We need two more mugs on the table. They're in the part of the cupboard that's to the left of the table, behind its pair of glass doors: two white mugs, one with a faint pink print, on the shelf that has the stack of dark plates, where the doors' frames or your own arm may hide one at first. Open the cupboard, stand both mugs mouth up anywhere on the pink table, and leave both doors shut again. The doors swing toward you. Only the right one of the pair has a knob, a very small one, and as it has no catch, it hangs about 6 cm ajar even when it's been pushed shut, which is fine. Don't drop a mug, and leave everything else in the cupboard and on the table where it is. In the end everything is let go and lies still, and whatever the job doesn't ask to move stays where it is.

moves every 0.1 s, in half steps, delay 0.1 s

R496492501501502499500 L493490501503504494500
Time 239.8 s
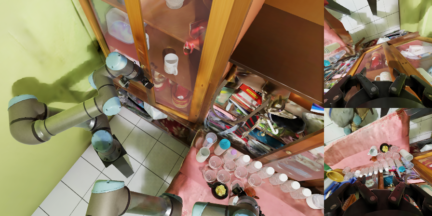C564 R591744263541587527441502581087 L482748410537588528441500580087

R493482504 L486482503506510489500
R489474506501504496500 L480474503507514484500
R492474506501504496500 L482476502507514487500
R490476504501504496500 L482474502507512487500
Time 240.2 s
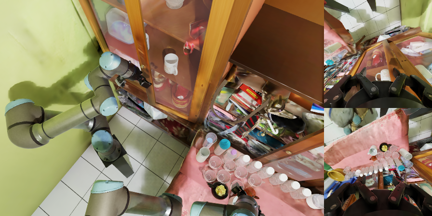C564 R589740264543586527443502582087 L479744411546584528446501584087

R490474504501504496500 L480474503507512487500
R487472507501504496500 L479474502507512484500
R489474506501504496500 L480476503506512486500
R490474507501504496500 L482476502507512484500
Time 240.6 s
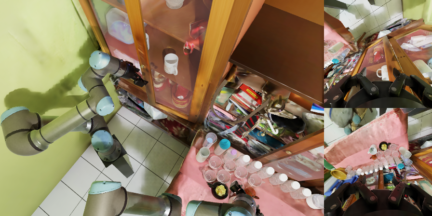C564 R588736265546585527445503584087 L475740411555579528453502588087

R490474504501504496500 L480474503507514484500
R489474506503504494500 L479474502507514484500
R490474504501504496500 L480474503507512487500
R489476506501504496500 L482476502507512487500
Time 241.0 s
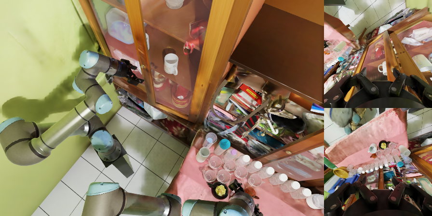C564 R586732266549583527447503585087 L472735411564572526460502592087

R490474504501504496500 L482476502507512487500
R490476504501504496500 L480474503507514484500
R492472506503504494500 L482476504506512486500
R493480504 L486482503506510489500
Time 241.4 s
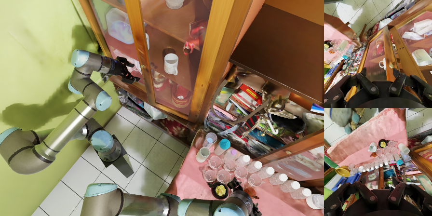C564 R584728266551582526450504586087 L468731412572565524468501595087

R494486503 L490488501504506493500
R496490501 L494490503503506494500
R496488501 L494490506503506494500
R493482504500502497500 L497486514503508491500
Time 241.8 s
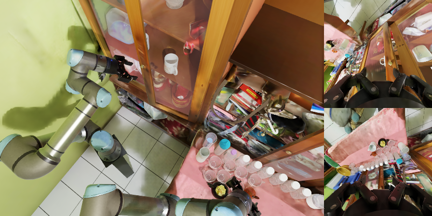C564 R583726267552581527450504587087 L467729412576561522472500596087

R492478506501504496500 L499482521504508490500
R490476507503504494500 L503482528503508491500
R490474504503504494500 L507486530501506493500
R489472506501504496500 L510488530501506493500
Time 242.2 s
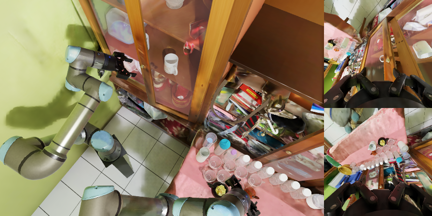C564 R582722268555580526452504588087 L467726416580557519477500597087

R489472506501504496500 L512490531501504493500
R489472506501504496500 L510488530503506494500
R490476504501504496500 L510490530503504494500
R490474504501504496500 L509490528503504494500
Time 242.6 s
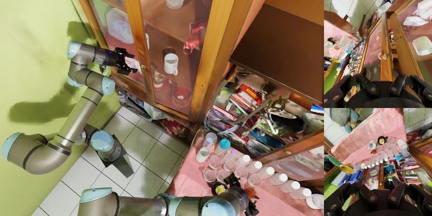C564 R580718269557578525455504589087 L469724422583553517480500598087

R490476504501504496500 L512492528500504494500
R490476504501504496500 L514496525501504496500
R489476506501504496500 L520500522501504496500
R489474506501504496500 L524506515
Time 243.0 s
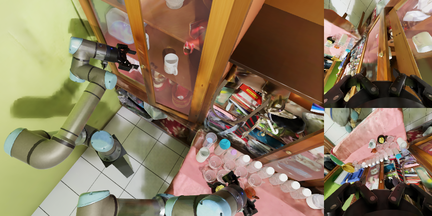C564 R578714269559577525457504590087 L471723426585550516482499598087

R490472507503504494500 L528512511
R492474506503504494500 L528516508
R493476504 L528516508
R490476504501504496500 L527516507
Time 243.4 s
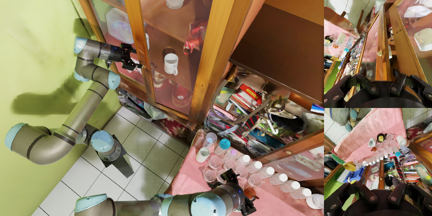C564 R576710270562574524459504591087 L476726428585550516482499598087

R489474506 L528516505
R490474507501504496500 L513512493500506500500
R490474504501504496500 L497508480499510501500
R490476504503504494500 L483504472499512501500
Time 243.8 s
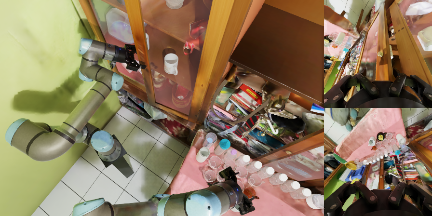C564 R574705271564573523461505592087 L479728427585550513485499599087

R490474504501504496500 L483500472499510501500
R490474507501504496500 L483500472500512500500
R490472507501504496500 L484500470501512501500
R492476506501504496500 L483500469501512501500
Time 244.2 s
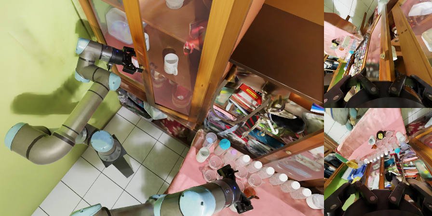C564 R572701272567571522464505593087 L476729422586551507492500600087

R492476506501504496500 L486500472501510501500
R492476506503504497500 L486500472500512500500
R492476506503504497500 L486500472500512500500
R490474504501504496500 L484500470499512501500
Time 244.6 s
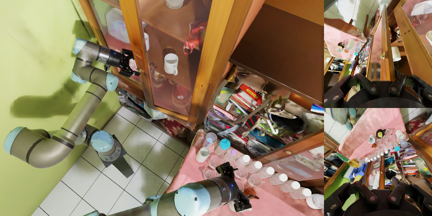C564 R571697273569569522467504594087 L473729417586552501499500600087

R489476506501504496500 L486500469500512503500
R490474504503504494500 L486500469501512501500
R492476506 L487500470501512501500
R492476506501504496500 L486500472500512500500
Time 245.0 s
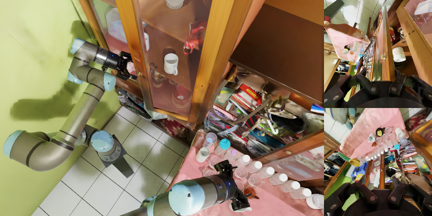C564 R569693274571567521469504595087 L471729411585553495507499600087

R492476506 L487500470500514503500
R490476507501504496500 L486500469501514501500
R492474506501504496500 L488500469500516503500
R490474507503504494500 L488500469500514503500
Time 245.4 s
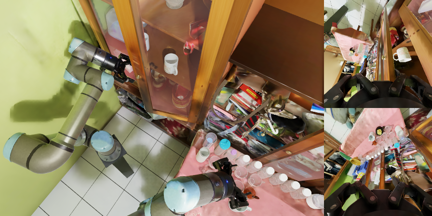C564 R567689275573565519471504596087 L468730406583554487515500599087

R490476504501504496500 L487500470500514503500
R490476504503504497500 L487500470501514501500
R492476506503504497500 L488500469501516501500
R492474506503504497500 L490500468501516501500
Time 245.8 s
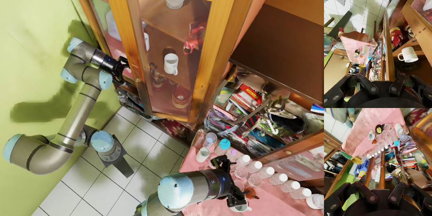C564 R565684276575563518474503596087 L466730400581555480525500597087

R490476507501504496500 L488502469500516503500
R489476506501504496500 L490500470503516503500
R490478507501504496500 L491500469503516503500
R490476504501504496500 L493502468503516503500
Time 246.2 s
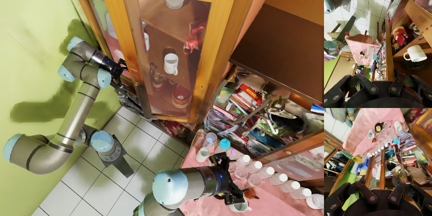C564 R564680277577561517476503597087 L464730395577557472534499594087

R492476506 L493502468500514503500
R490476504501504496500 L493500468500516503500
R490476507 L493500468500516503500
R490476507503504494500 L493500468503516503500
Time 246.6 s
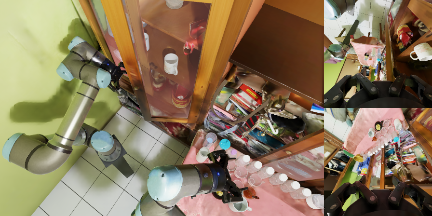C564 R562676278579559516479503598087 L463731389573558465543500590087

R492476506 L494502469503514503500
R490476504501504496500 L494502469503516503500
R490474504503504497500 L495502468503516503500
R490476507501504496500 L495502468503518503500
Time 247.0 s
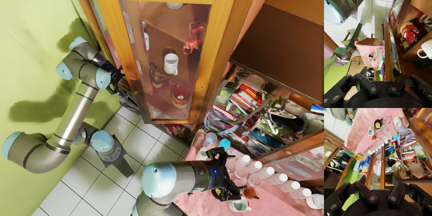C564 R560671278581557514481502598087 L462731383569560459552500586087

R492478506501504496500 L495502468501516501500
R490478507501504496500 L495502468500516503500
R489476506503504497500 L498502467501514504500
R489474506503504497500 L500502466503514503500
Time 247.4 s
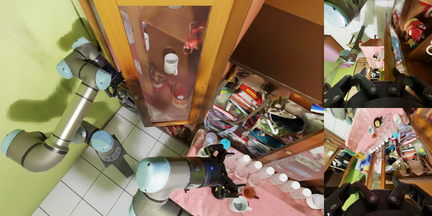C564 R558668279583555513483501599087 L461732377563562453560500580087

R489474506501504496500 L500500466503514503500
R490474507501504496500 L500502466501514501500
R490476507501504496500 L500502466503514503500
R493480504 L501502467503514503500
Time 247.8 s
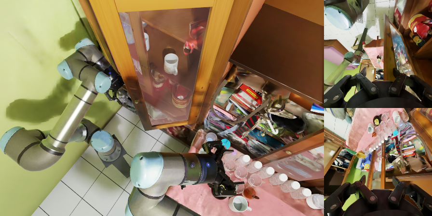C564 R556663280584553512486501599087 L461732371558563449566500575087

R494486503 L501502467503514503500
R496488501501502499500 L503502466503514503500
R496488504 L503502466501514501500
R496488504501502496500 L504502465503514503500
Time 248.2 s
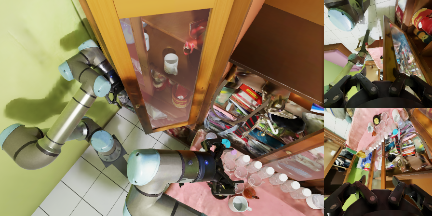C564 R555661281585552511487500599087 L462732365552565445573499569087

R496488504 L503502469501512501500
R496494501 L505502469503510503500
L507504470501510501500
L510502467501510501500
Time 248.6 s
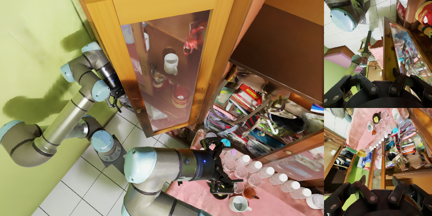C564 R555659281586550511488500599087 L463733360548566442577500563087

L510502467501512501500
L510502467501510501500
L508502469503512503500
L507502467501510501500
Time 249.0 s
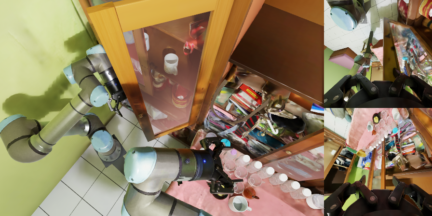C564 R555659281586550511488500599087 L464733354543567440581500558087

L507502470501510501500
L510502470503508500500
L512500470503506500500
L514500469501506501500
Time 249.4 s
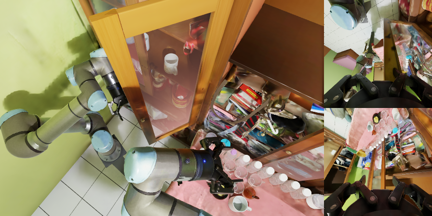C564 R555659281586550511488500599087 L466733348539569439585499553087

L514502469501506501500
L515502470501506501500
L515502470503506500500
L514502472501506501500
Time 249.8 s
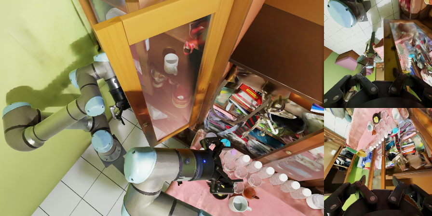C564 R555659281586550511488500599087 L469734343537569438586499550087

L512502473503506503500
L514502472
L517500472
L518500473500502500500
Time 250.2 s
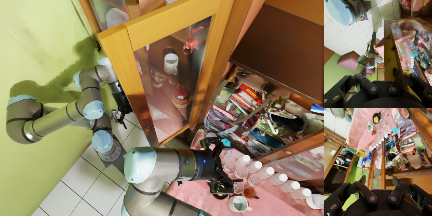C564 R555659281586550511488500599087 L471734338534570438588500548087

L518500473
L518502473
L520502472500502500500
L518502473
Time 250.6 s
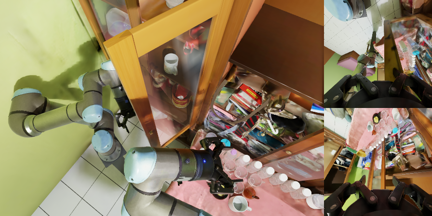C564 R555659281586550511488500599087 L474734333534570437588500547087

L518500473
L520502474
L521500476
L521502476
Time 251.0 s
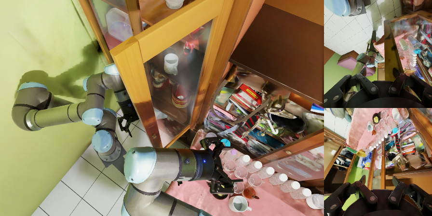C564 R555659281586550511488500599087 L478734328533570437588500547087

L522500474
L522502474
L524500476
L524502476
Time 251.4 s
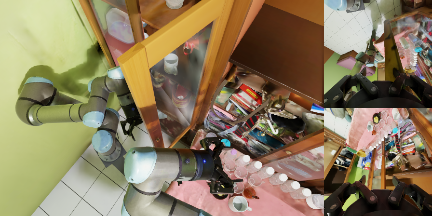C564 R555659281586550511488500599087 L482734324533570437589500547087

L522502477
L522502477
L524502479
L527502476500498500500
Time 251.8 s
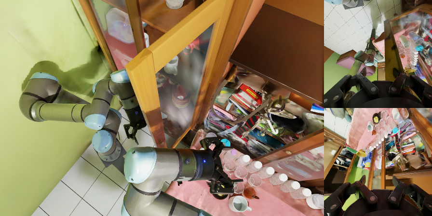C564 R555659281586550511488500599087 L486734320533570437589500547087

L527502476
L525502477500496500500
L527500479
L527500479
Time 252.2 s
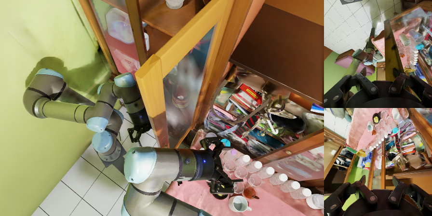C564 R555659281586550511488500599087 L490734316535570438588500548087

L524500479501498501500
L525500480
L525500480500496500500
L530500481
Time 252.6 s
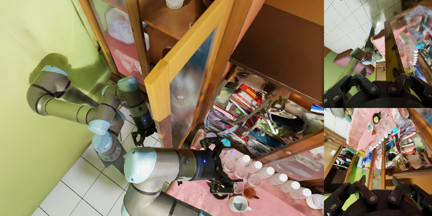C564 R555659281586550511488500599087 L495735312535571439587500549087

L528500480
L528500480500498500500
L528498480
L521498484500496500500
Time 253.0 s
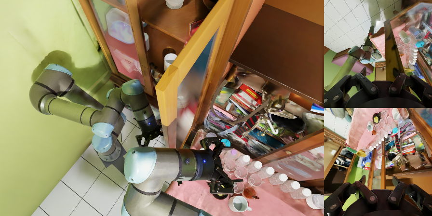C564 R555659281586550511488500599087 L499735309536570439586500551087

L508492500
L494484514
L489478526500498500500
L487478524
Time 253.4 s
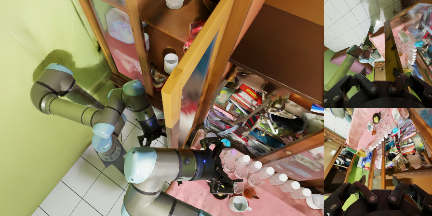C564 R555659281586550511488500599087 L500733310537571440586500552087

L487478524
L489478523500498500500
L489478523
L489480523
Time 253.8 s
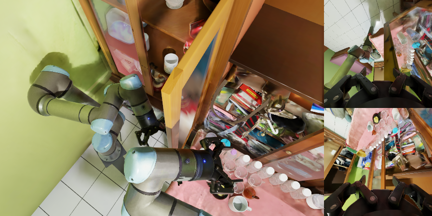C564 R555659281586550511488500599087 L498729314538571440585500553087

L489478523500498500500
L489478523
L487478524500496500500
L487478524
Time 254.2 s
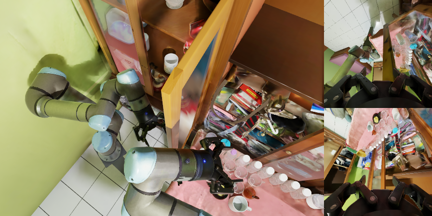C564 R555659281586550511488500599087 L496726318538571441584500554087

L489478523
L489480520
L490484518500498500500
L492486517
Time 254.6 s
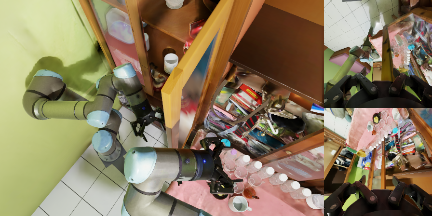C564 R555659281586550511488500599087 L494722322539571441584500555087

L493486516
L494488511
L494490509
L494490509500498500500
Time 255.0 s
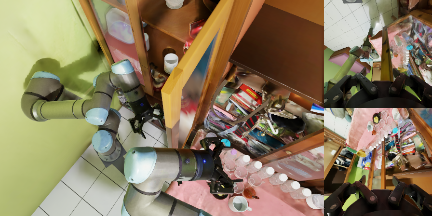C564 R555659281586550511488500599087 L492720325539571441583500556087

L496490510
L496490510
L496492510
L497494509
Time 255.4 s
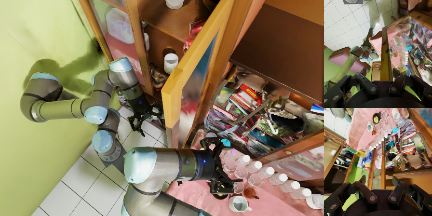C564 R555659281586550511488500599087 L492719326540571442583500556087

L497494506
L497494506
L497494506
L497494506
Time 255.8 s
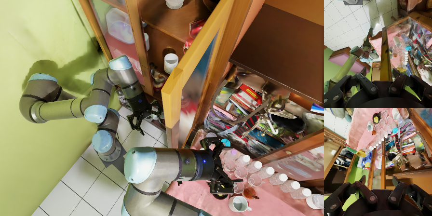C564 R555659281586550511488500599087 L491718328540571442583500556087

L499494504
L499496504499498499500
L499496504
L499496504
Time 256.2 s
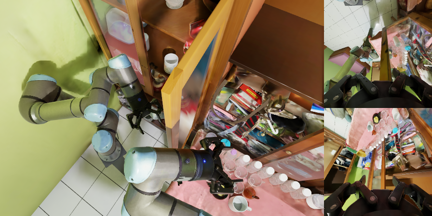C564 R555659281586550511488500599087 L491717328541570442582500557087

L497494503
L499494504
L500496503
L500496503
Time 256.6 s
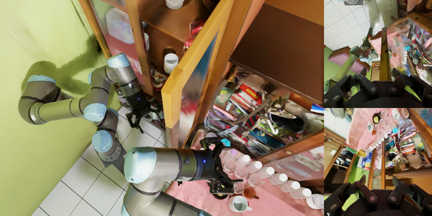C564 R555659281586550511488500599087 L490716329541570442582500557087

L497496503
L499496504
L499496504
hold
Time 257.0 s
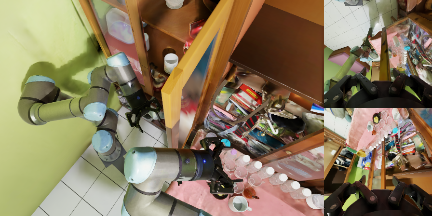C564 R555659281586550511488500599087 L490716330541570442582500557087

hold
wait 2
L503504503501498501500
L507518515507496504500
L516538535516492510500
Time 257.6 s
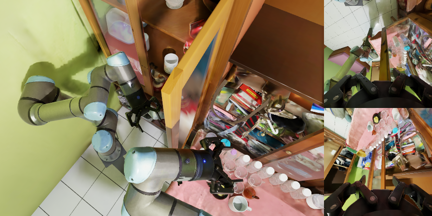C564 R555659281586550511488500599087 L490716331541571443581500558087

L523558556524488513500
L526572579531484517500
L522584597538484521500
L515594616544484526500
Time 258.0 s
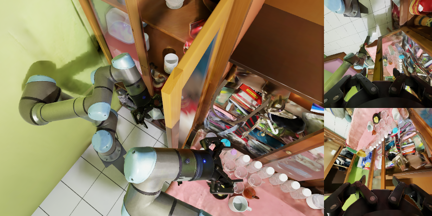C564 R555659281586550511488500599087 L494728343537584460576497564087

L507596630548484531500
L494592646554484533500
L483584657557486536500
L469572666560492539500
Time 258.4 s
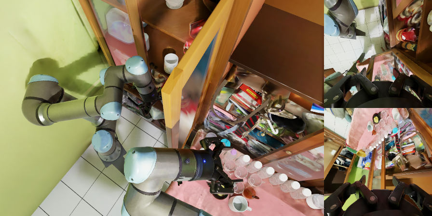C564 R555659281586550511488500599087 L494745368521598493571490569087

L460558669558494543500
L451538667560498545500
L449520663558502546500
L449502657557508548500
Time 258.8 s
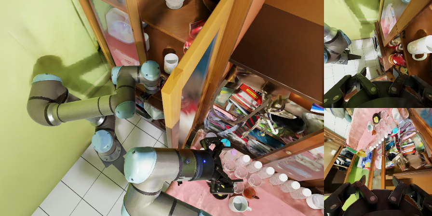C564 R555659281586550511488500599087 L486753399494595530574484566087

L455488646553510549500
L462474633548512548500
L470466619546512545500
L480460606540514542500
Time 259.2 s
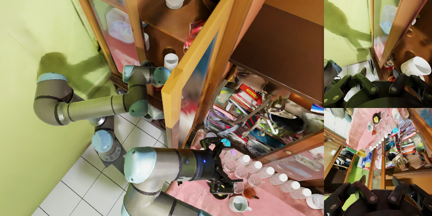C564 R555659281586550511488500599087 L478749424471575559582489556087

L487460591534514536500
L494462575527514532500
L499468558521512527500
L503476542516510521500
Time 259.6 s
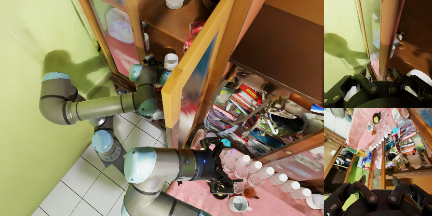C564 R555659281586550511488500599087 L477742438462555574588497547087

L503484525510506513500
L500492511506502506500
hold
hold
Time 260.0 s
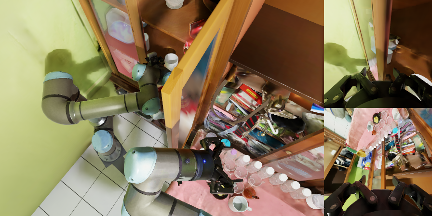C564 R555659281586550511488500599087 L477740441461550577589500545087

hold
hold
L494500511
L486500520
L479502527
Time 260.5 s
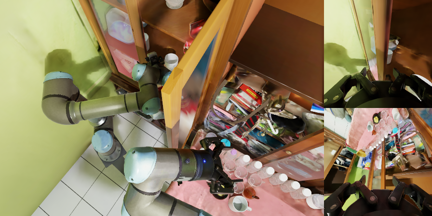C564 R555659281586550511488500599087 L476740443461550577589500545087

L479500527
L479502527
L482500524
L482502524
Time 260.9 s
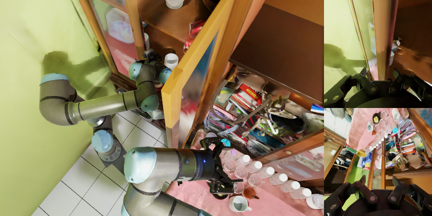C564 R555659281586550511488500599087 L472740447461550577589500545087

L485500527
L482500530
L483500528
L482502507
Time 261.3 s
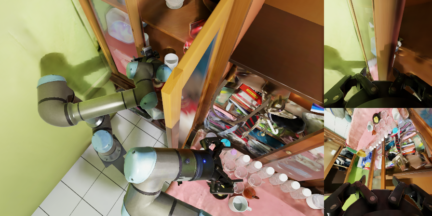C564 R555659281586550511488500599087 L470740452461550577589500545087

L482502487500498500500
L479502473
L479504473
L479504473499498499500
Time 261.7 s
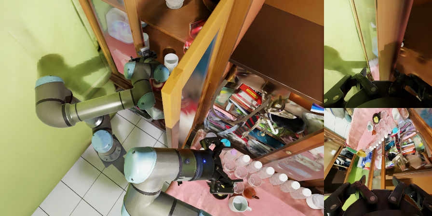C564 R555659281586550511488500599087 L466741450460550577589500546087

L479504473
L479504473500496500500
L479504473
L479504473500496500500
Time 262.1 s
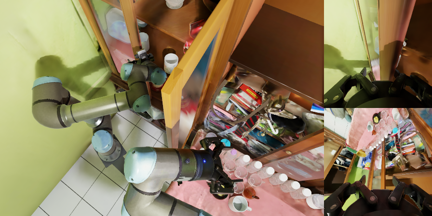C564 R555659281586550511488500599087 L462741445459550576588500548087

L477504475
L477504475500496500500
L477504475
L477504475500496500500
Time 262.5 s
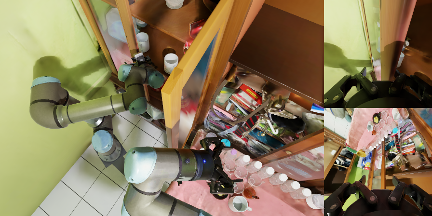C564 R555659281586550511488500599087 L458742441457550576587500549087

L477504475
L477504475499496501500
L477504475
L477502475500496500500
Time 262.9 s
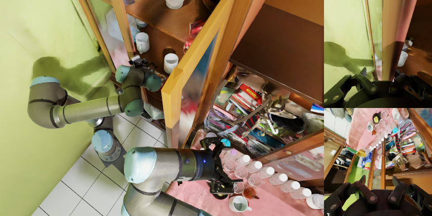C564 R555659281586550511488500599087 L454742436455550574586501551087

L476502476499496499500
L476504476499494499500
L474504478
L476504476500494500500
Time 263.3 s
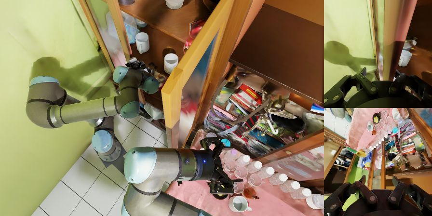C564 R555659281586550511488500599087 L450742432454550573585500553087

L474504478
L476504476500494500500
L477502478
L476502479500494500500
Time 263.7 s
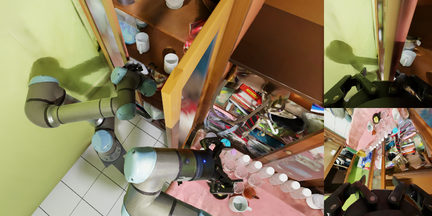C564 R555659281586550511488500599087 L446743428452550572583500556087

L474504480
L473504479500492500500
L472504478500494500500
L472504478500492500500
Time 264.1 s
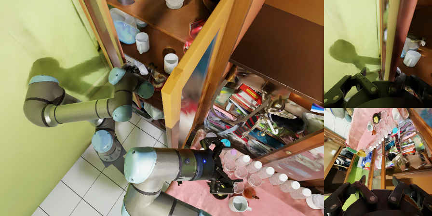C564 R555659281586550511488500599087 L441743424449550570581500559087

L473504479500494500500
L473504479500492500500
L474502480500494500500
L474502480500494500500
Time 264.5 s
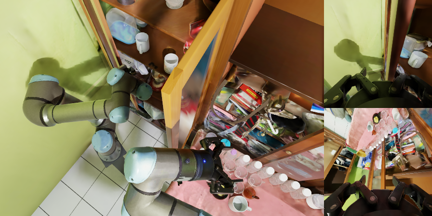C564 R555659281586550511488500599087 L436744421446550568578500562087

L473504482500494500500
L470504482500492500500
L470504482500492500500
L472504480500492500500
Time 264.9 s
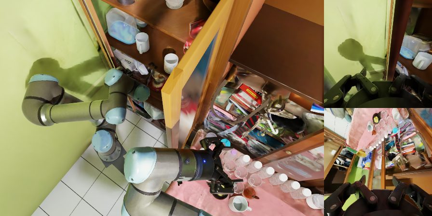C564 R555659281586550511488500599087 L431744418443550565575500566087

L472504480500492500500
L470504482500492500500
L472502483500492500500
L472504483500492500500
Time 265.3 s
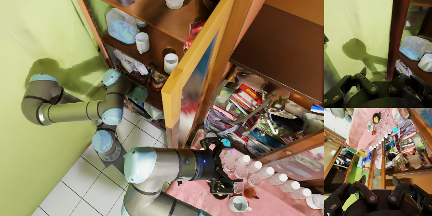C564 R555659281586550511488500599087 L426744414440550562572500569087

L470504485500490500500
L467504485499490501500
L467502485499490501500
L469502483500490500500
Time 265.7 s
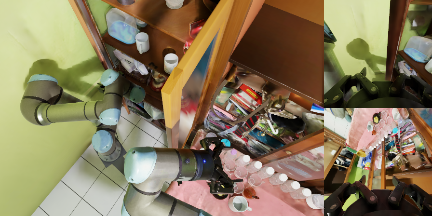C564 R555659281586550511488500599087 L421745412436550559568501573087

L469504483500490500500
L470504485500490500500
L469504486500492500500
L470502488500490500500
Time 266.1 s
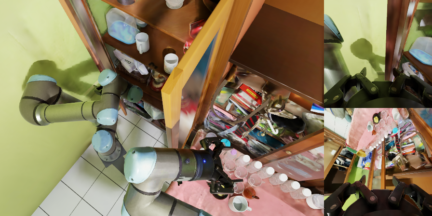C564 R555659281586550511488500599087 L416745409433550555563500577087

L467504488500490500500
L467504488500488500500
L466504489500488500500
L466502489500488500500
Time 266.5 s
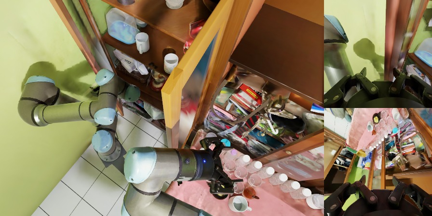C564 R555659281586550511488500599087 L410746407430550550558500581087

L466502489500488500500
L467502488500490500500
L467504488500490500500
L467504490500490500500
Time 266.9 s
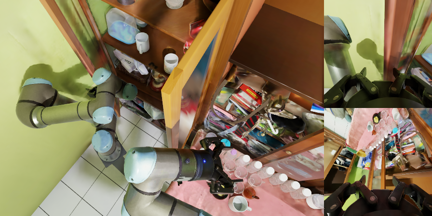C564 R555659281586550511488500599087 L404746405426550546553500585087

L466504492500488500500
L472502492500490500500
L494498494501492496500
L517496497501492490500
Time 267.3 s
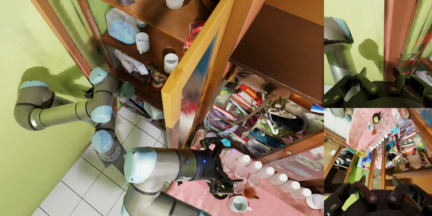C564 R555659281586550511488500599087 L400746404424550541548499588087

L533494501503492486500
L531494503503492489500
L531492503504492487500
L530490504506492486500
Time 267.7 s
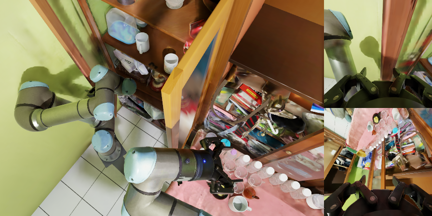C564 R555659281586550511488500599087 L405745404426555538543494590087

L530490504506492483500
L527492504506492486500
L520494503503492489500
L518494504504494490500
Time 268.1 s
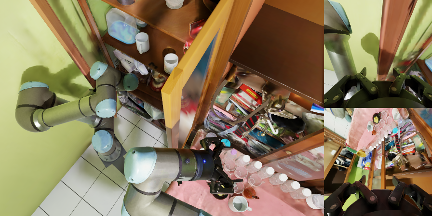C564 R555659281586550511488500599087 L410743405430561537537488592087

L516494504503494489500
L517494506504494487500
L510496504503494491500
L510496504501494493500
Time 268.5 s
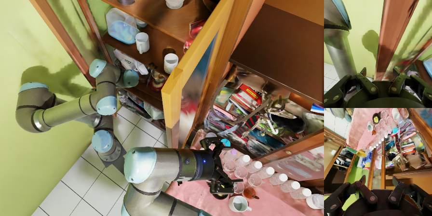C564 R555659281586550511488500599087 L413742405433565535533483593087

L511496503501494493500
L513494504503496491500
L513496504503496491500
L510496504503496494500
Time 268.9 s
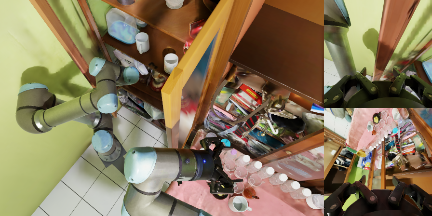C564 R555659281586550511488500599087 L414742406434567534529481594087

L509496503501496493500
L509496503503496494500
L509496503501496493500
L507498501501496496500
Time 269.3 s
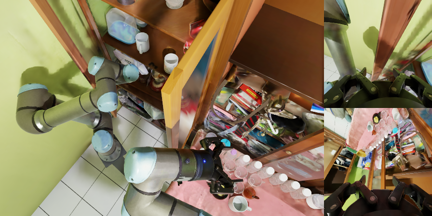C564 R555659281586550511488500599087 L416741407436569534526478594087

L507498501501498496500
L506498500
L506498503501498496500
L504498501
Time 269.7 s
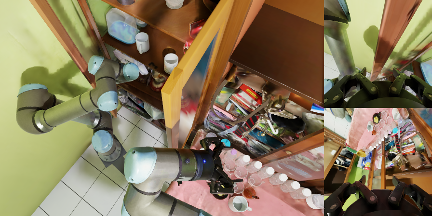C564 R555659281586550511488500599087 L417740407437570533525477594087

L506498503501498496500
L506498500501498496500
L507498501
L504498501501498496500
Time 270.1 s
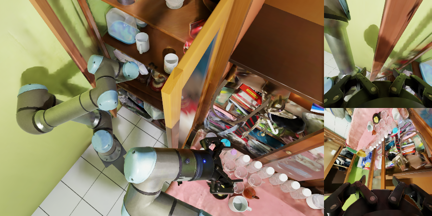C564 R555659281586550511488500599087 L418740407439572533523476594087

L504498501
L504498501501498496500
L506498503501498496500
L504500501
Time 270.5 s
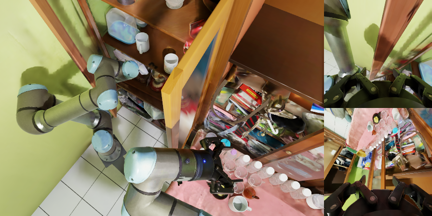C564 R555659281586550511488500599087 L419740407440573533521475594087

hold
hold
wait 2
L504502501500498497500
L514506506503496494500
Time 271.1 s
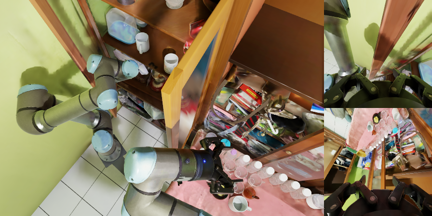C564 R555659281586550511488500599087 L419740408440573533521474594087

L528512514508490489500
L545516522513486484500
L558522532517482477500
L570526540521480473500
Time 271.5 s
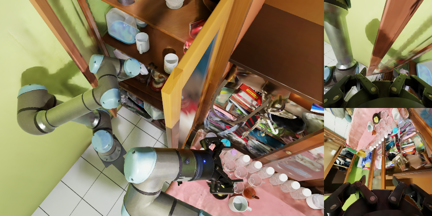C564 R555659281586550511488500599087 L426742411445576534511467594087

L578528549525476469500
L585528559527470464500
L588528567529466462500
L591526576531464457500
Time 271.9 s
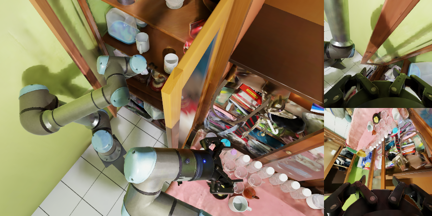C564 R555659281586550511488500599087 L441747421456581538486452587087

L591524584532462456500
L587520591535460453500
L581518597535456453500
L574514601535456450500
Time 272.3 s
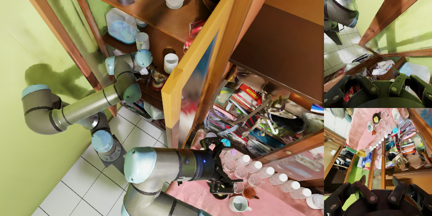C564 R555659281586550511488500599087 L457751436470583547451444567087

L566510604534456449500
L555506604535456450500
L545502603534456452500
L535498602532456453500
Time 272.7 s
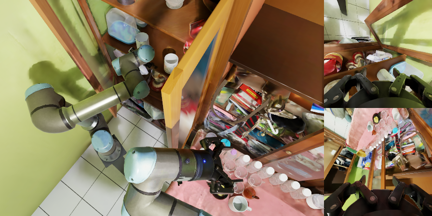C564 R555659281586550511488500599087 L468753455482580558420454538087

L525496597529460453500
L515494590528462455500
L506494582527466459500
L499492575524468462500
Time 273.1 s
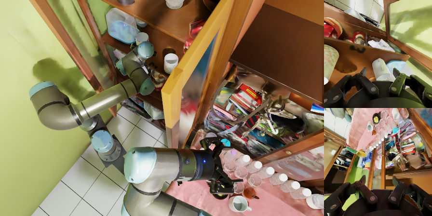C564 R555659281586550511488500599087 L472752471489572568403476509087

L495492565521472467500
L492492554517476472500
L490494541514480477500
L492496531511484483500
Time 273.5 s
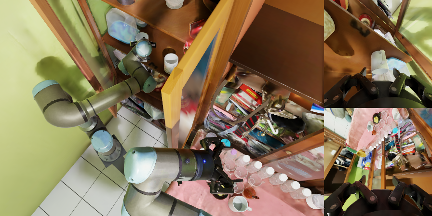C564 R555659281586550511488500599087 L472750481491566574400495492087

L495500520507490490500
L497500509504496496500
hold
hold
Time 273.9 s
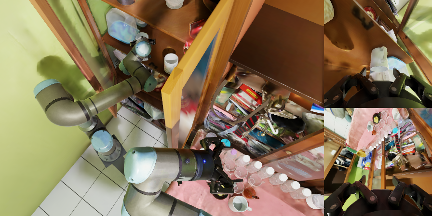C564 R555659281586550511488500599087 L471750484491564576401500488087

hold
hold
L497510509
L497518517
L497526523
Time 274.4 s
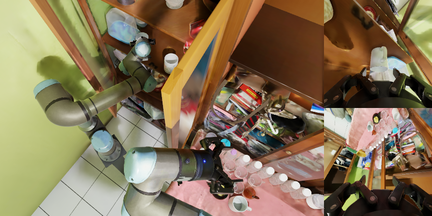C564 R555659281586550511488500599087 L471751485491564576401500488087

L499526521
L499526521
L499526521
L499524518
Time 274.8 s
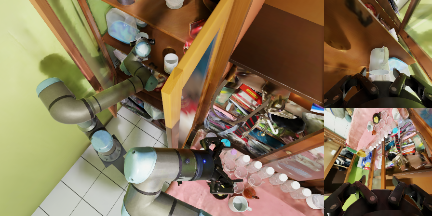C564 R555659281586550511488500599087 L470755489491564576401500488087

L497522517
L497518514
L500514511
L500512511
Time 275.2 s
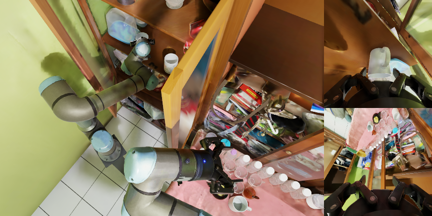C564 R555659281586550511488500599087 L470758491491564576401500488087

L500510511
L497510514
L500508511
L500506508
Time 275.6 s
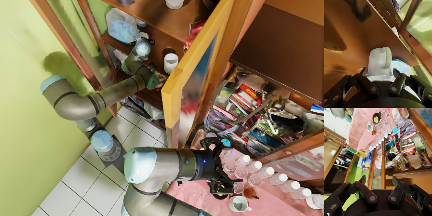C564 R555659281586550511488500599087 L470760493490564576401500488087

L500504508
L500502508
L500502511
L500502508
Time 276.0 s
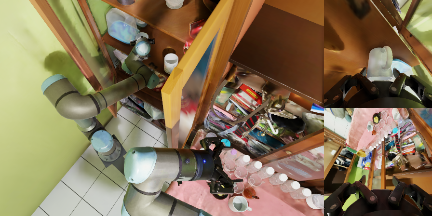C564 R555659281586550511488500599087 L470761495490564576401500488087

L500502508
L500504508
L500502508
L499502507
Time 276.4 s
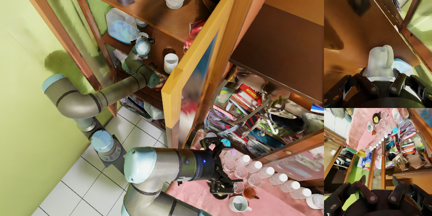C564 R555659281586550511488500599087 L469761496490564576401500488087

L500502506
L500502506
L501502507
L501502507
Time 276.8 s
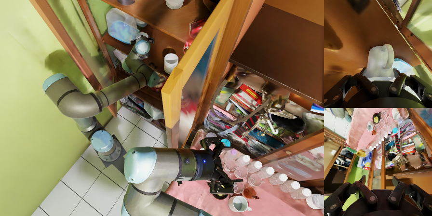C564 R555659281586550511488500599087 L469761497490564576401500488087

L501502507
L500502506
L500502506
L500502506
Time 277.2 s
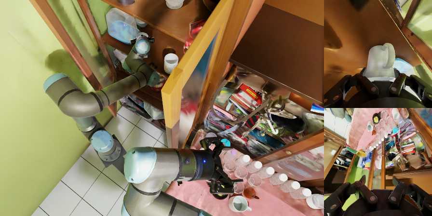C564 R555659281586550511488500599087 L469761498490564576401500488087

L500502506
hold
hold
hold
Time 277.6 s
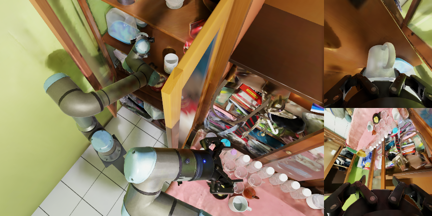C564 R555659281586550511488500599087 L469762499490564576401500488087

hold
L501500501500500500460
L500498500500500500460
L500498500500500500460
L500498500499500501460
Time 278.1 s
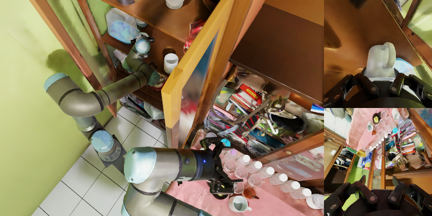C564 R555659281586550511488500599087 L469762499491564576401500488083

L501488493500500500460
L503478486500500500460
L503470480
L503470480
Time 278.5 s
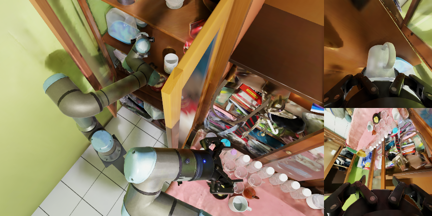C564 R555659281586550511488500599087 L470759497490564576401499488083

L503470480
L503470480
L501470482
L501478487
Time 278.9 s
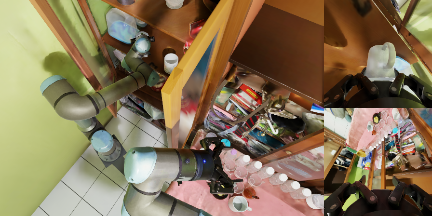C564 R555659281586550511488500599087 L470754494490564576401499488083

L500488494
L500496497
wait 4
L503498491499504499490
L511498466496516499490
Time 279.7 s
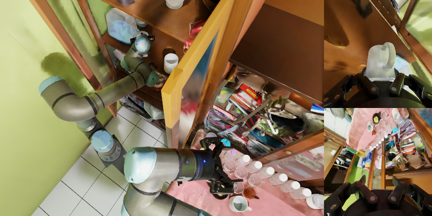C564 R555659281586550511488500599087 L470753492491564576401500488083

L522500426490532499490
L532500385489550497490
L537502348489566497490
L539506320490578496490
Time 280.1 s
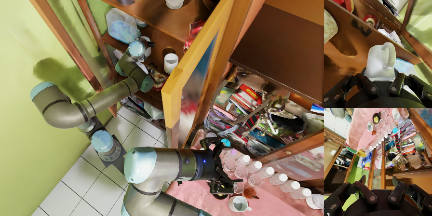C564 R555659281586550511488500599087 L475753475512569572401501515083

L538510296494588494490
L532514282499594493490
L522518272504598490490
L512522276510594487490
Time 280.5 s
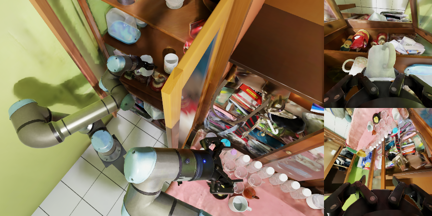C564 R555659281586550511488500599087 L480756437550569552425505566083

L502526289514590486490
L496528311515580484490
L492526340517568486490
L490520378513550487490
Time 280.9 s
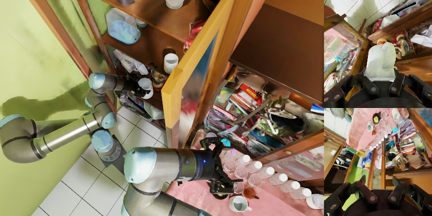C564 R555659281586550511488500599087 L480761402576560524468503595083

L492512425508532491490
L495504468504514496490
L500502492
hold
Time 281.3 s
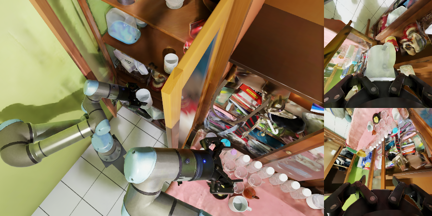C564 R555659281586550511488500599087 L479762392581556516482499598083

hold
hold
hold
L504504496499504501490
L520520483500514506490
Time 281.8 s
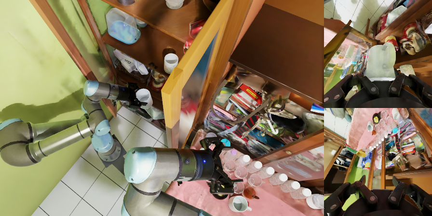C564 R555659281586550511488500599087 L479762392581556515482499598083

L541544461501530510490
L559568437506546514490
L569590413506560517490
L568604391506572517490
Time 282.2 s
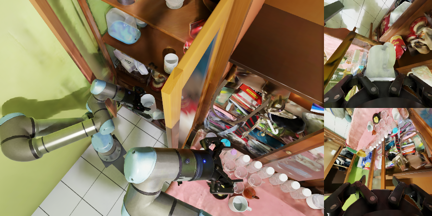C564 R555659281586550511488500599087 L488773383578562497507496600083

L563614371503582514490
L548618354500588511490
L530618341496592507490
L507612336493592504490
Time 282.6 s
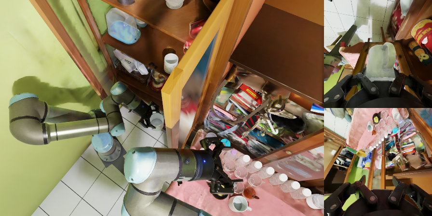C564 R555659281586550511488500599087 L498794358561568459557498582083

L486604337487592499490
L469592343483586497490
L455580355479580493490
L445564370477570492490
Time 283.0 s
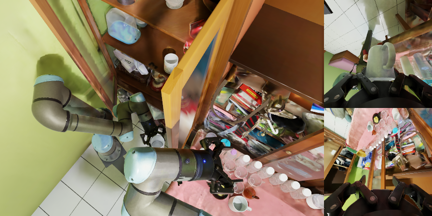C564 R555659281586550511488500599087 L494811329530562427591503540083

L441550392476560490490
L443536410476550493490
L450526431479540493490
L460516449483528494490
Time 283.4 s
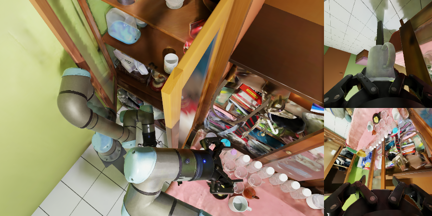C564 R555659281586550511488500599087 L484819312506549413600501507083

L476508471489516497490
L489504486494508500490
L499500496
hold
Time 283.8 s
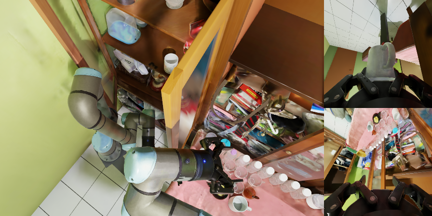C564 R555659281586550511488500599087 L481820308500545411600500500083

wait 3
L500500497
L497506489507502501490
L493512476514506506490
L490518462523508508490
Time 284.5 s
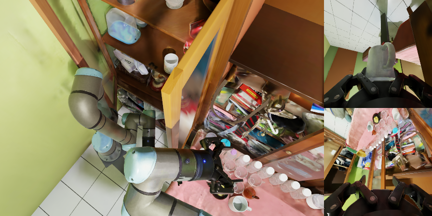C564 R555659281586550511488500599087 L480821306498548412600501498083

L490518453528508508490
L492518445531506505490
L494514438531502503490
L498506431528498500490
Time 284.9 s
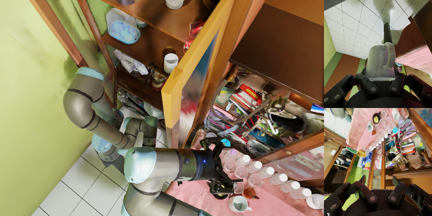C564 R555659281586550511488500599087 L479824297492563422600506495083

L499496426525494497490
L501486425520492494490
L501476422514488491490
L498468425508486491490
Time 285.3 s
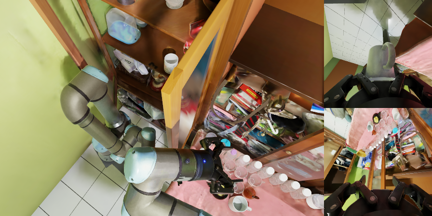C564 R555659281586550511488500599087 L479822283498573431600503500083

L497466429503486494490
L495468442499488496490
L495472453497490497490
L496480470497494497490
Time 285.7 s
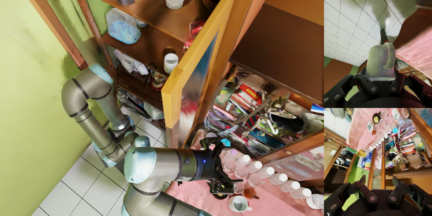C564 R555659281586550511488500599087 L478816272505573432600500508083

L498492487
L503498497
hold
hold
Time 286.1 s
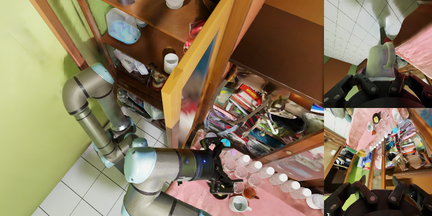C564 R555659281586550511488500599087 L478815270506573432600500509083

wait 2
L513498496501494499490
L547498484501484499490
L594498467503468497490
L641504454503452497490
L676508446501440496490
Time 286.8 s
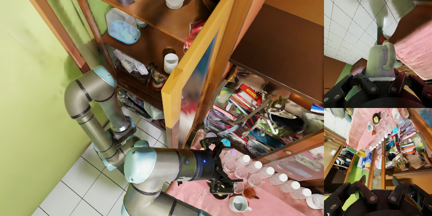C564 R555659281586550511488500599087 L492814265519573435597498526083

L698518447499432496490
L706526453494428494490
L699534463490428493490
L682540474489432492490
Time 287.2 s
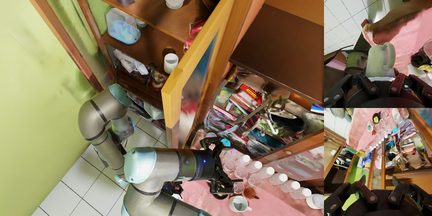C564 R555659281586550511488500599087 L527818256547570447577497564083

L654542486487442493490
L617538495489454494490
L574526499491470494490
L533512501497486497490
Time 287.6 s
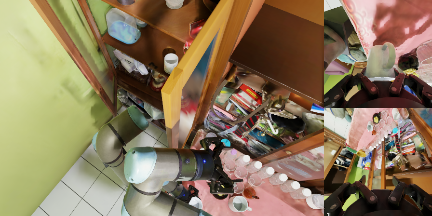C564 R555659281586550511488500599087 L551825254565565460553499585083

L507504501
hold
hold
hold
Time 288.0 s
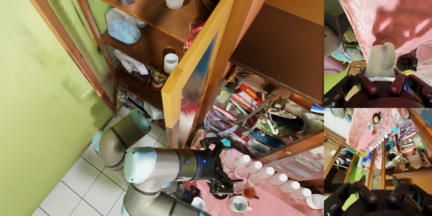C564 R555659281586550511488500599087 L551825254566564460552499585083

L500504500
L500508500
L500512500
L499512501
L499512501
L499510501
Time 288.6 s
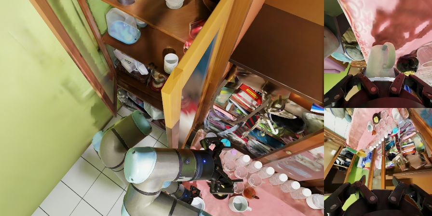C564 R555659281586550511488500599087 L551827255566564460552499585083

L500510500
L500508500
L500508500
L500506500
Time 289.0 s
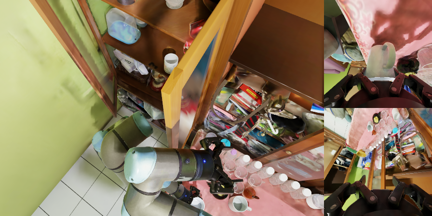C564 R555659281586550511488500599087 L551828255566564460552499585083

L500508500
L500508500
L500508500
L500506500
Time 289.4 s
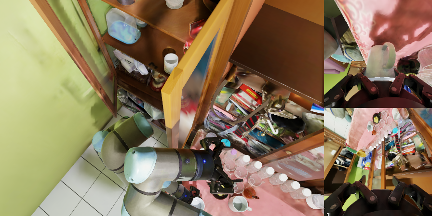C564 R555659281586550511488500599087 L551829254566564460552499585083

L500508500
L500508500
L500508500
L500506500
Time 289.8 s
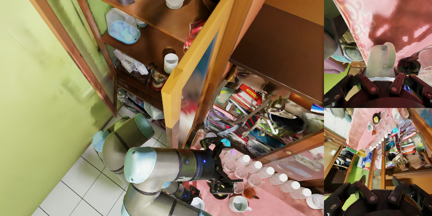C564 R555659281586550511488500599087 L551830254566564460552499585083

L499504501
hold
hold
hold
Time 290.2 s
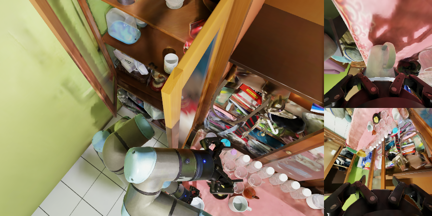C564 R555659281586550511488500599087 L551831255566564460552499585083

hold
L500500500500500500514
L500500500500500500505
L500500500500500500505
L500498500
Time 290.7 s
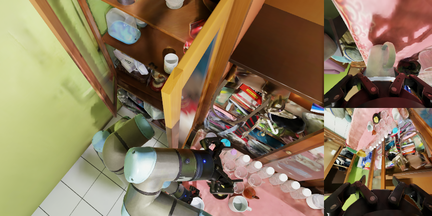C564 R555659281586550511488500599087 L551831255566564460552499585088

L499488501
L494476503
L493468504
L493468504
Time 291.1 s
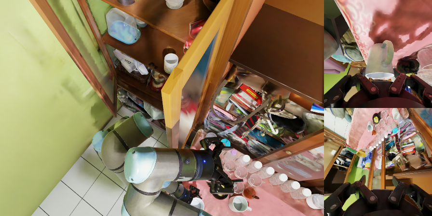C564 R555659281586550511488500599087 L551827255566564460552499585088

L493468504
L493468504
L492468506
L493468504
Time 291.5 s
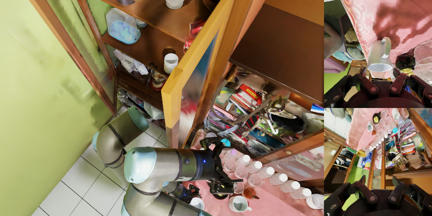C564 R555659281586550511488500599087 L550822256566564460552499585088

L493472504
L494474503
L497486503
L499494501
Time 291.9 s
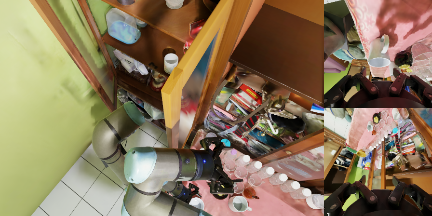C564 R555659281586550511488500599087 L549817256566564460552499585088

hold
hold
L483504500501504504500
L438510503506518514500
L370516510510536527500
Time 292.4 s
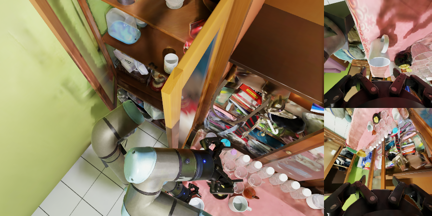C564 R555659281586550511488500599087 L545818257563566459555500584088

L305524521513552538500
L256532540512562545500
L229538562510564549500
L225536580506562551500
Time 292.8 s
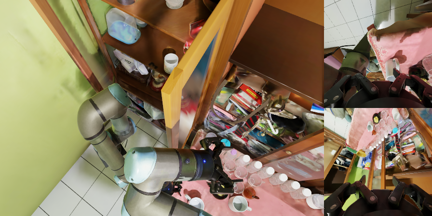C564 R555659281586550511488500599087 L505823263526582449579512560088

L249532584505554549500
L298524574502542541500
L370514549499526527500
L441506523499510513500
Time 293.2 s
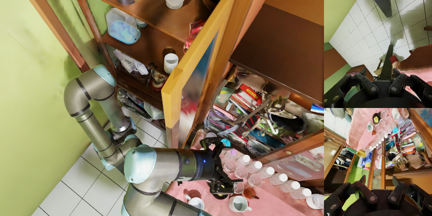C564 R555659281586550511488500599087 L467828277489585448587534537088

L486502506
hold
hold
hold
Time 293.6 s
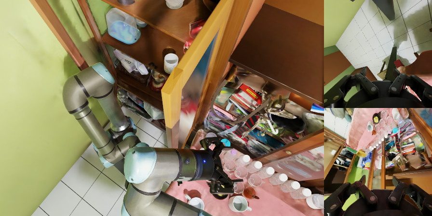C564 R555659281586550511488500599087 L465828277487585448586535536088

hold
L504502504
L511510520506500503500
L522522544511498508500
L529530568517496514500
L532536587517492520500
L528536600516490527500
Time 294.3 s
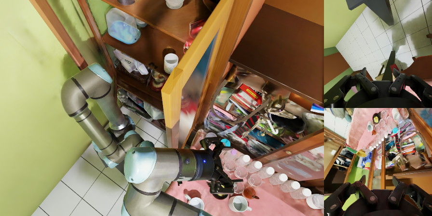C564 R555659281586550511488500599087 L470833288482588455583538541088

L521532613512488534500
L511524617505486538500
L500514617498484540500
L490504608492482540500
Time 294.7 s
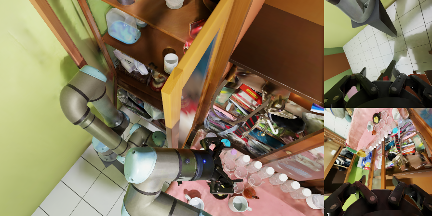C564 R555659281586550511488500599087 L472838309466584457569553550088

L485494598486480537500
L484486585482478533500
L484482571479478527500
L485480555480480523500
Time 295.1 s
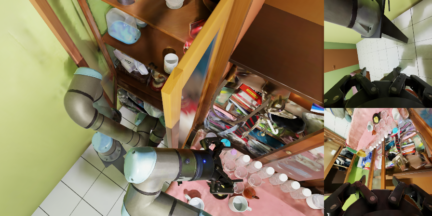C564 R555659281586550511488500599087 L469836325456571444549571551088

L489482540483482517500
L493488524487488510500
L499494510493494504500
hold
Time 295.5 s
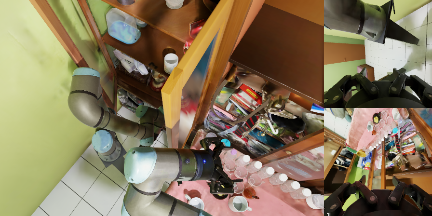C564 R555659281586550511488500599087 L468834330456562435539578548088

hold
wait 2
L497498503503500500500
L492494511507502504500
L483486526516506507500
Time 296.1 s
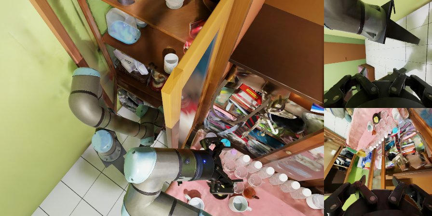C564 R555659281586550511488500599087 L467833331456563436539578549088

L475474540523510511500
L467460554530512512500
L458448568534514517500
L450434582541518518500
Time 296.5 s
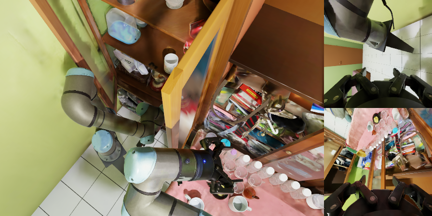C564 R555659281586550511488500599087 L462827340446568450536572559088

L441418597545520519500
L433400608550522518500
L426386615551522517500
L419374622555524515500
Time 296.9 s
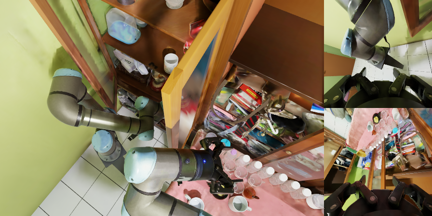C564 R555659281586550511488500599087 L450810358433571479537556574088

L415364627554524514500
L412356629554526511500
L413352628552526509500
L415352624552528507500
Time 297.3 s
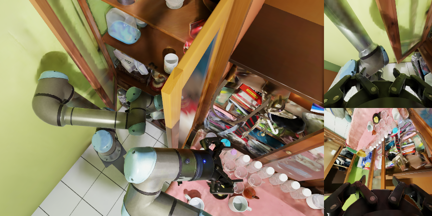C564 R555659281586550511488500599087 L434785381427567514546533583088

L418358615548526505500
L423368607542526502500
L430382594535524501500
L441400580531522500500
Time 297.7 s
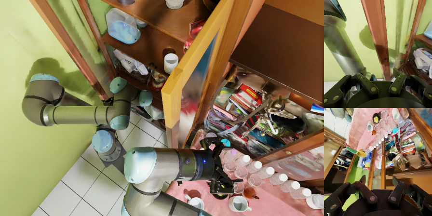C564 R555659281586550511488500599087 L420760401430557543558511580088

L451418564525518500500
L465440547520514500500
L478462528511508500500
L490484513504504499500
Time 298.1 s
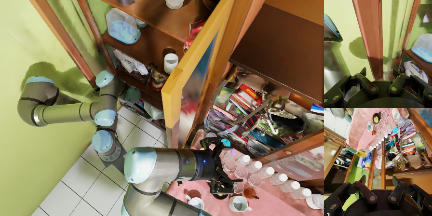C564 R555659281586550511488500599087 L413748410434550556566501575088

L499496504
hold
hold
hold
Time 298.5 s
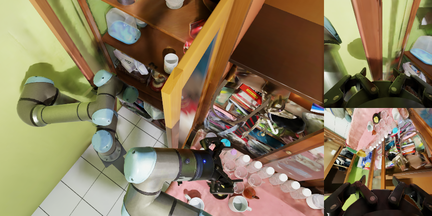C564 R555659281586550511488500599087 L413747411435550557566500575088

L489500506500504500500
L479500510
L469500514500508500500
L469502514501508501500
L468502516500508500500
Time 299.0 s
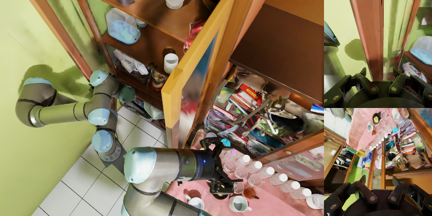C564 R555659281586550511488500599087 L409747413437550559569500573088

L472502514500506500500
L473500516
L478500517
L482500516
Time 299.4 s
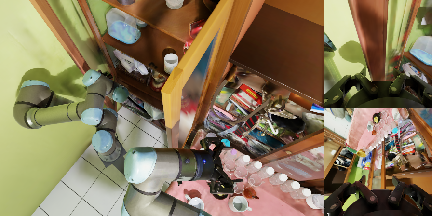C564 R555659281586550511488500599087 L404747416439550561571500571088

L489502511
L492502509
L492502509
L493500507
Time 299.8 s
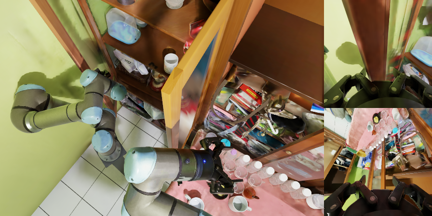C564 R555659281586550511488500599087 L402747418439550561571500571088

L496500504
L509500503500502500500
L521500504
L534498505500504500500
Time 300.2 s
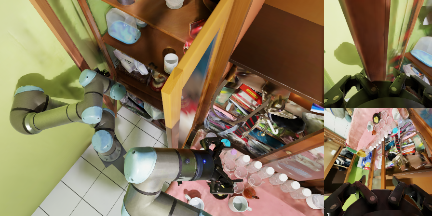C564 R555659281586550511488500599087 L403747418439550561571500570088

L535498507
L534498505
L535498507501504501500
L534498505
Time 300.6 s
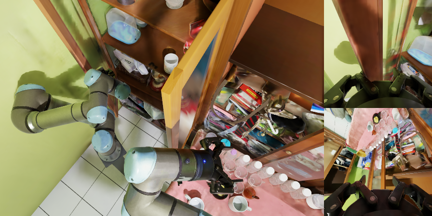C564 R555659281586550511488500599087 L409747419440550562572500569088

L534498508
L533498507500502500500
L534498508500504500500
L535496507
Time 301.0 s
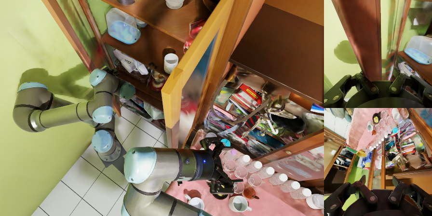C564 R555659281586550511488500599087 L415747420441550563573501568088

L535496507500504500500
L535496507500504500500
L533498507
L534498508500504500500
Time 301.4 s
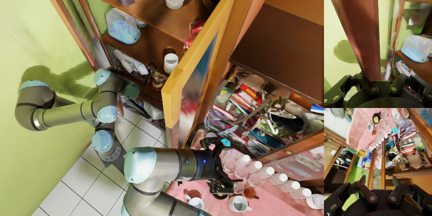C564 R555659281586550511488500599087 L421746421442550565575500566088

L531498505
L531498508500504500500
L531498508501504499500
L534498511501506499500
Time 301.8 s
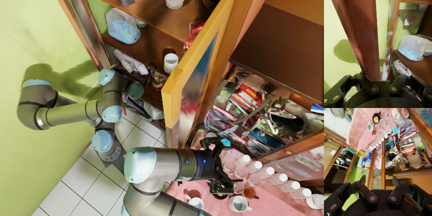C564 R555659281586550511488500599087 L426746423444550566576500565088

L533498510
L535498510500504500500
L533498510500504500500
L533498510
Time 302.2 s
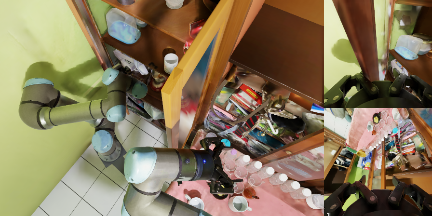C564 R555659281586550511488500599087 L432746424446550567578500563088

L530498510500504500500
L530498510
L530498512500504500500
L531498514500504500500
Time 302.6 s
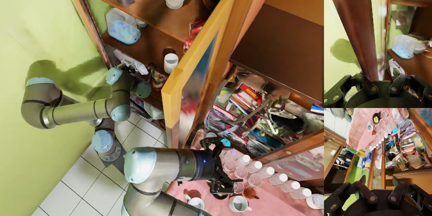C564 R555659281586550511488500599087 L438745426447550568579500561088

L531498514
L531498514500504500500
L531498514
L531498514500506500500
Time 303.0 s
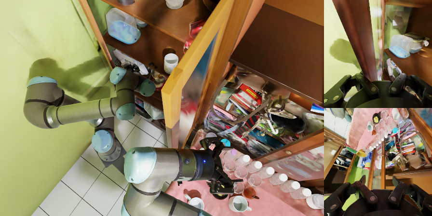C564 R555659281586550511488500599087 L443745429449550569580500560088

L530496512
L531496514500506500500
L533496515
L531498517500506500500
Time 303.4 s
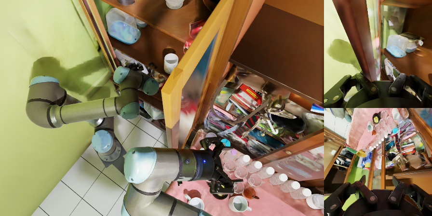C564 R555659281586550511488500599087 L449744431451550571582500557088

L528498517
L528498517500506500500
L530498515
L531498517500506500500
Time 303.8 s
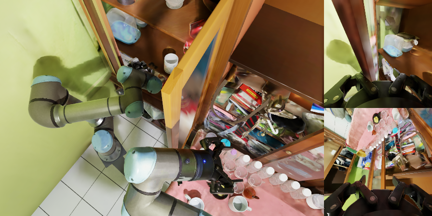C564 R555659281586550511488500599087 L454744434453550572584500555088

L530498515
L528498517500506500500
L527496518
L528496520500506500500
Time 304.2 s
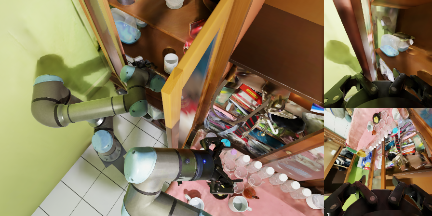C564 R555659281586550511488500599087 L459744437455550574585500552088

L527496521
L528498520500506500500
L528498520500506500500
L528498520500506500500
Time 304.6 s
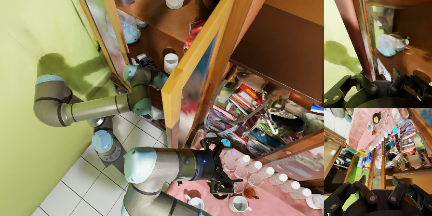C564 R555659281586550511488500599087 L464743440457550575587500550088

L526498520
L526496520500504500500
L526496520500506500500
L526496522500506500500
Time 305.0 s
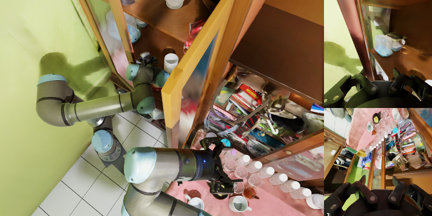C564 R555659281586550511488500599087 L469743444459550576588501547088

L526496522500506500500
L526498522
L526498522500506500500
L526498522501506499500
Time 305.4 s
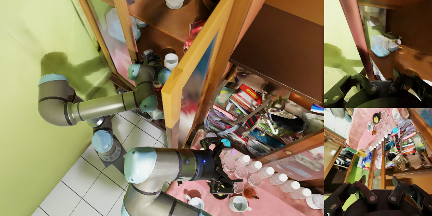C564 R555659281586550511488500599087 L473742448461551577590501545088

L524496521501506499500
L523498522501504501500
L521498524501504501500
L523498525500506500500
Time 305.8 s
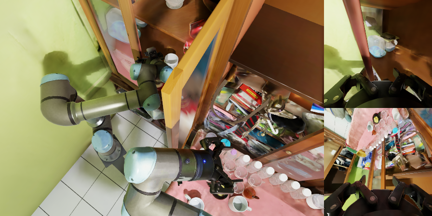C564 R555659281586550511488500599087 L477742452464550579591500542088

L523496525500506500500
L523498522499506501500
L517498517
L514498514500504500500
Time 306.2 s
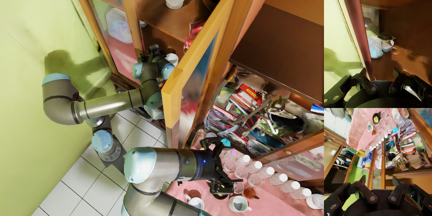C564 R555659281586550511488500599087 L481742456467550580592501538088

L509498511
L506498508
L503500491
L503500477
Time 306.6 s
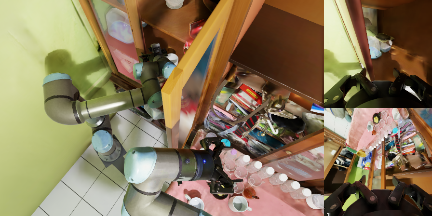C564 R555659281586550511488500599087 L482741457467550580593501538088

L505500466
L504500467500500497500
L507498467503496489500
L508498469506492483500
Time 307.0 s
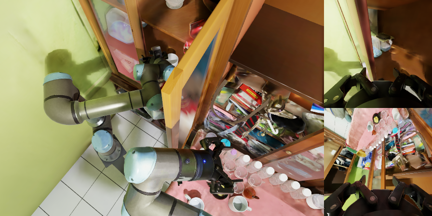C564 R555659281586550511488500599087 L483741451468550580593499538088

L511498469508488477500
L511496472507488476500
L508496480505490480500
L507498482504492482500
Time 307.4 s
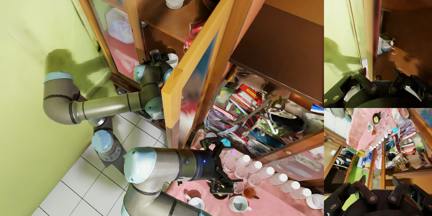C564 R555659281586550511488500599087 L485741446469551580588484544088

L507498482506490483500
L508498480505490480500
L507498482506490483500
L508498483504492484500
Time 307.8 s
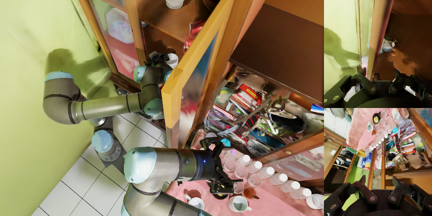C564 R555659281586550511488500599087 L486740444470552580583473548088

L507498484503492486500
L506498486503494486500
L504500490503496491500
L504500490503496491500
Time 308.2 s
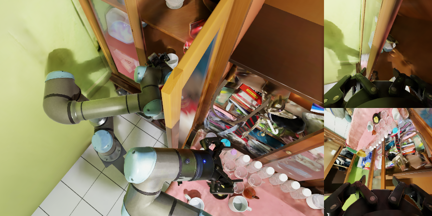C564 R555659281586550511488500599087 L487740441471553580579465551088

L503500491501496493500
L504498490503496491500
L504498490503496491500
L504498490503496491500
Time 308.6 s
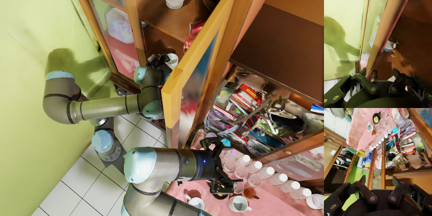C564 R555659281586550511488500599087 L488740440471553580576461553088

L503498491501496493500
L501498493503496494500
L503500494503496494500
L503500494
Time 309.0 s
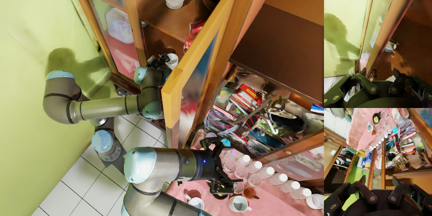C564 R555659281586550511488500599087 L488740438472553580572457554088

L503500494501498496500
L503500494500498494500
L503500494501498493500
L503500494500498494500
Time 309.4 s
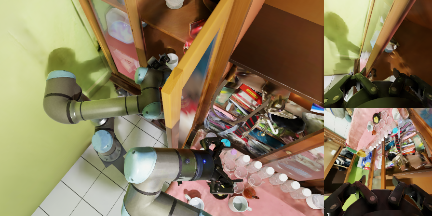C564 R555659281586550511488500599087 L489740438472553580570455555088

L501500493501498496500
L501500493501498496500
L503500494501498496500
L501498496501496496500
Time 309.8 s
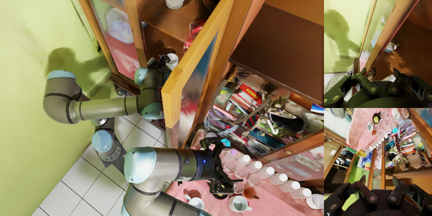C564 R555659281586550511488500599087 L489739437473553580568452555088

L501500496
hold
hold
hold
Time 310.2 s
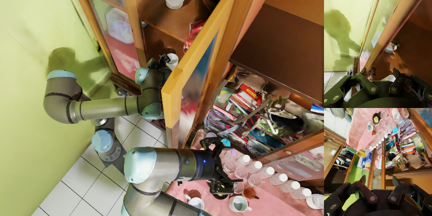C564 R555659281586550511488500599087 L490739436472553580567451556088

hold
L500500500500500497500
L503502500501498493500
L504502501503494486500
L507504501505488480500
L510504501507484473500
L516508501508480466500
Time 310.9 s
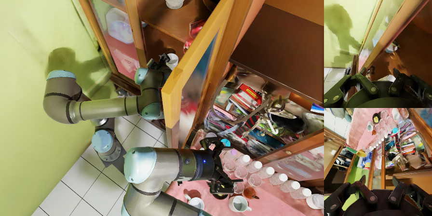C564 R555659281586550511488500599087 L491740436473554580558442558088

L517508503510478462500
L520510503510474456500
L520508503511472452500
L523510503512468448500
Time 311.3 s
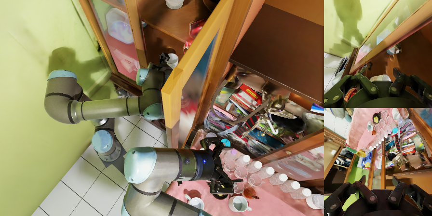C564 R555659281586550511488500599087 L494741436476556579531427561088

L523510503512466445500
L524510504512464442500
L527510504511464441500
L527510504512462439500
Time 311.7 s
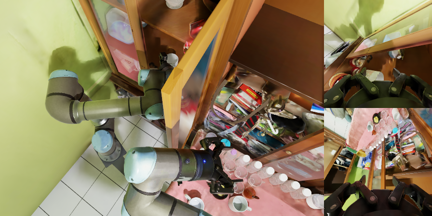C564 R555659281586550511488500599087 L498743437479558579490418557088

L527510504511460438500
L527510504509460436500
L527510504509460436500
L527508504508460438500
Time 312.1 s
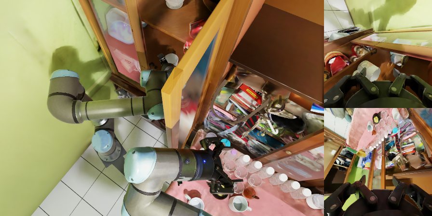C564 R555659281586550511488500599087 L504745437483560578446428544088

L526508505508460441500
L526508505507462442500
L524506504508462443500
L521506504507464445500
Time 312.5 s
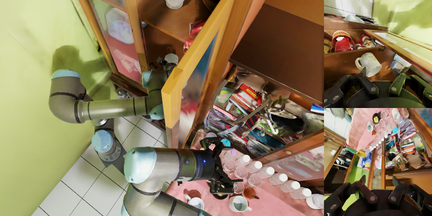C564 R555659281586550511488500599087 L508747438487562577415453524088

L521506504505466449500
L520506505504470453500
L518506504502472458500
L516504504503476463500
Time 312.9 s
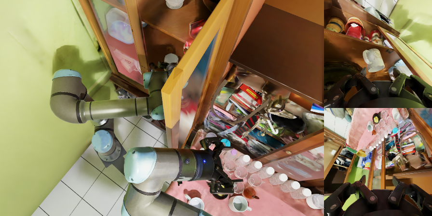C564 R555659281586550511488500599087 L512748438491563577402481504088

L513504501501478470500
L510502501501484476500
L507502501501488482500
L503500503501492487500
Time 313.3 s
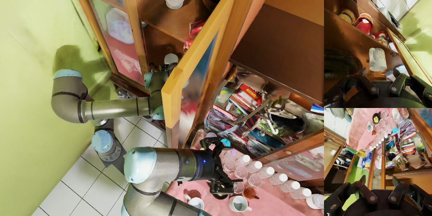C564 R555659281586550511488500599087 L515748438493564576400497493088

L500500503500496494500
hold
hold
hold
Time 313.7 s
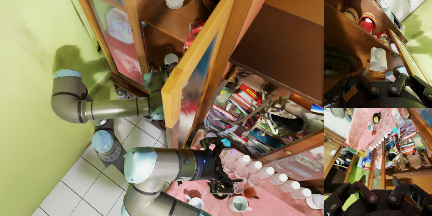C564 R555659281586550511488500599087 L515748439493564576400500492088

hold
L501506510
L500512520
L502520527
L500520525
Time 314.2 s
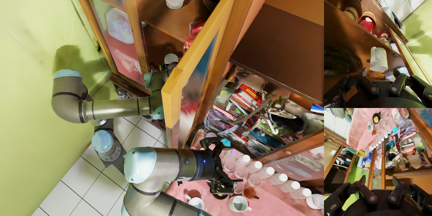C564 R555659281586550511488500599087 L515750441493564576400500492088

L500522523
L499524521
L497526520
L499526518
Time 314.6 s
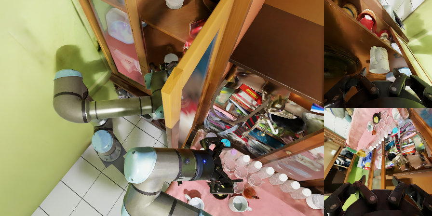C564 R555659281586550511488500599087 L515754445493564576400500492088

L497524517
L499522516
L499518513
L500512508
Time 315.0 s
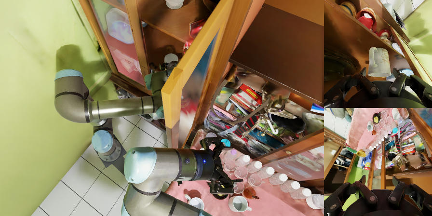C564 R555659281586550511488500599087 L515758448493564576400500492088

L500510508
L499510510
L499512513
L499510510
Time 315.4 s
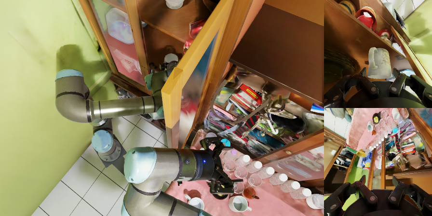C564 R555659281586550511488500599087 L515759450493564576400500492088

L499508510
L499506510
L499506513
L499504510
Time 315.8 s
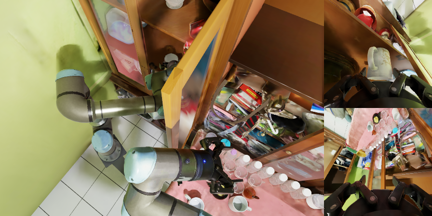C564 R555659281586550511488500599087 L514760452493564576400500492088

L500504508
L499504507
L499504507
L499502507
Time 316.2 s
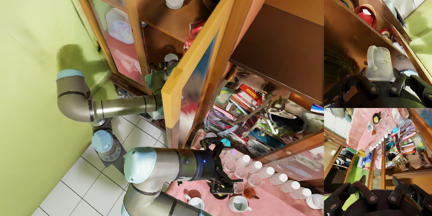C564 R555659281586550511488500599087 L514761453493564576400500492088

L500504506
L500504506
L500502506
L499502504
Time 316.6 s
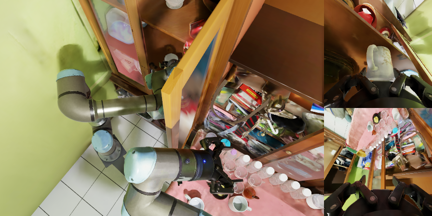C564 R555659281586550511488500599087 L514761454493564576400500492088

L499502504
L500502506
L500504506
L500504506
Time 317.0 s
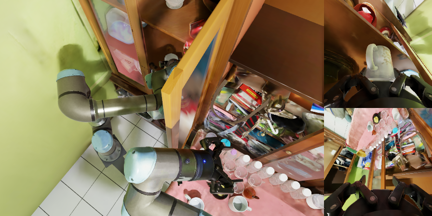C564 R555659281586550511488500599087 L514761455493564576400500492088

L499502504
L499502504
hold
hold
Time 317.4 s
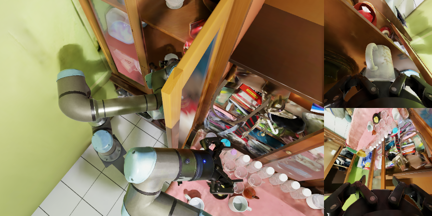C564 R555659281586550511488500599087 L514762456493564576400500492088

hold
hold
L500500500500500500460
L500500500500500500460
L500498500500500500460
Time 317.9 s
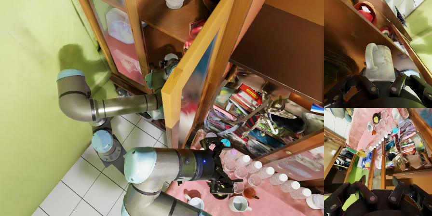C564 R555659281586550511488500599087 L514762456493564576400500492083

L500498500500500500460
L501488493500500500460
L501478487500500500460
L503470480
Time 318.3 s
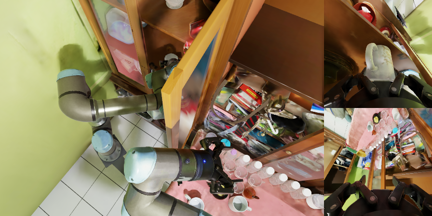C564 R555659281586550511488500599087 L514760455493564576400499492083

L501468482
L503468480
L501468482
L503468480
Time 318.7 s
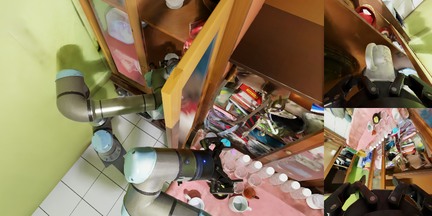C564 R555659281586550511488500599087 L514756451493565576400499492083

L501478487
L503486494
L500496500
L500496500
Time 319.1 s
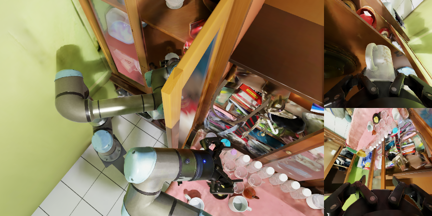C564 R555659281586550511488500599087 L515753450493564576400500492083

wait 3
L501494493500502500490
L508486469496512501490
L515474436492526503490
L522462401487542502490
L523450371486556503490
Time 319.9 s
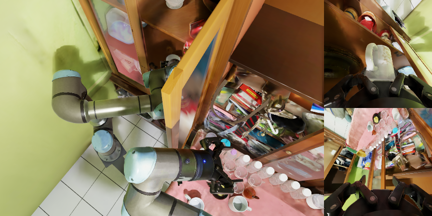C564 R555659281586550511488500599087 L517749441502567574400498505083

L518442347484568502490
L510438327486578503490
L496438316487588502490
L483436309490594501490
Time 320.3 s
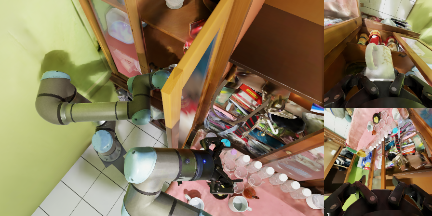C564 R555659281586550511488500599087 L519738411533574559413499549083

L466438312493600499490
L452442318497600494490
L438450332501598490490
L428454348503592486490
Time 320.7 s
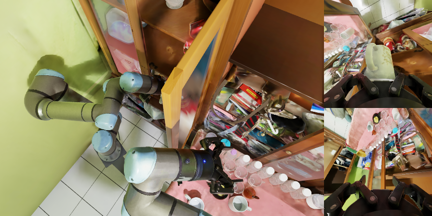C564 R555659281586550511488500599087 L511728379562574526458503591083

L424460369504586484490
L427466392504576484490
L434474416506564486490
L447482440504548487490
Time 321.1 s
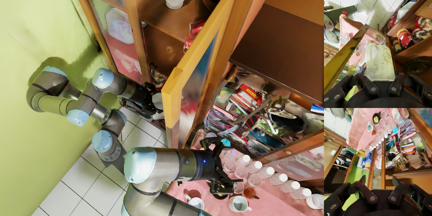C564 R555659281586550511488500599087 L498721358574567494506501600083

L466488464503530491490
L486494483501512496490
L497498494
hold
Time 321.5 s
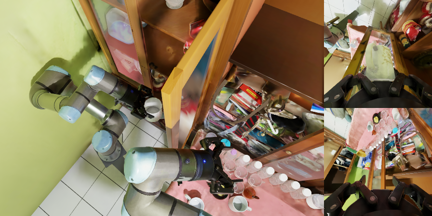C564 R555659281586550511488500599087 L494720353575564486519499598083

hold
hold
L501510484500508500490
L505542443501526504490
L506590385506552508490
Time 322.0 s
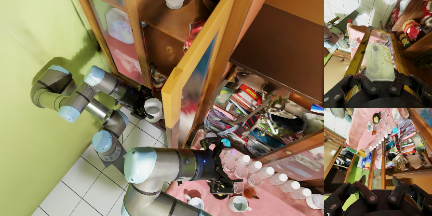C564 R555659281586550511488500599087 L494722350574564482524499597083

L496638333509576511490
L470668299509594508490
L435684290504606507490
L396686300500612503490
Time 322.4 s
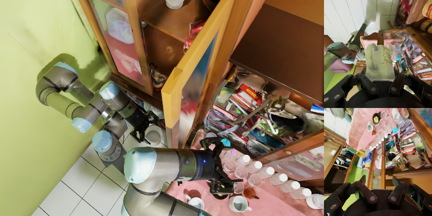C564 R555659281586550511488500599087 L490750317552570451570498571083

L368678329496612501490
L353660364490604499490
L356630404487590499490
L378598439487570499490
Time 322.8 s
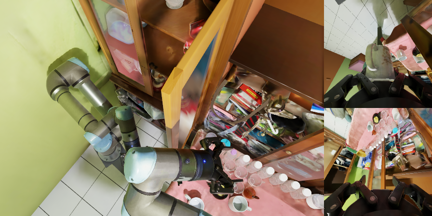C564 R555659281586550511488500599087 L466779291510567426599500513083

L419560468492544500490
L465528488497520500490
L491508497
hold
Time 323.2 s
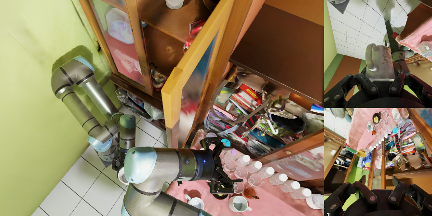C564 R555659281586550511488500599087 L456787287495564424600500494083

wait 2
L506500497500498500490
L524506493503490500490
L551514485507480501490
L580526478511470503490
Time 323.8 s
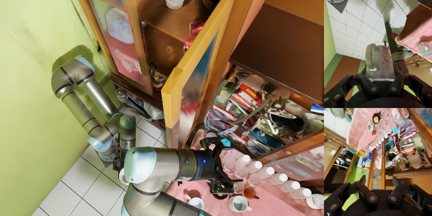C564 R555659281586550511488500599087 L459788286499566425600500499083

L604536474511462503490
L624544471511454503490
L640552472511448503490
L648558475511442503490
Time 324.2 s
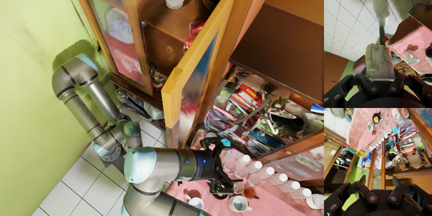C564 R555659281586550511488500599087 L480795281518571432597501526083

L654564480508438500490
L653566487506434497490
L647570496501434496490
L637570503499434496490
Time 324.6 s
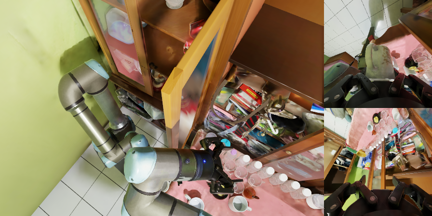C564 R555659281586550511488500599087 L508807278543573447579498561083

L623570512496438493490
L609564517494442492490
L591558525493446490490
L575550526491452492490
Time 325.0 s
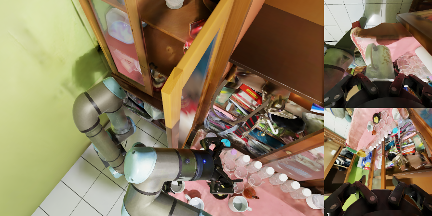C564 R555659281586550511488500599087 L528819281563569465551497586083

L555542526491462492490
L540532522493472493490
L523520514497484494490
L511510506497492497490
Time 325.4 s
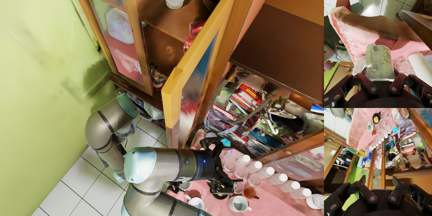C564 R555659281586550511488500599087 L536825285572565476533499595083

L503502500
hold
hold
hold
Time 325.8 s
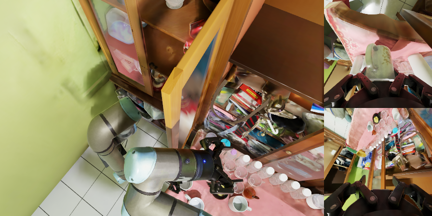C564 R555659281586550511488500599087 L537825285573564476532500595083

L499504501
L499508501
L500512500
L500512500
L500510500
L500508500
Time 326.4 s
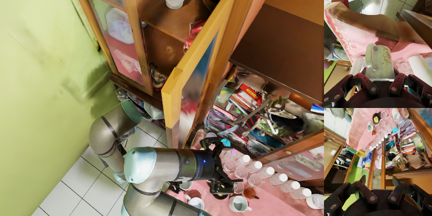C564 R555659281586550511488500599087 L537827285573564476532500595083

L500508500
L500508500
L500508500
L500508500
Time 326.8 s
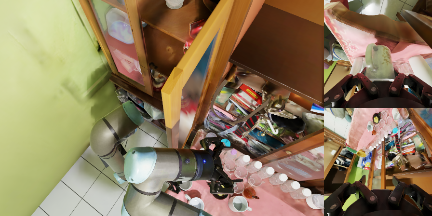C564 R555659281586550511488500599087 L537828285573564476532500595083

L499506501
L499506501
L500506500
L500508500
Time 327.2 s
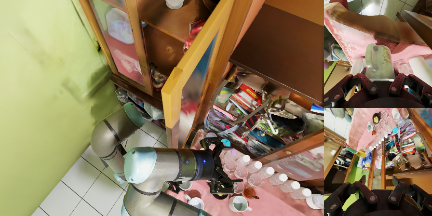C564 R555659281586550511488500599087 L537829285573564476532500595083

L500506500
L500506500
L500506500
L500506500
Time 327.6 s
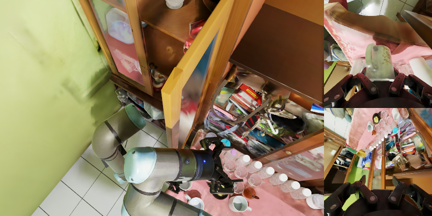C564 R555659281586550511488500599087 L537830285573564476532500595083

hold
hold
hold
hold
L500500500500500500514
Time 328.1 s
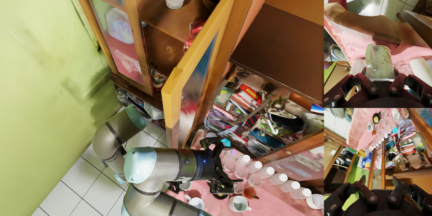C564 R555659281586550511488500599087 L537831285573564476532500595083

L500500500501500501505
L500500500501500501505
L500498500
L499486501
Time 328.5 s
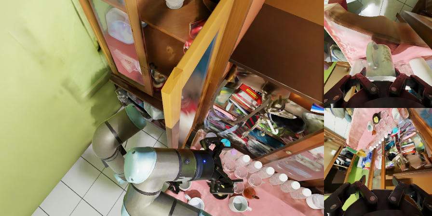C564 R555659281586550511488500599087 L537831285573565476532500595088

L497474500
L496466501
L494468500
L494468503500498500500
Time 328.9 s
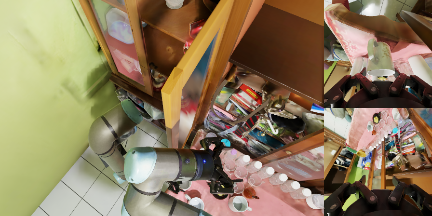C564 R555659281586550511488500599087 L536826285572565476532500595088

L494466503
L496466504
L496468501501498501500
L496468501501492507500
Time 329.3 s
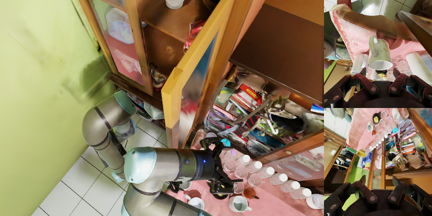C564 R555659281586550511488500599087 L535820286572565477531500595088

L496466501501486510500
L497464503502484513500
L496466501503484511500
L496466501503484511500
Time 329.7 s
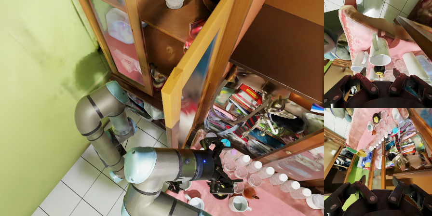C564 R555659281586550511488500599087 L534814286569570484522500597088

L496468501503484511500
L496466501502484513500
L496468501502484513500
L496474501501486510500
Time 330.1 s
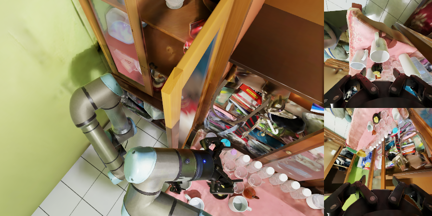C564 R555659281586550511488500599087 L533809287565576492512500599088

L497482503501490507500
L499490501
L500494500
hold
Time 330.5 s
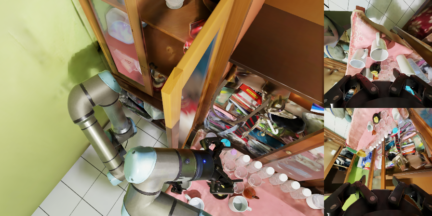C564 R555659281586550511488500599087 L533806287563578495508500600088

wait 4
L504500501500494503500
L507502501497486506500
L511504503497478509500
L514504503497472511500
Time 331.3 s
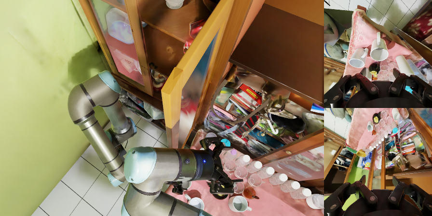C564 R555659281586550511488500599087 L534806287561579499501501600088

L517502506499464513500
L518500510496458513500
L520500514497452511500
L520496517497448511500
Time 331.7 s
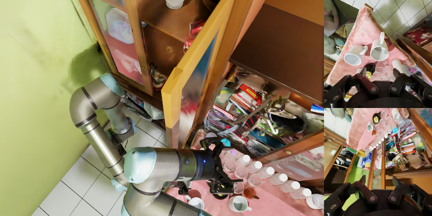C564 R555659281586550511488500599087 L537807288553584511477502597088

L519492521500444511500
L516488527501442510500
L513484530503440508500
L512478531504438504500
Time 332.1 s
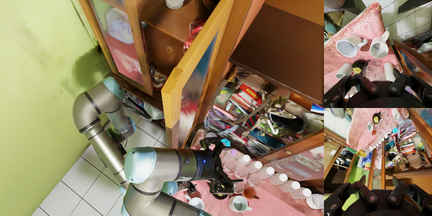C564 R555659281586550511488500599087 L540804292540587529444499583088

L509474534507438501500
L506470537510438499500
L505466541511440497500
L502462541513442496500
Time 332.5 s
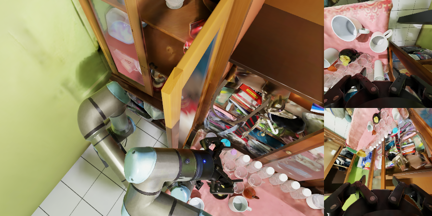C564 R555659281586550511488500599087 L541799299525585546416495555088

L500460540514446494500
L497460537515450493500
L497460537514456491500
L497462534514462491500
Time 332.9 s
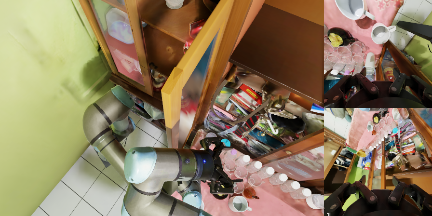C564 R555659281586550511488500599087 L541792305512580559403496525088

L497466528513468493500
L497472523511474494500
L497480517508482494500
L499488510504488496500
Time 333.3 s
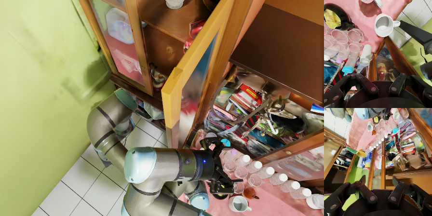C564 R555659281586550511488500599087 L540786310504575566400499507088

L500496503
hold
hold
hold
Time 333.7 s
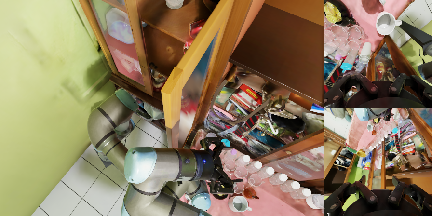C564 R555659281586550511488500599087 L540786310503574567400500505088

hold
L489500506
L479500513
L469500517500498500500
L470498516500496500500
L469498514
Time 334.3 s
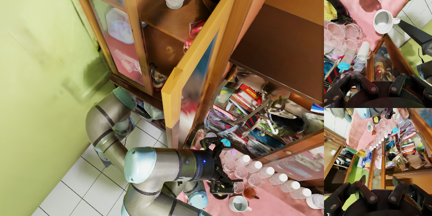C564 R555659281586550511488500599087 L536786313502574567400499504088

L470498516500496500500
L469500517
L470500516500496500500
L470500516
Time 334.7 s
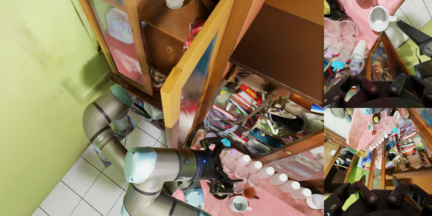C564 R555659281586550511488500599087 L531786316501574567400499502088

L472498517500496500500
L472498520
L472498520500496500500
L472500520
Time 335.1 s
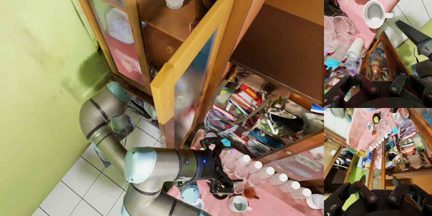C564 R555659281586550511488500599087 L526786319499574567400499500088

L472500520500496500500
L472500520
L473498519
L472498520500498500500
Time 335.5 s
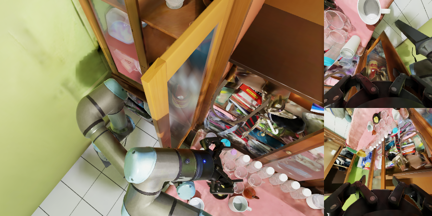C564 R555659281586550511488500599087 L521786322498574567400499498088

L473498521
L473500524500496500500
L475500523
L475500523500496500500
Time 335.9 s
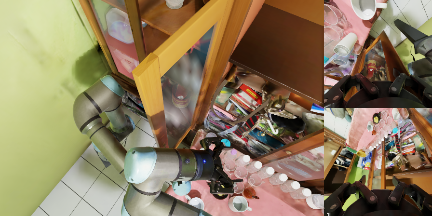C564 R555659281586550511488500599087 L517786326497574567400499496088

L475498523
L473498524500496500500
L475500523
L476500524
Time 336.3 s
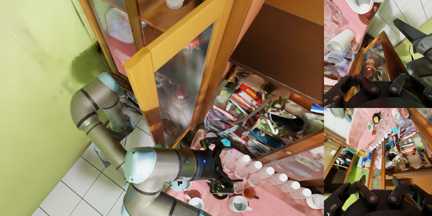C564 R555659281586550511488500599087 L512786330496574567400500494088

L476500524500498500500
L475498526
L475498526
L476498527500498500500
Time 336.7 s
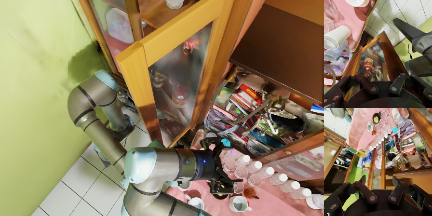C564 R555659281586550511488500599087 L508786334495574567400500493088

L476500527
L476500527
L476500524500498500500
L478498526
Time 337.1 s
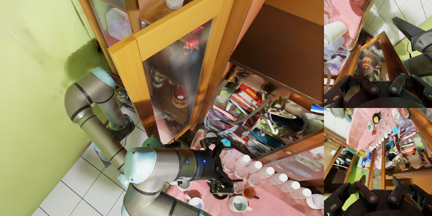C564 R555659281586550511488500599087 L504785339495574567400500492088

L479498527
L479498530
L480498528500498500500
L480500528
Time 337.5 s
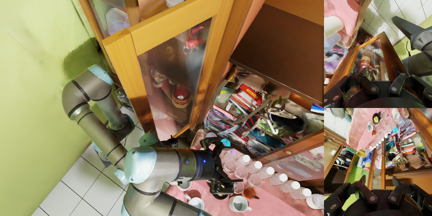C564 R555659281586550511488500599087 L500785343494574567400500491088

L480500528
L479500530
L480498528500498500500
L482498530
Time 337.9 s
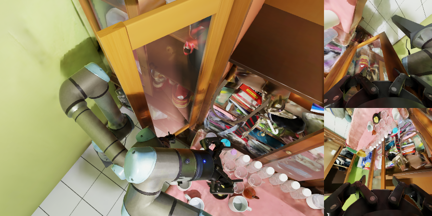C564 R555659281586550511488500599087 L497785348493574566400500490088

L482498530501500501500
L482498533501504501500
L483498531
L483498531
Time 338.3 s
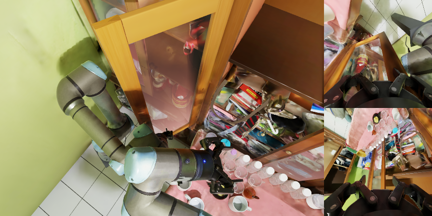C564 R555659281586550511488500599087 L494785353494574567400499491088

L485498530500504500500
L483498531
L485498530
L485498530500502500500
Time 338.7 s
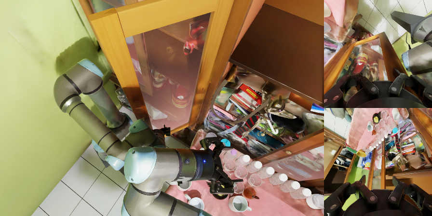C564 R555659281586550511488500599087 L491785358495574567400499493088

L486500531500504500500
L488500533
L488498533500504500500
L488498533500504500500
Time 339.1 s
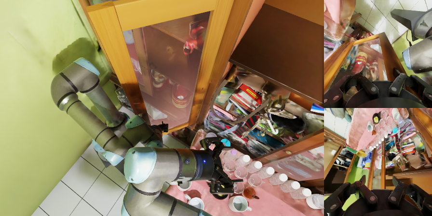C564 R555659281586550511488500599087 L489785364496574567400499495088

L488498533
L488498533500504500500
L489498531500504500500
L490498533500508500500
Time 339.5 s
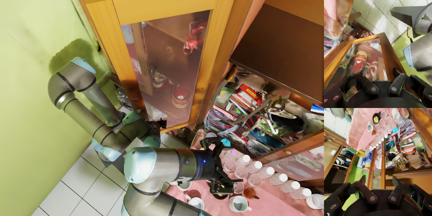C564 R555659281586550511488500599087 L487784369498575567400500497088

L490498533500510500500
L492498534500512500500
L492498534501510499500
L492498534501510499500
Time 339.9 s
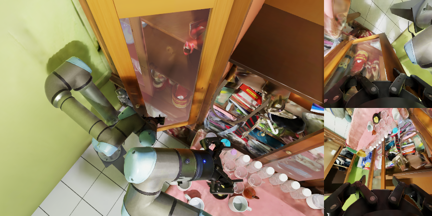C564 R555659281586550511488500599087 L485784375502575567400499504088

L492498534500510500500
L492498534500510500500
L493498533501510501500
L495498531500510500500
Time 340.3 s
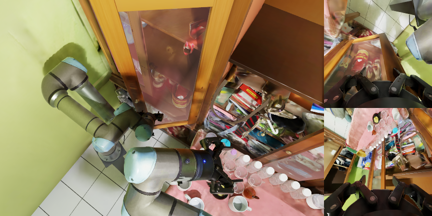C564 R555659281586550511488500599087 L484783381506574567400500510088

L496498533500510500500
L497498534500510500500
L496498535500512500500
L496498535500512500500
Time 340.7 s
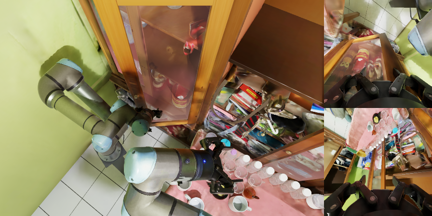C564 R555659281586550511488500599087 L483783386510574566401499516088

L496498535501512499500
L497498534501510499500
L497498531500510500500
L499498533500510500500
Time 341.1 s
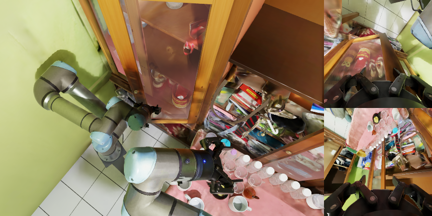C564 R555659281586550511488500599087 L483783392515574565403500523088

L500496534501512501500
L502496535500512500500
L500496534500512500500
L500498534500510500500
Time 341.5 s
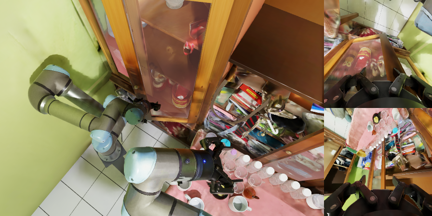C564 R555659281586550511488500599087 L483782398520575564404500530088

L500498534503510500500
L502498535500512500500
L502498533500512500500
L503496534500512500500
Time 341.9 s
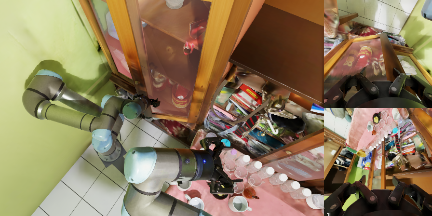C564 R555659281586550511488500599087 L483782404524575562407500536088

L506498531501510501500
L506498534501510501500
L507498532500510500500
L506498534500512500500
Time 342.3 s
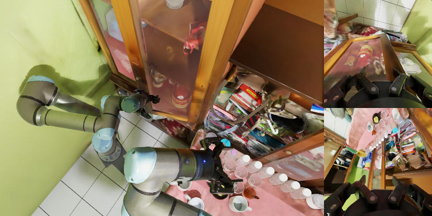C564 R555659281586550511488500599087 L484781410528574561409500542088

L506498534500512500500
L505500532500512500500
L506498531500510500500
L507498530500510500500
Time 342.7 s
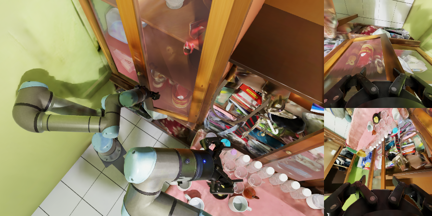C564 R555659281586550511488500599087 L486781416533574558413500549088

L509498531501510501500
L512498531500512500500
L513498532500512500500
L512496531500512500500
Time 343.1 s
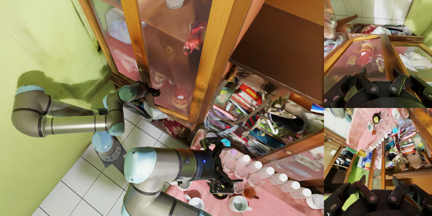C564 R555659281586550511488500599087 L487781421536574556416500555088

L510496532500510500500
L506496523500508500500
L500488506
L491480489
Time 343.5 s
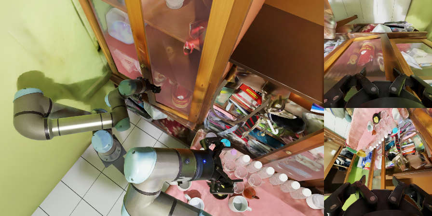C564 R555659281586550511488500599087 L489780425539575554419500559088

L487472482
L486474483
L487474482
L487474482
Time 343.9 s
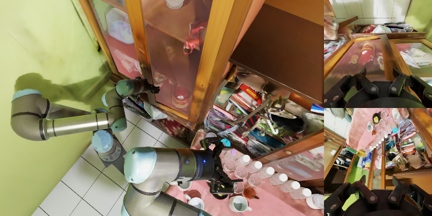C564 R555659281586550511488500599087 L486776422539575554419500559088

L487472482
L489474483
L487474485
L489474483
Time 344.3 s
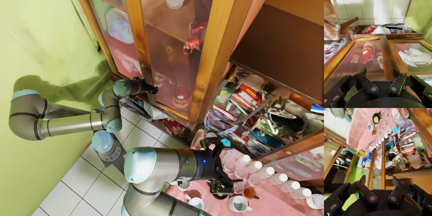C564 R555659281586550511488500599087 L484771419539575554419500559088

L486472483
L487474482
L487476485
L493486490
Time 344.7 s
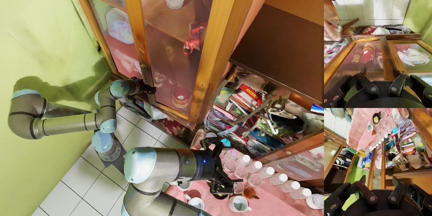C564 R555659281586550511488500599087 L482767416539575554419500559088

L497494497
hold
hold
hold
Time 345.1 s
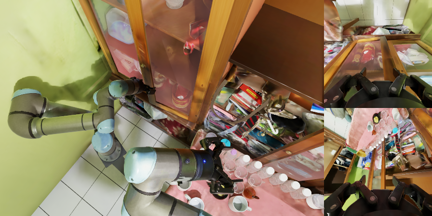C564 R555659281586550511488500599087 L482766415539574554419500559088

hold
hold
hold
hold
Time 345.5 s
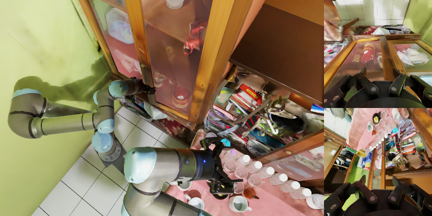C564 R555659281586550511488500599087 L482766415539574554419500559088

hold
hold
hold
hold
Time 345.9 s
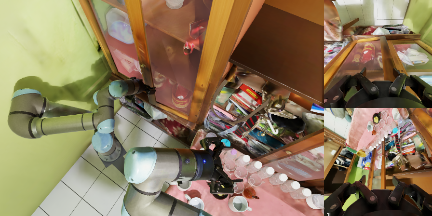C564 R555659281586550511488500599087 L482766415539574554419500559088

hold
hold
hold
hold
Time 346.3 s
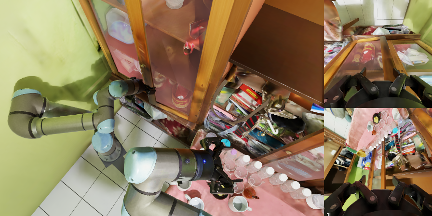C564 R555659281586550511488500599087 L482766415539574554419500559088

done
